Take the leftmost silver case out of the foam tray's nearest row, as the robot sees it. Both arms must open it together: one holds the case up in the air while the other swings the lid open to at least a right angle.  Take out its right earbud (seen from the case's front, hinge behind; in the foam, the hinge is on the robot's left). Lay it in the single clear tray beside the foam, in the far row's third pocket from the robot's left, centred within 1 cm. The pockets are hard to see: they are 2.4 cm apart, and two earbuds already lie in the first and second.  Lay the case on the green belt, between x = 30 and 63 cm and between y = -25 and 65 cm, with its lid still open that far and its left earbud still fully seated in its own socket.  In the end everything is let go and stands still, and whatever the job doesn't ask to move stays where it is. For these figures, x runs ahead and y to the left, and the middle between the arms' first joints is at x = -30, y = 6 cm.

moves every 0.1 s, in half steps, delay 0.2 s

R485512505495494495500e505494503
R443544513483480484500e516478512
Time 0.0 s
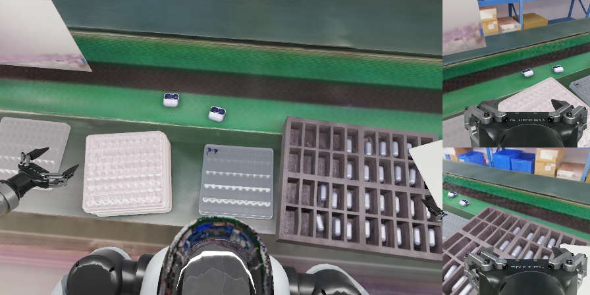C568 R652734316465560572591505541102e622703194 L395732336537558572588502453102e386701196

R387582518469458471500e533458527
R341612507459438458500e545444541
R315626483458424454500e549438555
R304626455462416455500e549440563
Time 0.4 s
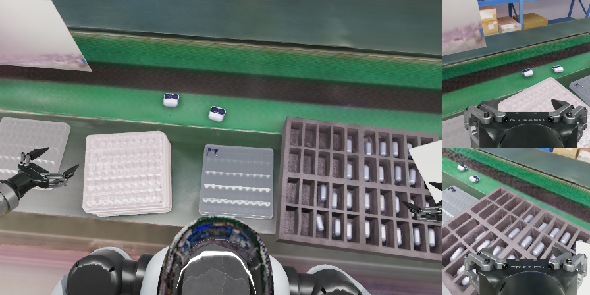C568 R638746318464576554582498557102e626698197 L395732336537558572588502453102e386701196

R312612429470414462500e543448568
R331588418479422471500e535458565
R366560424487436482500e525470553
R412532445491460491500e516484536
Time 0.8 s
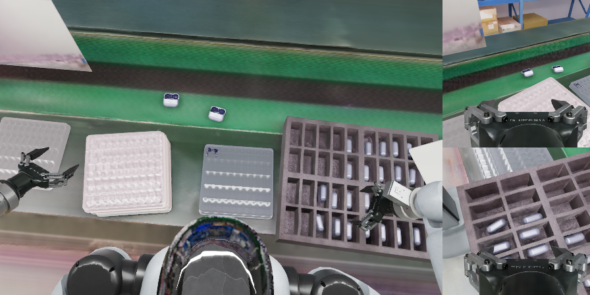C568 R603770309472595514537497593102e635688209 L395732336537558572588502453102e386701196

R464512475496484499500e506494515
R491504493
hold
hold
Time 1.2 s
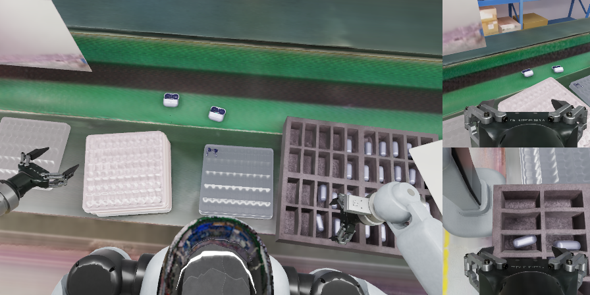C568 R588776300476597503514500599102e639684216 L395732336537558572588502453102e386701196

hold
R500504502500498500460
R498510502500496500460
R498512502500494500463
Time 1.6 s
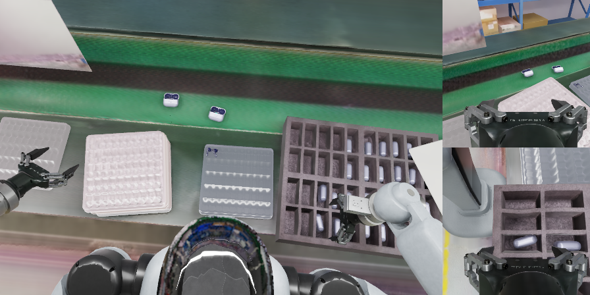C568 R588776300476597503513500599098e639684216 L395732336537558572588502453102e386701196

R498512502500494500483
R500512502500496498494
R500512502500496498500
R498512502500496500500
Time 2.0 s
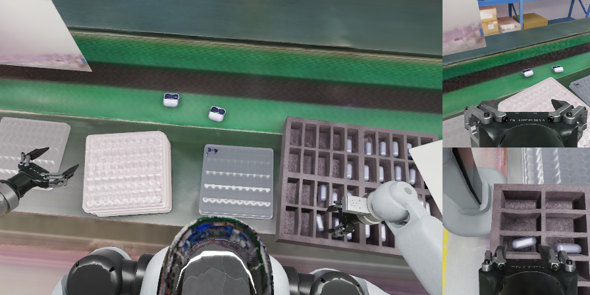C568 R587778301476597502510500600057e639684219 L395732336537558572588502453102e386701196

R498514502500494500500
R500514500
R498512502500494500500
R498512502
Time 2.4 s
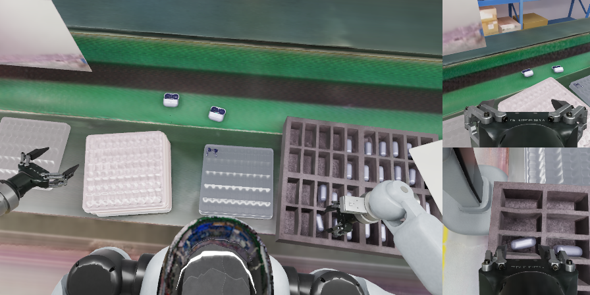C568 R587781302476597502507500600057e640683221 L395732336537558572588502453102e386701196

R500512502500496500500
R500514500500496500500
R500514502500496498500
R500512500498496498500
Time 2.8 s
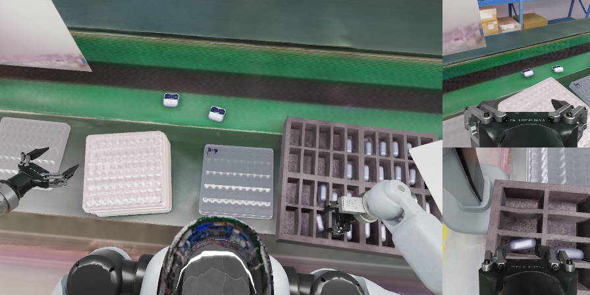C568 R586783302475597501504500600057e641683223 L395732336537558572588502453102e386701196

R500512500
R500514500
R500514500
R500512500
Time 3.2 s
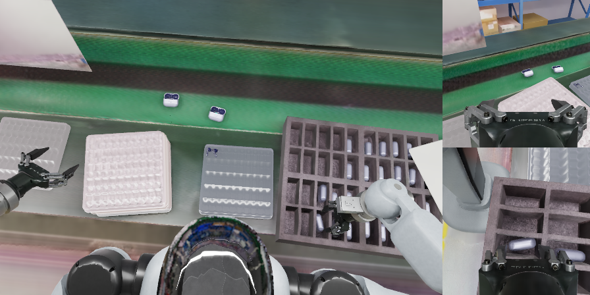C568 R586785302476597500502500600057e642683225 L395732336537558572588502453102e386701196

R502514498e500506500
R502512498e500506498
R500510502
R500510502
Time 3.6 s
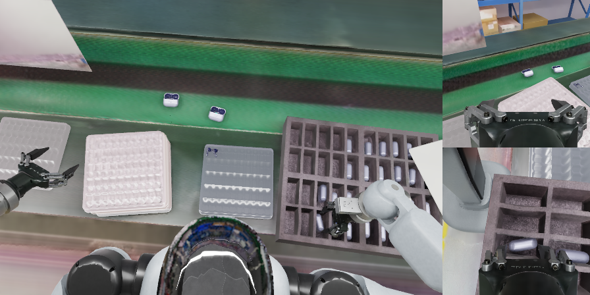C568 R586788302476597500502501600057e642683226 L395732336537558572588502453102e386701196

R500510500
R502510500
R502510500
R502512498
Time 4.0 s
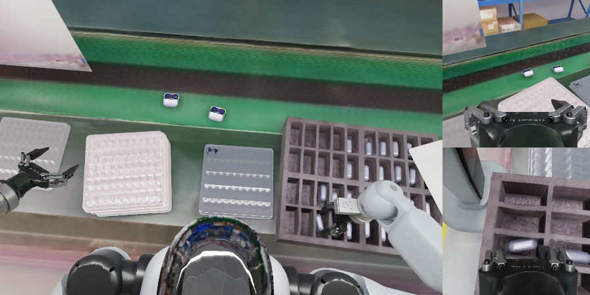C568 R586789302476597500502500600057e642683227 L395732336537558572588502453102e386701196

R500508498
hold
hold
R500500500
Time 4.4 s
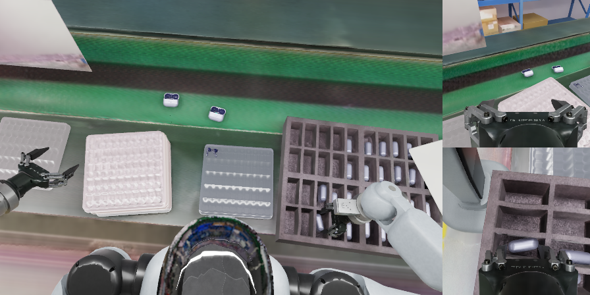C568 R586791302476597500502501600056e642683228 L395732336537558572588502453102e386701196

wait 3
R500500498
R499500494
R499500492
R496504490
R494506489
R494508487
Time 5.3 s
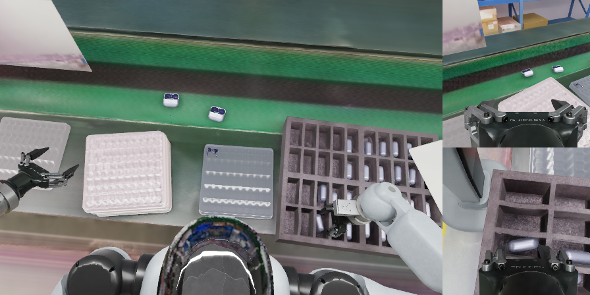C568 R586791302476597501502500600056e642683227 L395732336537558572588502453102e386701196

R494506487
R495502483
R495502483
R496502486
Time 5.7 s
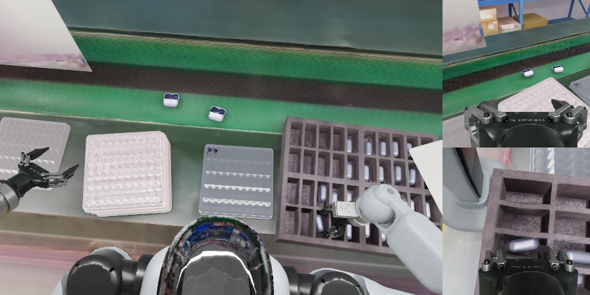C568 R586792301477597502502499600057e642683227 L395732336537558572588502453102e386701196

R497502494498498502509
R500502500498498502509
R500500498498500502506
R500500500
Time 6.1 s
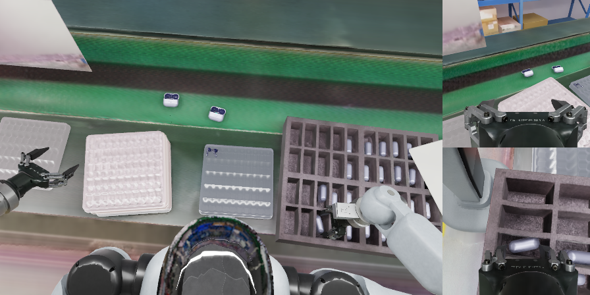C568 R586792300476597501501500600063e642683226 L395732336537558572588502453102e386701196

R498498500
R498498498
R500500500
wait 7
R500502502
R500506502
R500500500
hold
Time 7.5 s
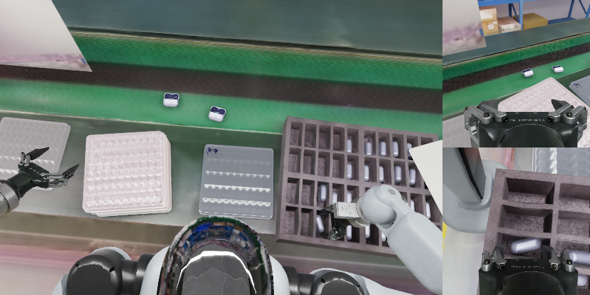C568 R586792300475597500502500600064e642683226 L395732336537558572588502453102e386701196

R500498500
hold
R500500500500500500479
R500500500500500500479
R500500498500500500485
R499502494498500500491
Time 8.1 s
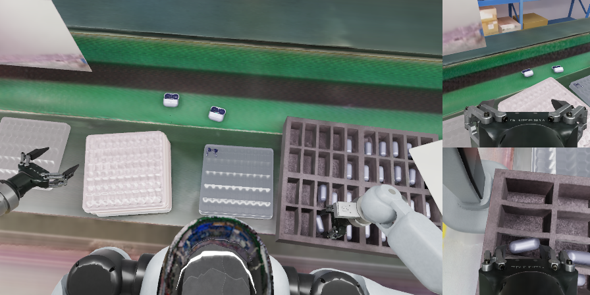C568 R586792301475597501502500600056e642683226 L395732336537558572588502453102e386701196

R499502494498500500491
R499502494498500500491
R499470494
R499438494
R498412511
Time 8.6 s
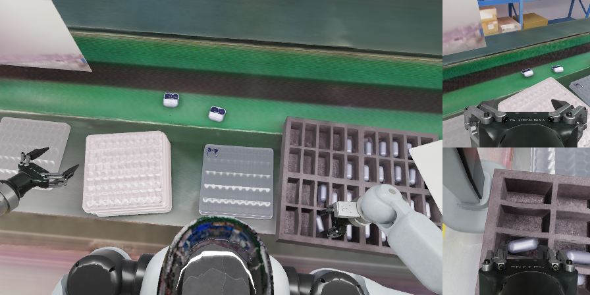C568 R586791299475597498502502600053e641684225 L395732336537558572588502453102e386701196

R498404512
R488408528507506505490
R479414544508512509490
R472436555506520513490
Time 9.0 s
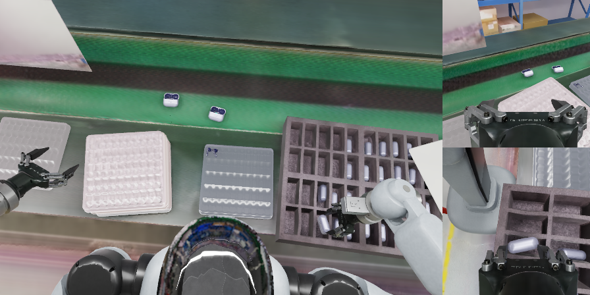C568 R586775300474597499503502600053e640685220 L395732336537558572588502453102e386701196

R470456564507524517490
R480474550506518513490
R479476548504518514490
R470470555505524515490
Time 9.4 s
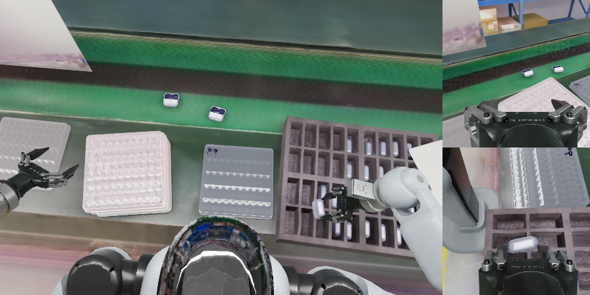C568 R580764309465593506516500599053e640686221 L395732336537558572588502453102e386701196

R478476552504520512490
R476474551504520514490
R471470557505524517490
R477476548506518513490
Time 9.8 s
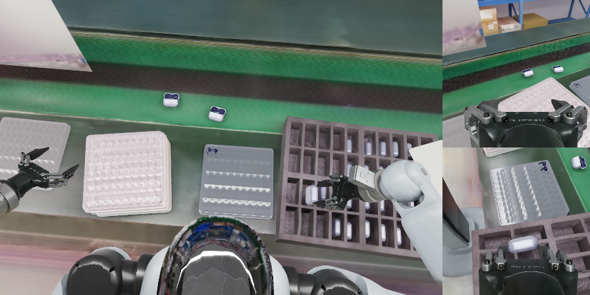C568 R574758321455588515533500594053e641686225 L395732336537558572588502453102e386701196

R477476548504518514490
R468472556505524517490
R475476549504520514490
R475478545504518514490
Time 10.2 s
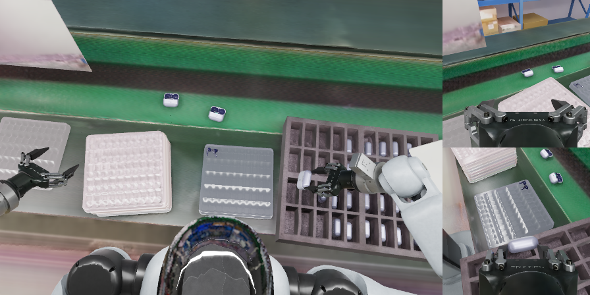C568 R568752332448582526548502588053e642685228 L395732336537558572588502453102e386701196

R468474556505524517490
R476480542504518512490
R474482543504518512490
R464476554505524517490
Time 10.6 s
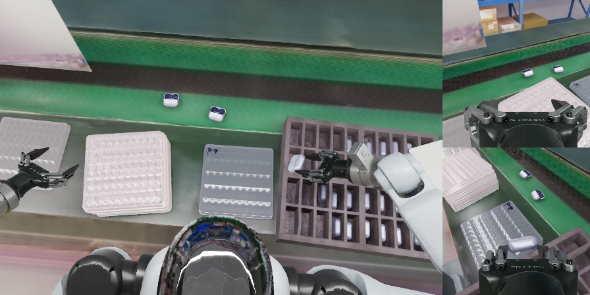C568 R563749340445576535559506581053e643684231 L395732336537558572588502453102e386701196

R472482539504518514490
R473486535498518512490
R467482546493526517490
R465482548488530516490
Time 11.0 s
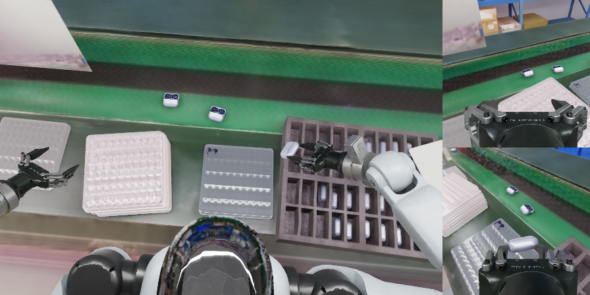C568 R558745349443569545570511571053e643682236 L395732336537558572588502453102e386701196

R468486542486530514490
R468488540486528514490
R466486542486528514490
R469486544484530515490
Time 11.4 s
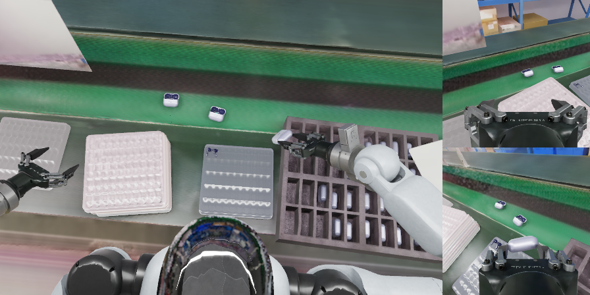C568 R551742360446566552582529549053e644678247 L395732336537558572588502453102e386701196

R469486544486530514490e495494559
R471488543486530514490e493496560
R466490542484530517490
R468490542486528516490
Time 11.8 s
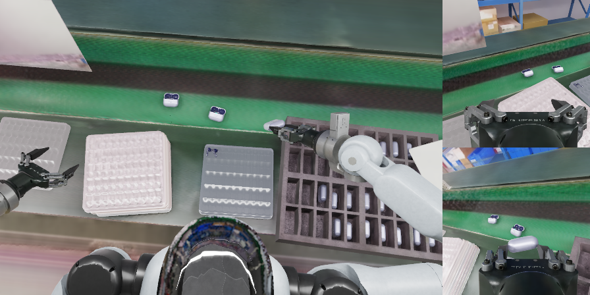C568 R545740368451567556587544524053e643675260 L395732336537558572588502453102e386701196

R468490542486528514490
R470492541484530515490
R468488542486530514490
R468490542486530514490
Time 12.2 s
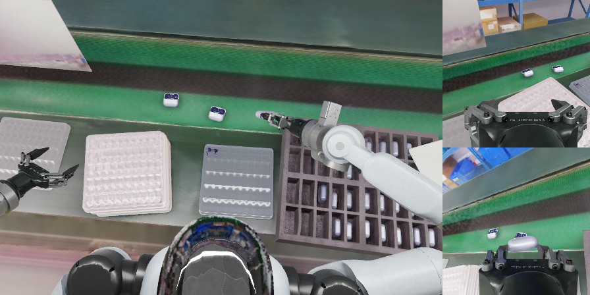C568 R540739375455568558584554502053e640674271 L395732336537558572588502453102e386701196

R466490542484530517490
R480492528491518509490
R483492523495514507490e487520532
R482494525491520509490e485530535
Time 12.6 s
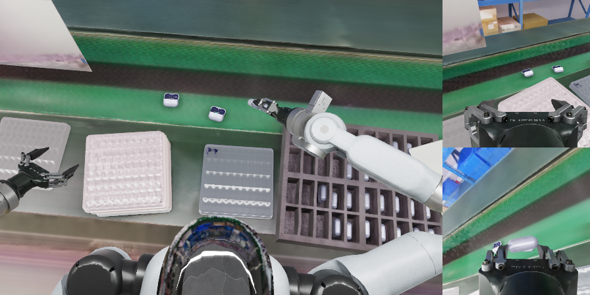C568 R534738384460570560575562478053e635672284 L395732336537558572588502453102e386701196

R476492524490518512490
R486492514495510507490
R492494513497508505490
R490496514495510505490e491530520
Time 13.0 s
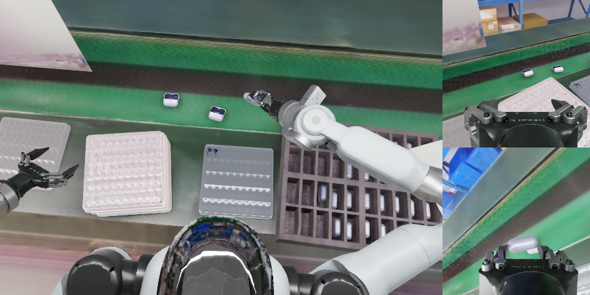C568 R531737387463571560568565466053e633676290 L395732336537558572588502453102e386701196

R488494514497510505490e489538520
R488494512497508507490
R489494510497506505490
R492494511497508505490
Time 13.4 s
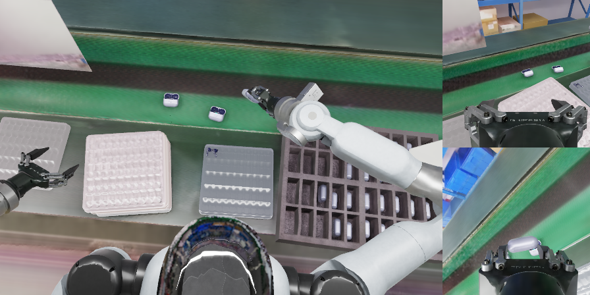C568 R530737389465572560564566460053e631680293 L395732336537558572588502453102e386701196

R492494511497508505490e488522516
R493496507496504503490e492526511
R495496505
R498496502
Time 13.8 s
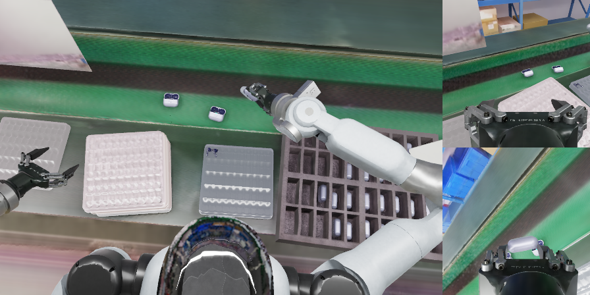C568 R528737391466572560560566454053e629682296 L395732336537558572588502453102e386701196

hold
R500496500
R498496500
hold
hold
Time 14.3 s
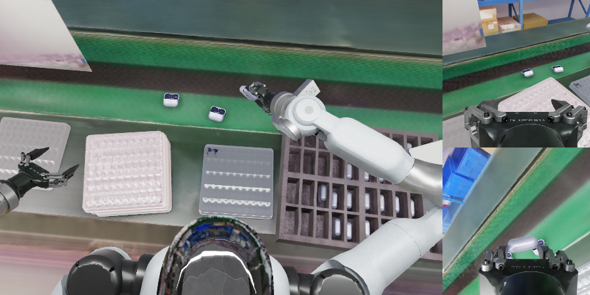C568 R528736392466572560559566454053e629683296 L395732336537558572588502453102e386701197

hold
L500500502e498498502
L498504512501500504500e491496508
L496506525501500508500e481492517
L498510539502502510500e472486527
L498514551502504514500e463482536
L500516561505504515500e457478545
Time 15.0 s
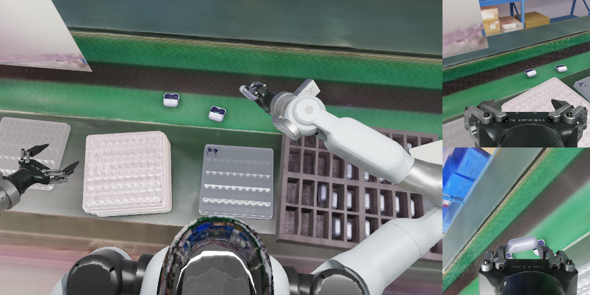C568 R528736392466572560559566454053e629683296 L394732341534559573588507453102e383699200

L503516570507504517500e456474554
L509518580507504519500e452472565
L516520589507504521500e450470577
L525520593510506523500e451468587
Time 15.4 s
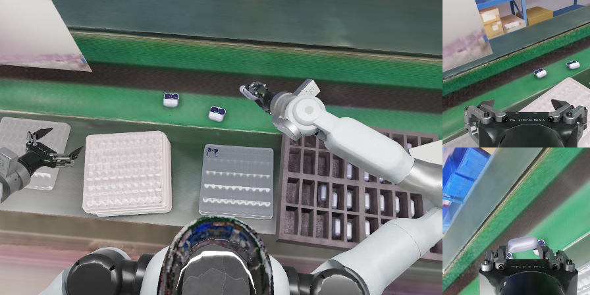C568 R528736392466572560559566454053e629683296 L394734354529559575586519452102e375695209

L538518597512508522500e455468596
L548518600514508522500e458468606
L563518599516510522500e466468613
L576518597517510519500e473472622
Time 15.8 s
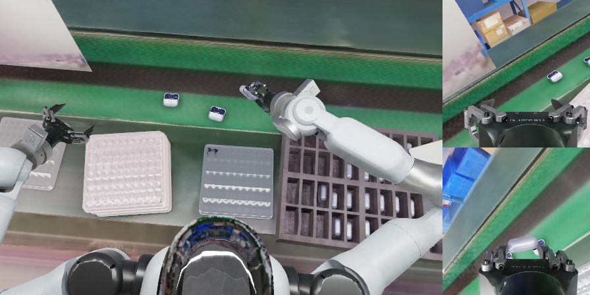C568 R528736392466572560559566454053e629683296 L401737378521556580578539452102e365688231

L590516593519510517500e482476626
L605516584521512515500e493478631
L617516574522514513500e504482635
L627518560522514511500e516488635
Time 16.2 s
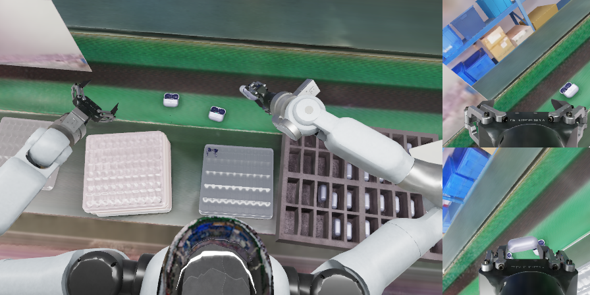C568 R528736392466572560559566454053e629683296 L416739396520547586570555454102e360683253

L636514549523512506500e526494636
L642510536525514504500e538496636
L645510521525514502500e549502630
L645512507522512498500e559508624
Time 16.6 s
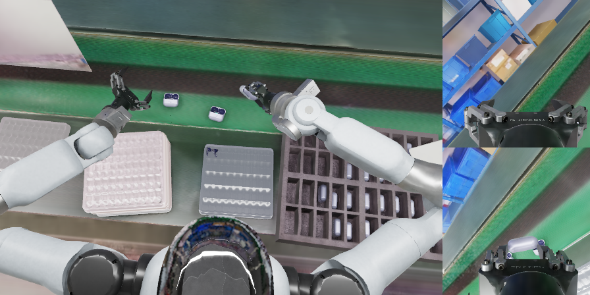C568 R528736392466572560559566454053e629683296 L447741409527530592561568460102e366681284

L644512491519514495500e567512615
L638508478519514493500e571514604
L631508469519512493500e578520597
L623508458517510491500e583522588
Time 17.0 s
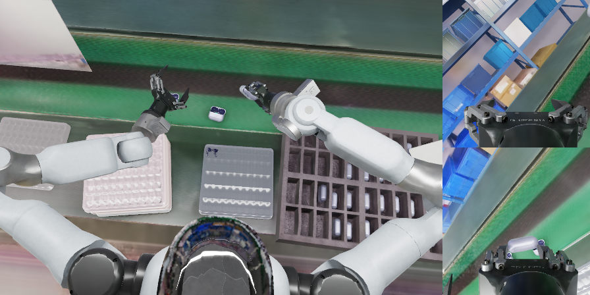C568 R528736392466572560559566454053e629683296 L476741409535513593560572466102e379683308

L612506452514510488500e583522578
L601504447514510488500e582524566
L589502447512508488500e580524556
L579504447510508488500e576522546
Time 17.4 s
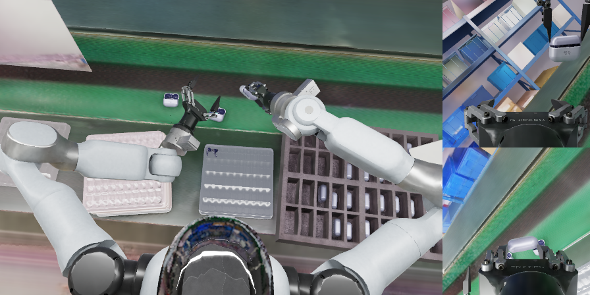C568 R528736392466572560559566454053e629683296 L500741400542498591564571471102e395687325

L567502449508506489500e569520538
L553502453506504489500e562520531
L544500460505504491500e552516522
L533502468503504493500e541512516
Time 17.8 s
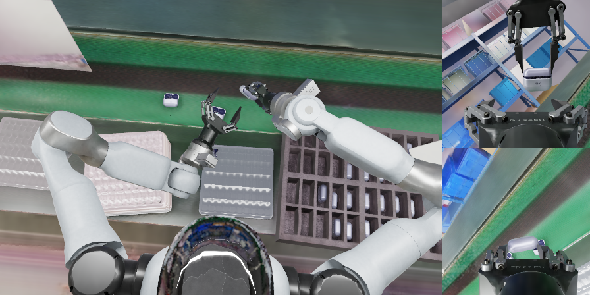C568 R528736392466572560559566454053e629683296 L514740390545488588569567474102e409691333

L522502476501504494500e530508511
L514502486e517506507
L505502493e509504503
hold
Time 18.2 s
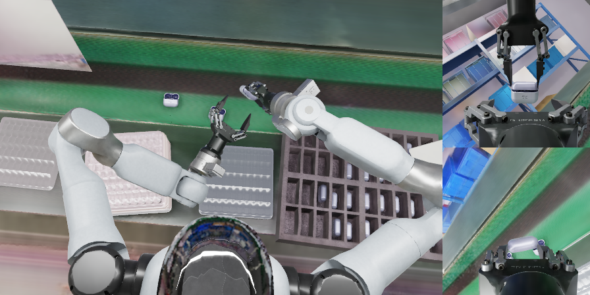C568 R528736392466572560559566454053e629683296 L519740385547485587571565473102e415693336

hold
hold
hold
L505502507500500500473
L508502515500502502473
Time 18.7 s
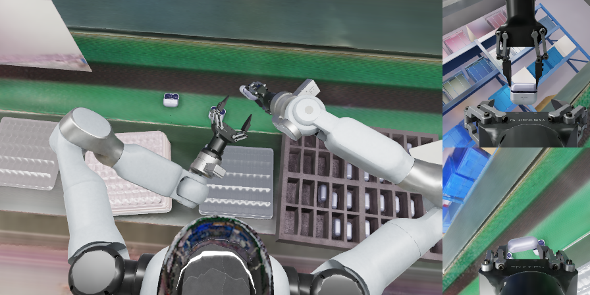C568 R528736392466572560559566454053e629683296 L519740385547485587572564473102e416693336

L509502519500502502480
L507496519500500500495
L507496517
L506494515500502500500
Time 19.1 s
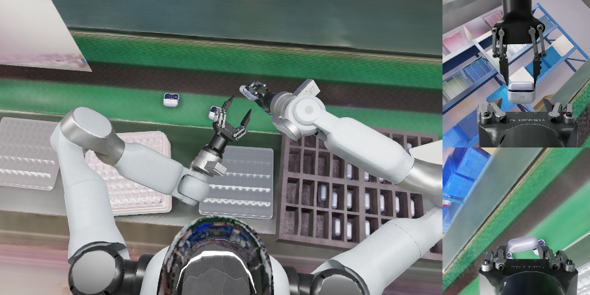C568 R528736392466572560559566454053e629683296 L521741387548486587570565472075e417692337

L506496515e509480507
L504494514e511480506
L504496512500502500500
L502498512
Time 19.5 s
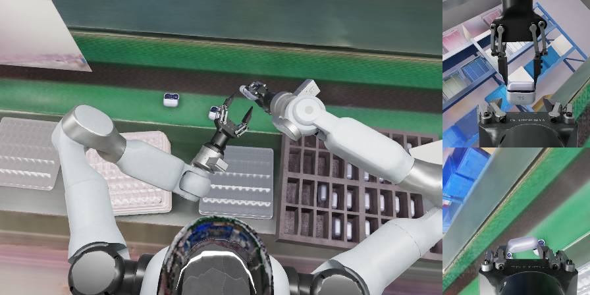C568 R528736392466572560559566454053e629683296 L522741389548487587570565471075e418691337

L502496512
L502494512
L504492514
L506492513e513486506
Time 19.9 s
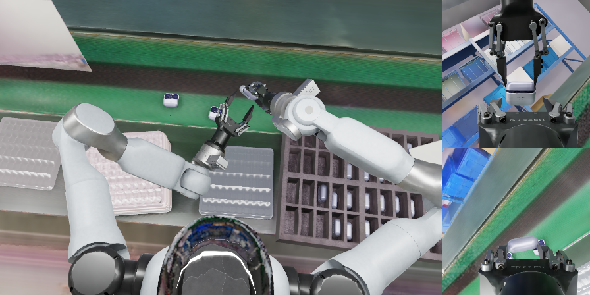C568 R528736392466572560559566454053e629683296 L522741391549487586570565470075e419689338

L506494511e513486506
L506494511
L504496512
L504494510
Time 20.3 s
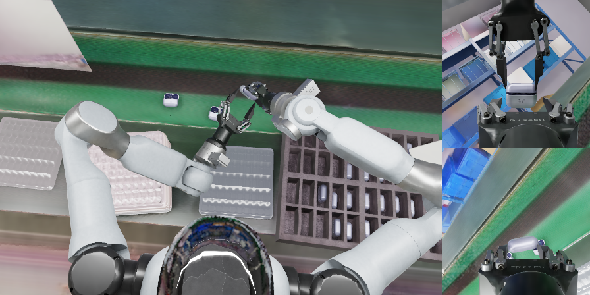C568 R528736392466572560559566454053e629683296 L524741393549487586570565470075e421688339

L503494508
L503494506
L503494504500500500469
L500494502500500500469
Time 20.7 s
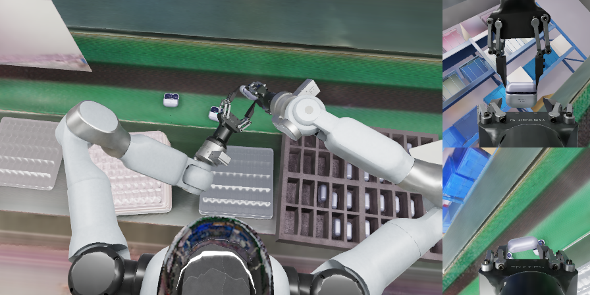C568 R528736392466572560559566454053e629683296 L524741394549487586570565470075e421688339

L500494502502500500478
L502496500500500500487
L502496500500500500487
L502498500500500500487
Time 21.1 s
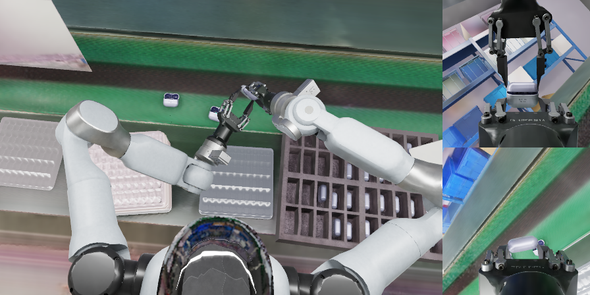C568 R528736392466572560559566454053e629683296 L524741394549488587570565470058e421687339

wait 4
R500500500500500500514
R500500500500500500513
R500500500500500500510
hold
hold
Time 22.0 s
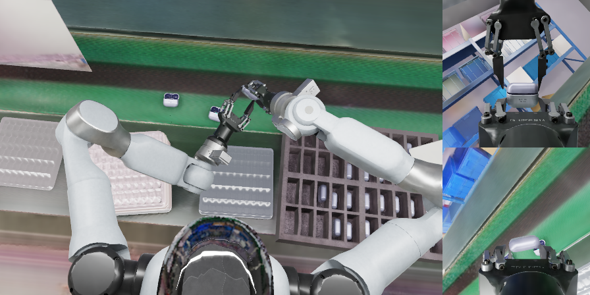C568 R528736392465572560559566455064e629683296 L525740394549487586570565470058e421687339

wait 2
R499502492502498498500
R495502485504494497500
R491502479505492495500
R489502480505494495500
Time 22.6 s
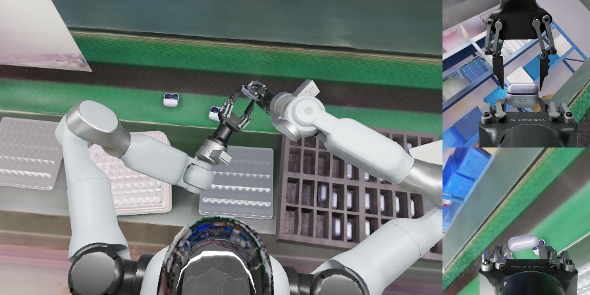C568 R527736391465572560560566456064e629683296 L524740394549487586570565470058e421687339

R487502480506494497500
R492500489
R495504495504494497460
R493506497505490495460
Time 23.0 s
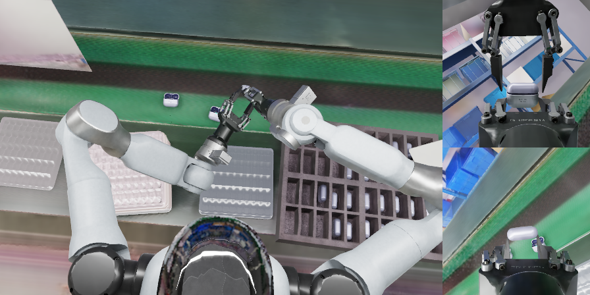C568 R525737387464571561564566461064e630683295 L524740394549487586570565470058e421687339

R496506499505490495460
R498504502505492495473
R499504504504496497485
R499504506502500500494
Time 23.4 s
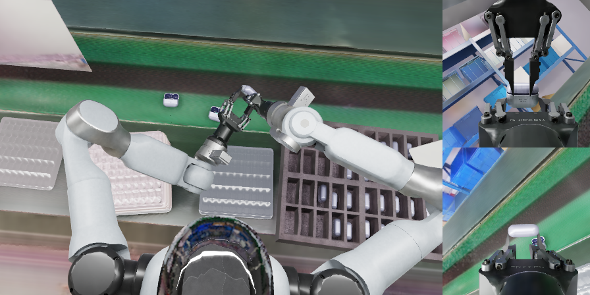C568 R524738387463570561569565468014e630683295 L524740394549487586570565470058e421687339

R499504508
R497506509
R499504508
R501502504
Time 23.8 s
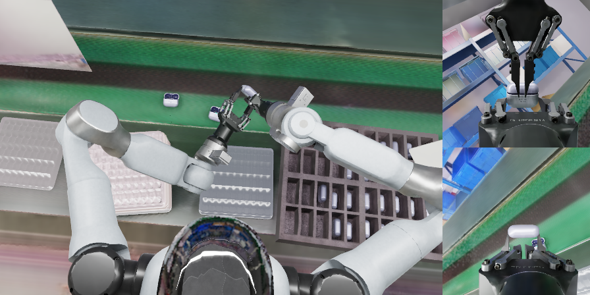C568 R524738388463570562569565468007e630684295 L524740394549487586570565470058e421687339

hold
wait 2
R503500508
R506500515
R508498513
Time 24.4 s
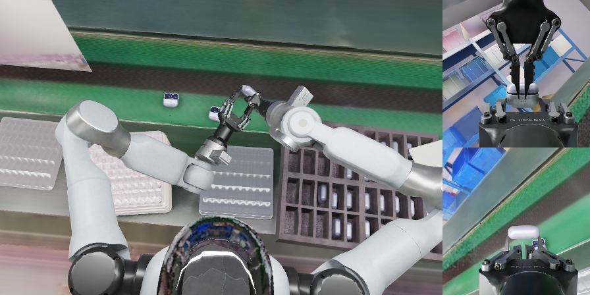C568 R524739389463569562569565468007e629684296 L524740394549487586570565470058e421687339

R505496505
R504494501
R504492499
R506490499
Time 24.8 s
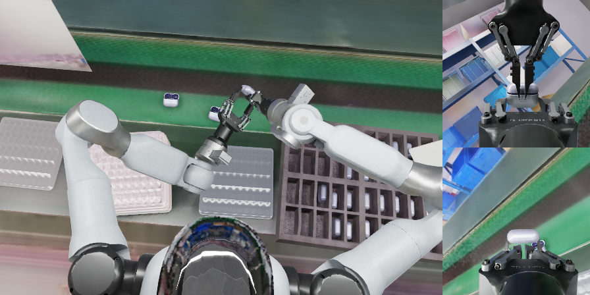C568 R525739390463570562569565468007e630684295 L524740394549487586570565470058e421687339

R506488501
R508488501e503486495
R510486500
R511486502
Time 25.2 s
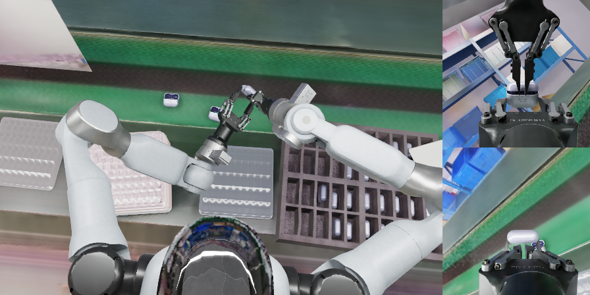C568 R526737389463570561569565468007e630683294 L524740394549487586570565470058e421687339

R511488504
R511490506
R511490508
R512490510
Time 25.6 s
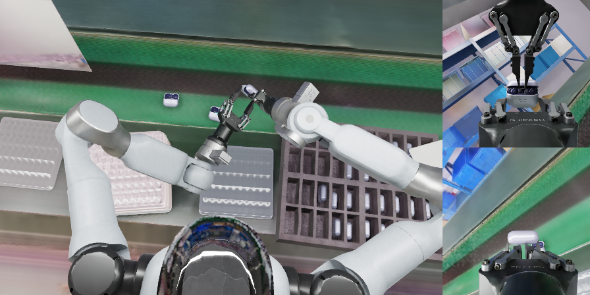C568 R527736389463570561569565469007e631681293 L524740394549487586570565470058e421687339

R512490510
R510492511
R510492511
R508494511
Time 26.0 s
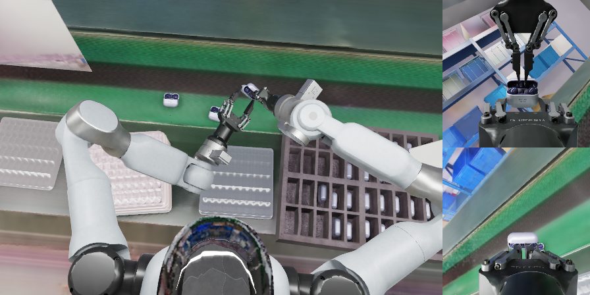C568 R529735391463570562569565468007e631681293 L524740394549487586570565470058e421687339

R508494511
R505494507
R501494504
R501496504
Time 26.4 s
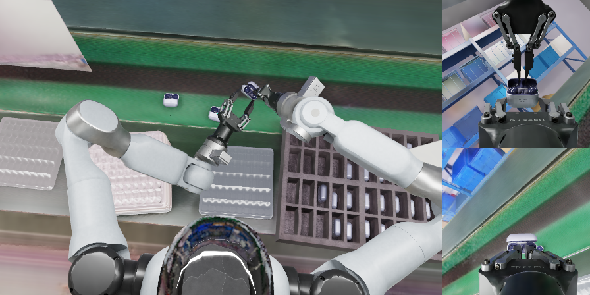C568 R531734393463570562569565468007e631681293 L524740394549487586570565470058e421687339

R500496502
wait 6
R498496490
R497492482
R496492478
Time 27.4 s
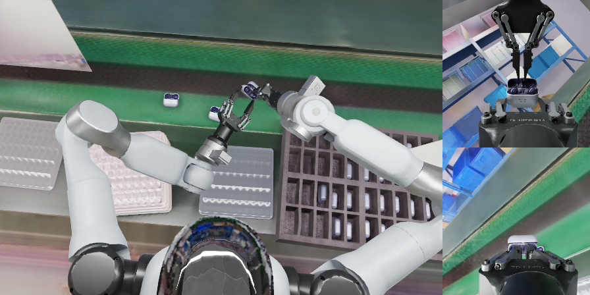C568 R531734393463569562569565468007e631681292 L524740394549487586570565470058e421687339

R497494484
R498496488509488492516 L496502499488502498490
R497494494518476485516 L493504497473504494490
R499498494519474483512 L491496497468502491490e470448491
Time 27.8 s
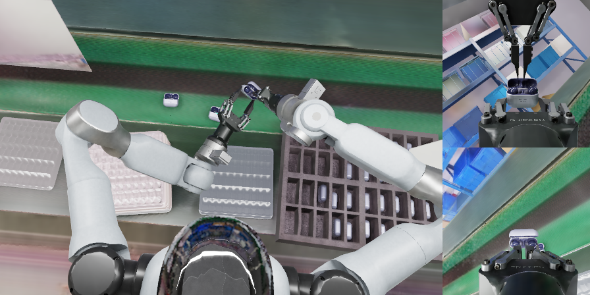C568 R530732390463569562570565471009e632680291 L524741394549489586570564469058e421686339

R499498494521474482500 L495494495466504489490e474444490
R499498494521472480500 L495498493466506491490
R497500494519472481500 L489498496466504491490
R497502496521474482500 L495496495466502491490
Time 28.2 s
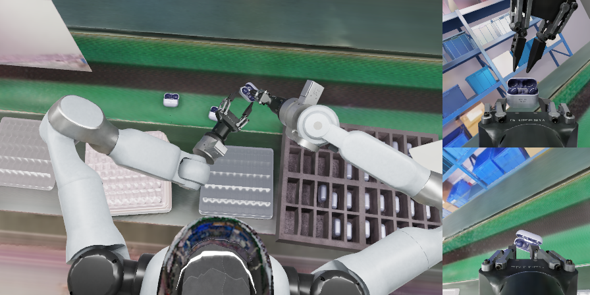C568 R529730389458563565583556499023e634679287 L522743393551510585572549451058e414677336

R497506494521474482500e508484485 L495492497466502491490e462458478
R497512492518474485500e506482487 L495494497468504491490e464464477
R499510494516476485500 L494492499472502492490
R504512497512484488500 L494494501481502495490
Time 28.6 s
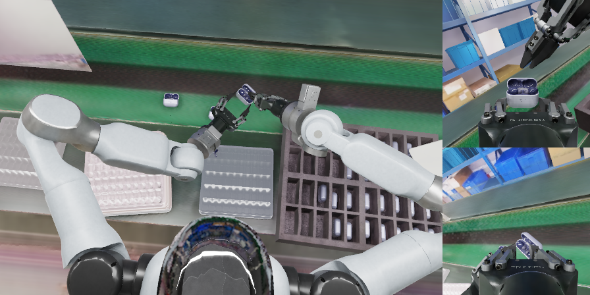C568 R527730388453559566586546521023e636678285 L521745392554527580573533440058e406671332

R502510498511488490500 L498492500485502494490
R499512496511488490500 L494498501483500495490
R499514496509486491500 L496494503483502495490
R497514494509486492500 L497494505483502497490
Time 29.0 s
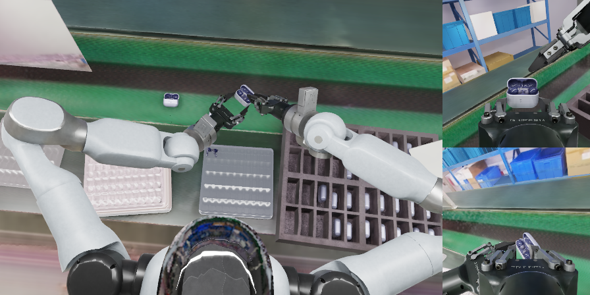C568 R527730388449556566586535536023e636677283 L520745391556537574573520434058e401667329

R502514498509488492500 L495492507485500496490
R499516496509488491500 L495492505485500494490
R500514498511488490500 L494496503483500495490
R499514496511486490500 L495496505485500496490
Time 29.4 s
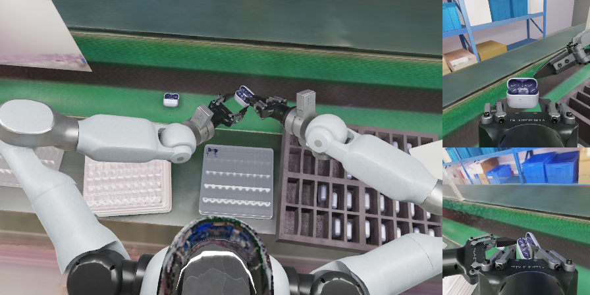C568 R526732387446554564583525549023e637677282 L519746390559546566572507431058e397666326

R502512498505492495500e500490500 L497492507493500497490
R504508501e498488500 L497492507
L499494504
L501494504
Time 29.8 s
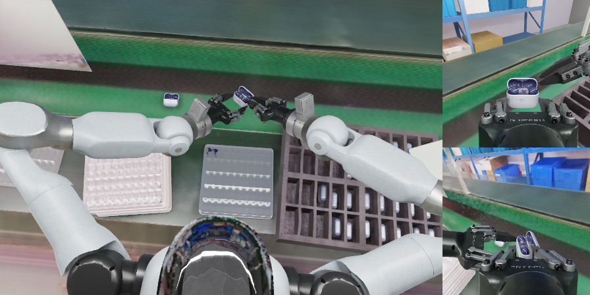C568 R526734386444553563581520555023e637677282 L519746390560550563572501430058e395665324

L501494504
L499494504
L498496502
hold
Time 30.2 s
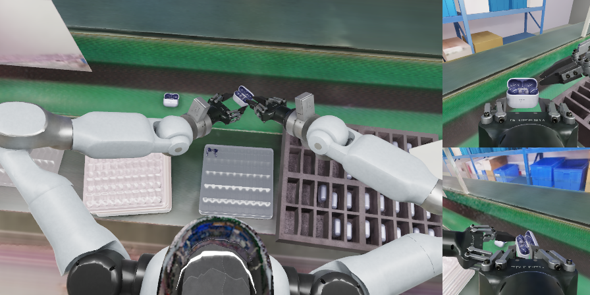C568 R526734387444553563581519555023e637676282 L519746390560549563572501430058e395665324

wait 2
R497508505
R492518511
R490526514
R490526516
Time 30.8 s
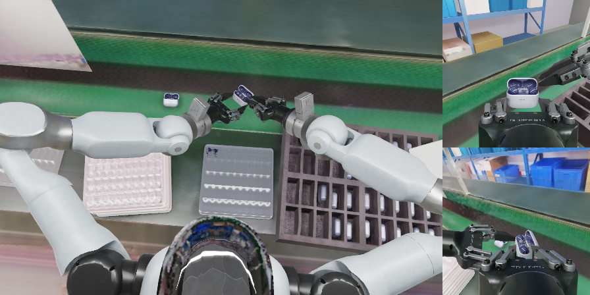C568 R525735387444553564581520555023e636676283 L519745390560549563572501431058e395665324

R494522511
R495518505
R498514500
R500510498e497490507
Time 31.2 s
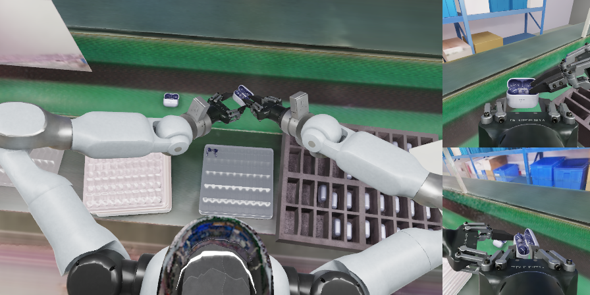C568 R523739390444553563581520555023e634677287 L518745390560549563572501431058e395665324

R500506500e497488505
hold
R500500500500500500495
R502500500500500500495
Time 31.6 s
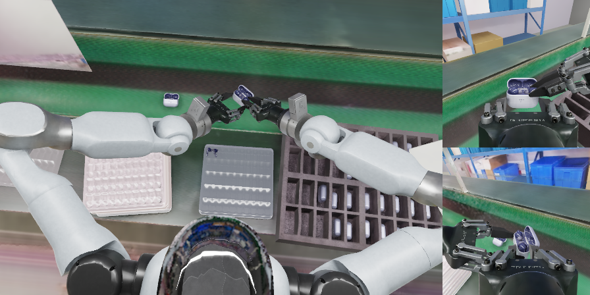C568 R523740390444553563581520555023e634676288 L518745390560549563572501431058e395665324

R502500500500500500494
R502500500500500500494
R500500500500500500494
R500500500500502500494
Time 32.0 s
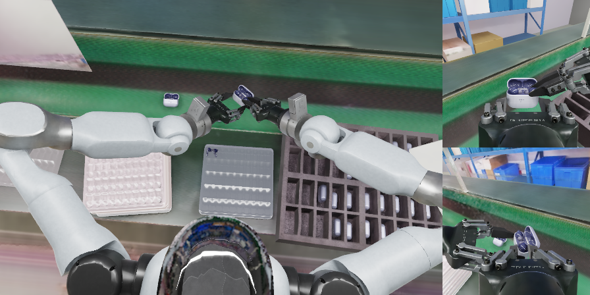C568 R523740390444553563581520555017e634676288 L518745390560549563572501431058e395665324

R500500500500502500495
R500500500500500500495
R500496500500500500507
R500492500
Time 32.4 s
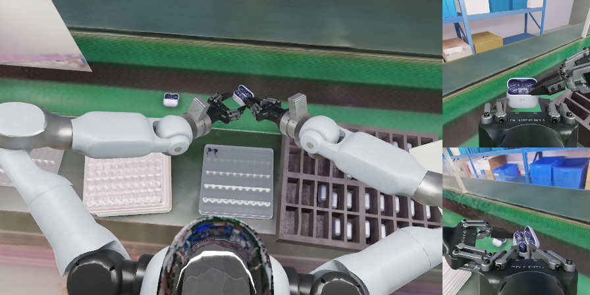C568 R523740390444553564581520555015e634676288 L519745390560549563572501431058e395665324

R502484502
R503476504
R505458507
R505448507
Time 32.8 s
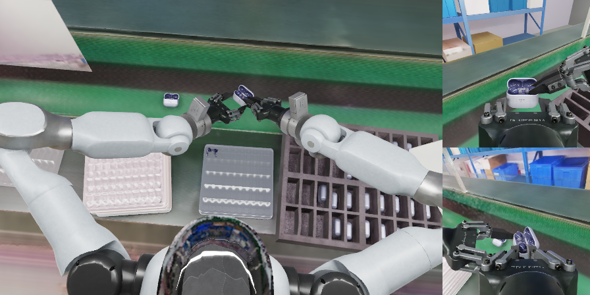C568 R524739390445554564581520555015e634676287 L519745390560549563572501431058e395665324

R503460506
R498484502
hold
hold
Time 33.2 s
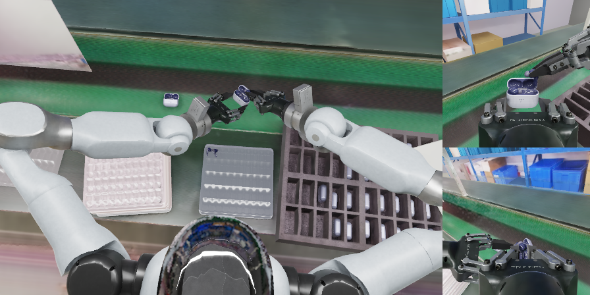C568 R525732391445553564582519554015e635673286 L519745390560549563572501431058e395665324

hold
L501506504498500502490e502500502
L498520512497502505490e509500507
L496540525495506509490e516502514
L486566539492506515490e525504518
L478584550491506520490e532508523
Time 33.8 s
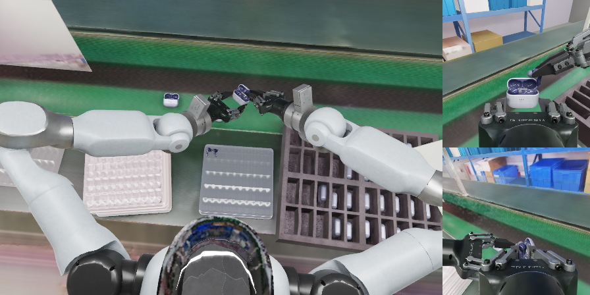C568 R524732391445553564582520554015e635673286 L518749393560552561570502429058e397665326

L469594558489508522490e539510526
L458602564488508524490e543512529
L444606570484506527490e549514531
L436604569482504527490e553516530
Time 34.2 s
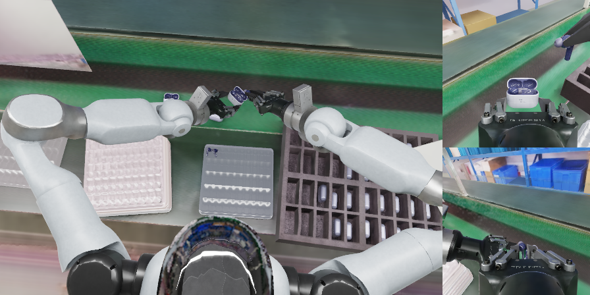C568 R524732391445553564582520554015e635673286 L513767403554566552565507424058e404667330

L428596570482502527490e555518530
L424586567482502525490e559520529
L423572563481500523490e561522527
L423556561481498523490e560522523
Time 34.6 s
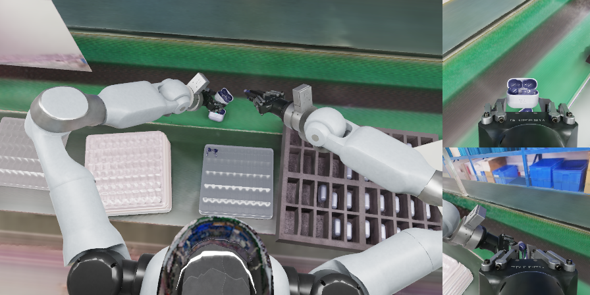C568 R524732391445553564582520554015e635673286 L502784413544580541561507421058e414669336

L432540554483496521490e560524521
L441526550484494517490e555524517
L450514542486494514490e553524514
L460502539488492512490e548520510
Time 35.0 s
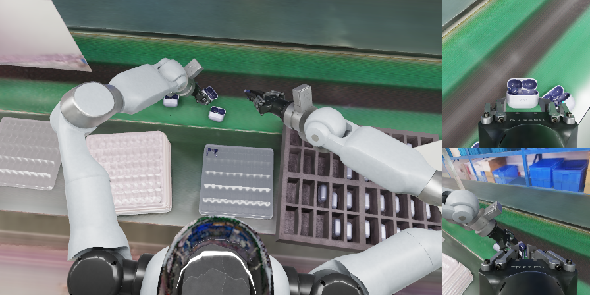C568 R524732391445553564582520554015e635673286 L488795422531591528560505420058e426673340

L471494533491492508490e542518507
L482492527493494505490e534516507
L488496516495496505490e527514504
L496498511e517508503
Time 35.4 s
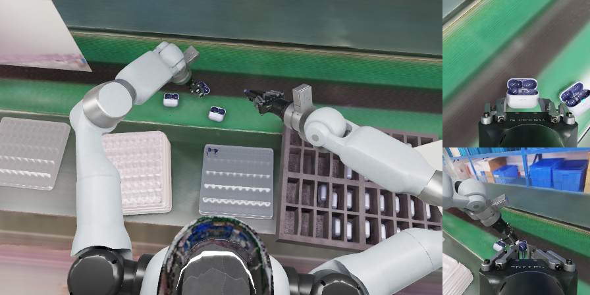C568 R524732391445553564582520554015e635673286 L480795429522595521564502423058e435677342

Le506504501
L501504496
L503504493
L503504495
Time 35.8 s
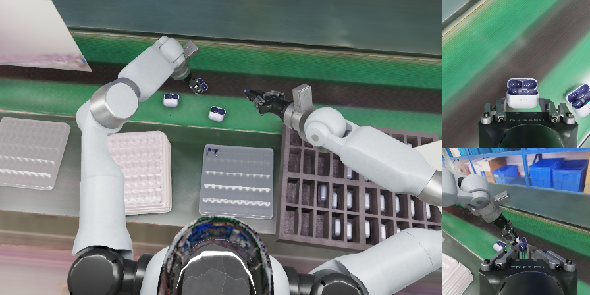C568 R524732391445553564582520554015e635673286 L479794431521596521565502424058e437678342

L503504495
L504502497
hold
hold
hold
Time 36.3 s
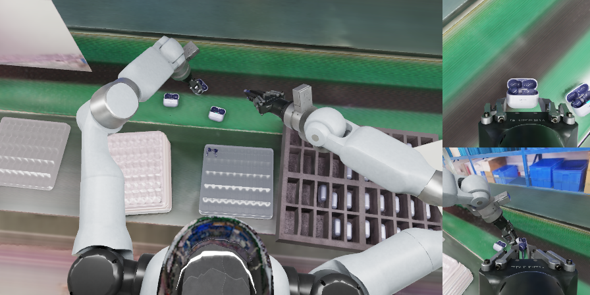C568 R524732391445553564582520554015e635673286 L480794431521596520565502424058e437678342

R500508500496500499500e497498505
R494528499488502500500e491496518
R488554500478506500500e481496535
R483582495469508497500e469494549
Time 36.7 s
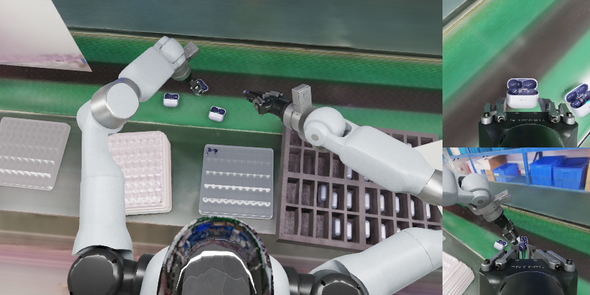C568 R523734391445556562582522553015e633673289 L480794431521596520564502424058e437678343

R478602487461508494500e459494561
R476616476454510491500e450494569
R475618468454510489500e443494572
R472618454451510488500e435494573
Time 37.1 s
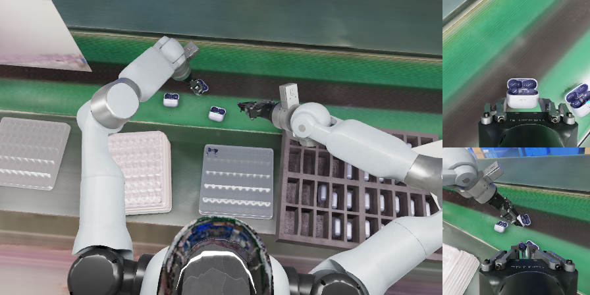C568 R519750388449570550585532542015e627672298 L480794431521596520564502424058e437678343

R475612447453510485500e430494570
R477600443457508485500e427496564
R478586441459506484500e430498558
R481570444463504486500e433500549
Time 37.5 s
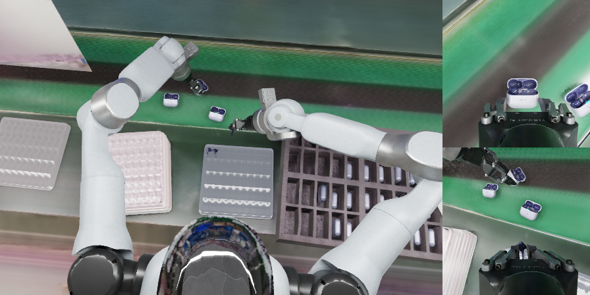C568 R512775376460589522591536521015e613671313 L480794431521596520564502424058e437678343

R485552456472504488500e443500538
R491538467480502489500e458500527
R495524481489502494500e474502516
R499510496e491500506
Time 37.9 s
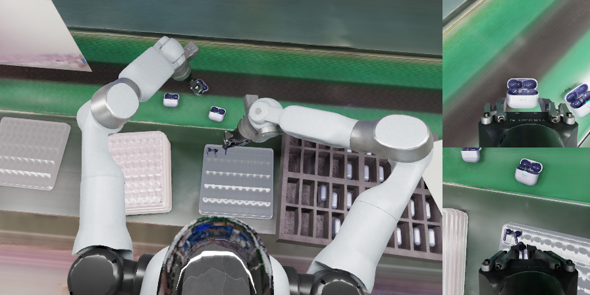C568 R508787365468595502594532511015e602670321 L480794431521596520564502424058e437678343

R506504501
R505502503
hold
hold
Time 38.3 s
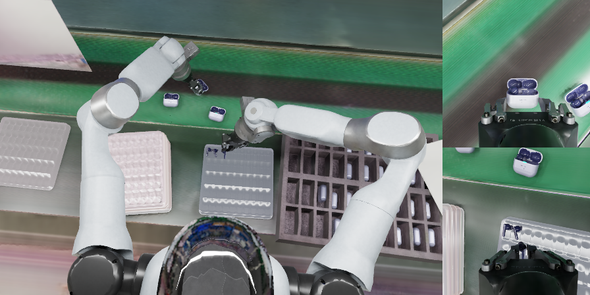C568 R508788364469595501595531510015e599671323 L480794431521596520564502424058e437678343

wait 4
R499504504
R499508506
R497510507
R497512507
R499508504e504524501
R499508504e506526499
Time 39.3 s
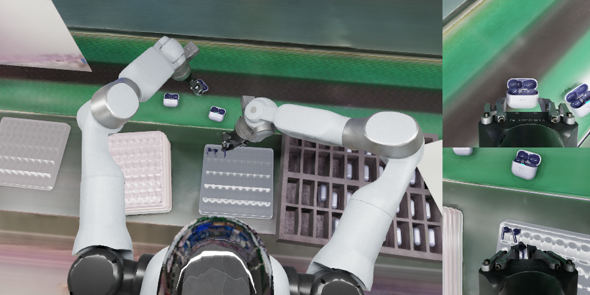C568 R508789366469595501595531510015e599672323 L480794431521596520564502424058e437678343

R495508505
R497508509
R497508507
R497506505
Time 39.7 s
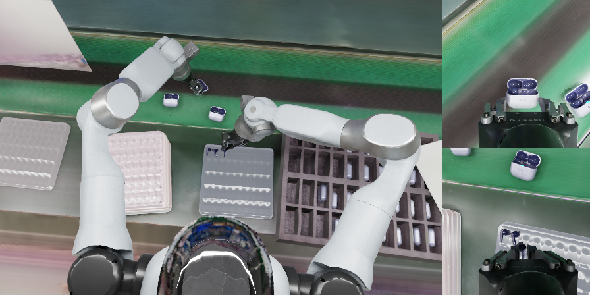C568 R508791367469595501595531510015e599675323 L480794431521596520564502424058e437678343

R496506503
R497508505
R495510507
R497510507
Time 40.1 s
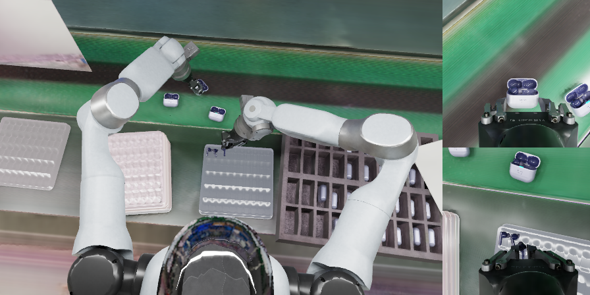C568 R508792368469595501595531510015e598676324 L480794431521596520564502424058e437678343

R496512503
R498514500
R498512498
R500512500
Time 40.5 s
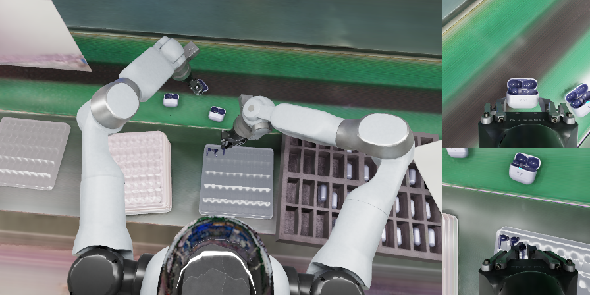C568 R507794369469595501595531510015e597677324 L480795431521596520564502424058e437678343

R500514500
R500514498
R500512498
R498510500
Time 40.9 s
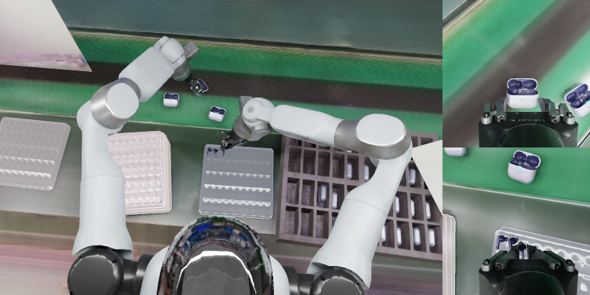C568 R507797369469595501595531510014e597679325 L480795431521596520564502424058e437678343

R500510500
R500510498
R500506498
R498504498
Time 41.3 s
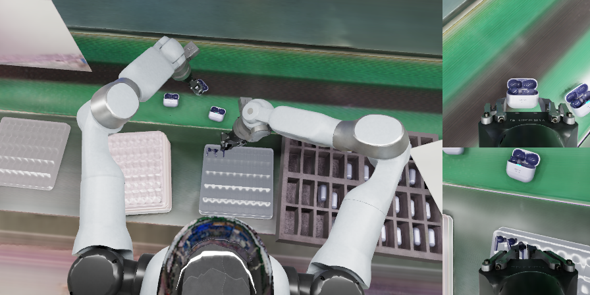C568 R507798369469595501595531510014e596680325 L480795431521596520564502424058e437678343

hold
hold
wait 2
R500500500500498500514
R500500500500498500505
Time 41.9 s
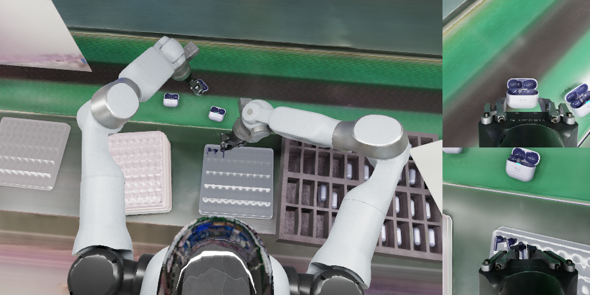C568 R507799369469595501595531510014e596680325 L480795431521596520564502424058e437678343

hold
hold
hold
hold
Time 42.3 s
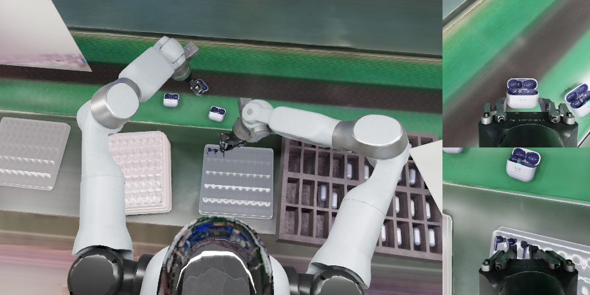C568 R507799369469595501595531510020e596680325 L480795431521596520564502424058e437678343

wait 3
R500488500
R500474500
R505438495
R508410489
R518398475
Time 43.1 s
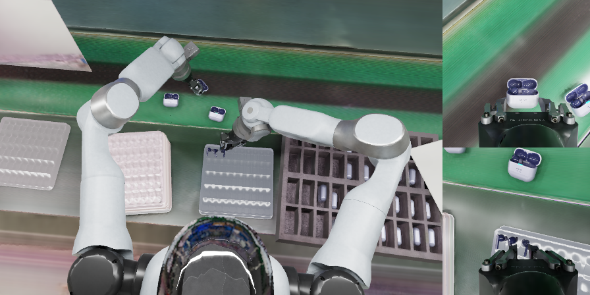C568 R508794368469595500595531510020e598676324 L480795431521596520564502424058e437678343

R526402457
R518442471
R502480489e515498490
R501500496e506510497
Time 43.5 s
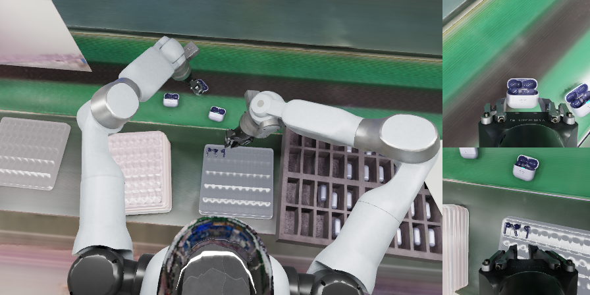C568 R511778364469595501595531510020e604667319 L480795431521596520564502424058e437678343

hold
hold
hold
hold
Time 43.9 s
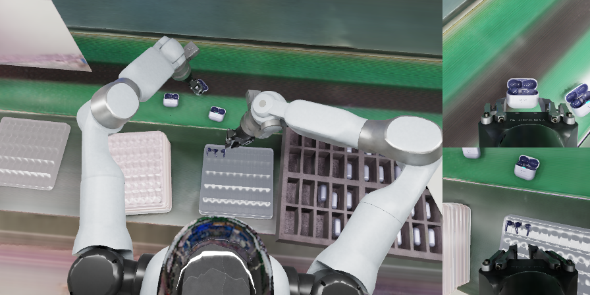C568 R512776363469595501594531511020e606667318 L480795431521596520564502424058e437679343

hold
L500504500
L500508500
L500512498
L500510500
L500508500e518498501
L500508502e521496503
L494508503
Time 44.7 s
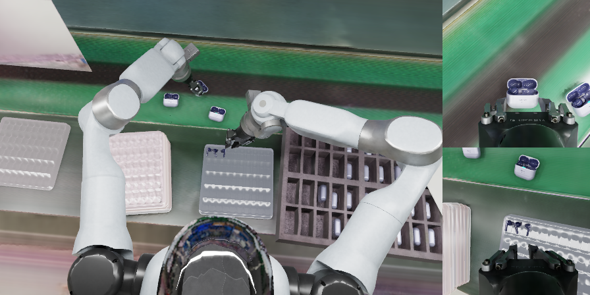C568 R512776363469595501594531511020e606667318 L480797430522596520565501424058e438680343

L497504505
L498508500
L500510500
L500512500
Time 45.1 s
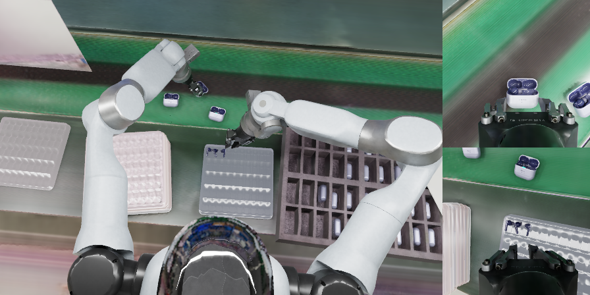C568 R512776363469595501594531511020e606667318 L480798430521596520565502424058e440680343

L500510500e516504501
L500508502e518502501
L496506503
L497506505
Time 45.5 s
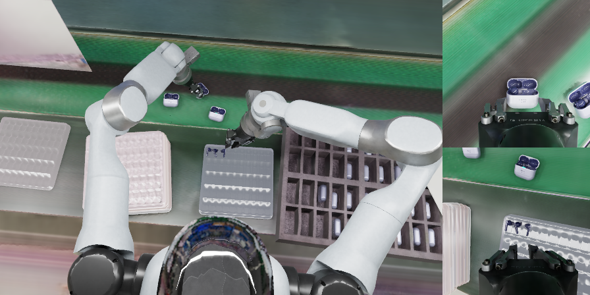C568 R512776363469595501594531511020e606667318 L480801430521596520565501424058e442681343

L498510500
L500500500
L500500500
hold
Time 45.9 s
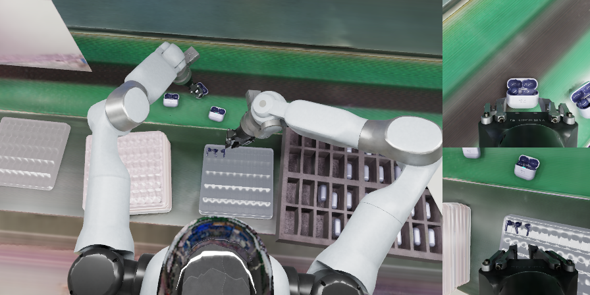C568 R512776363469595501594531511020e606667318 L480801431521596520565502424058e443681343

hold
hold
L500500500500500500514
L500500500500500500513
L500500500500500500510
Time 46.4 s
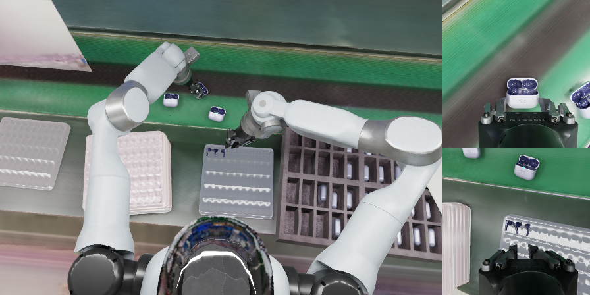C568 R512776363469595501594531511020e606667318 L480801430521596520565502424059e443681343

hold
hold
hold
hold
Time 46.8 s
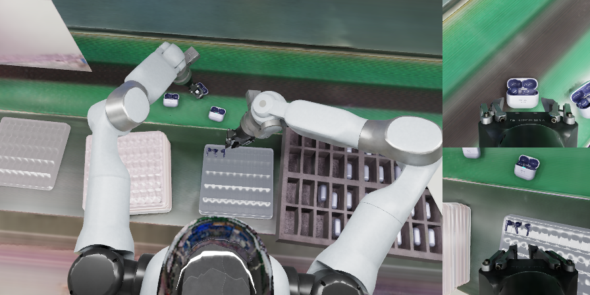C568 R512776363469595501594531511020e606667318 L480801430521596520565502424069e442680343

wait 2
L496486499
L493474495
L484442490
L477420481
L475398474
L478392467
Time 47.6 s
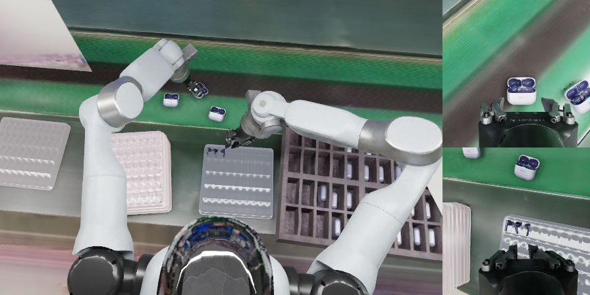C568 R512776363469595501594531511020e606667318 L477790429521596521564502424069e438671342

L488436476e487432482
L496484488e505474493
L496510488
L499502496
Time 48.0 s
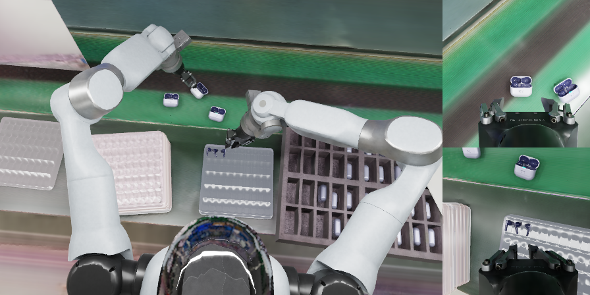C568 R512776363469595501594531511020e606667318 L475777425521596520565502424069e433657339

hold
hold
hold
hold
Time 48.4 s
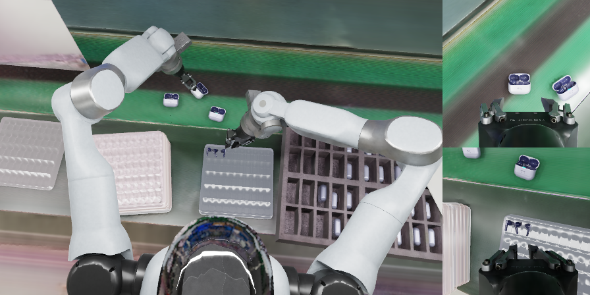C568 R512776363469595501594531511020e606667318 L475777425521596520565502424069e434657339

hold
hold
hold
hold
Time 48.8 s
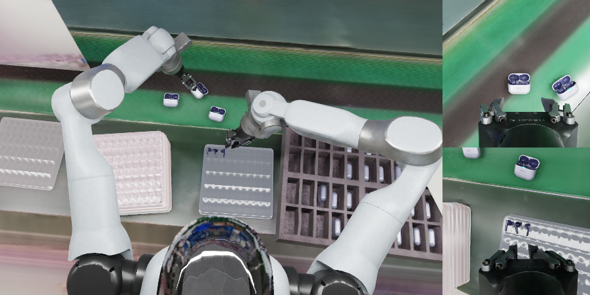C568 R512776363469595501594531511020e606667318 L475777425521596520564502424069e434657339

hold
hold
hold
hold
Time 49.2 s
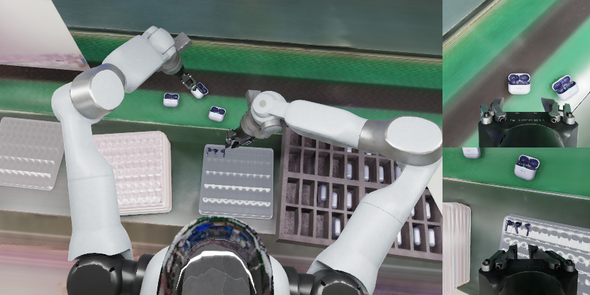C568 R512776363469595501594531511020e606667318 L475777425521596520564502424069e434657339

hold
hold
hold
hold
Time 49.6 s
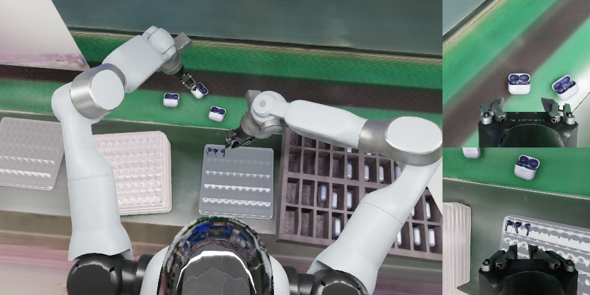C568 R512776363469595501594531511020e606667318 L475777425521596520564502424069e434657339

done
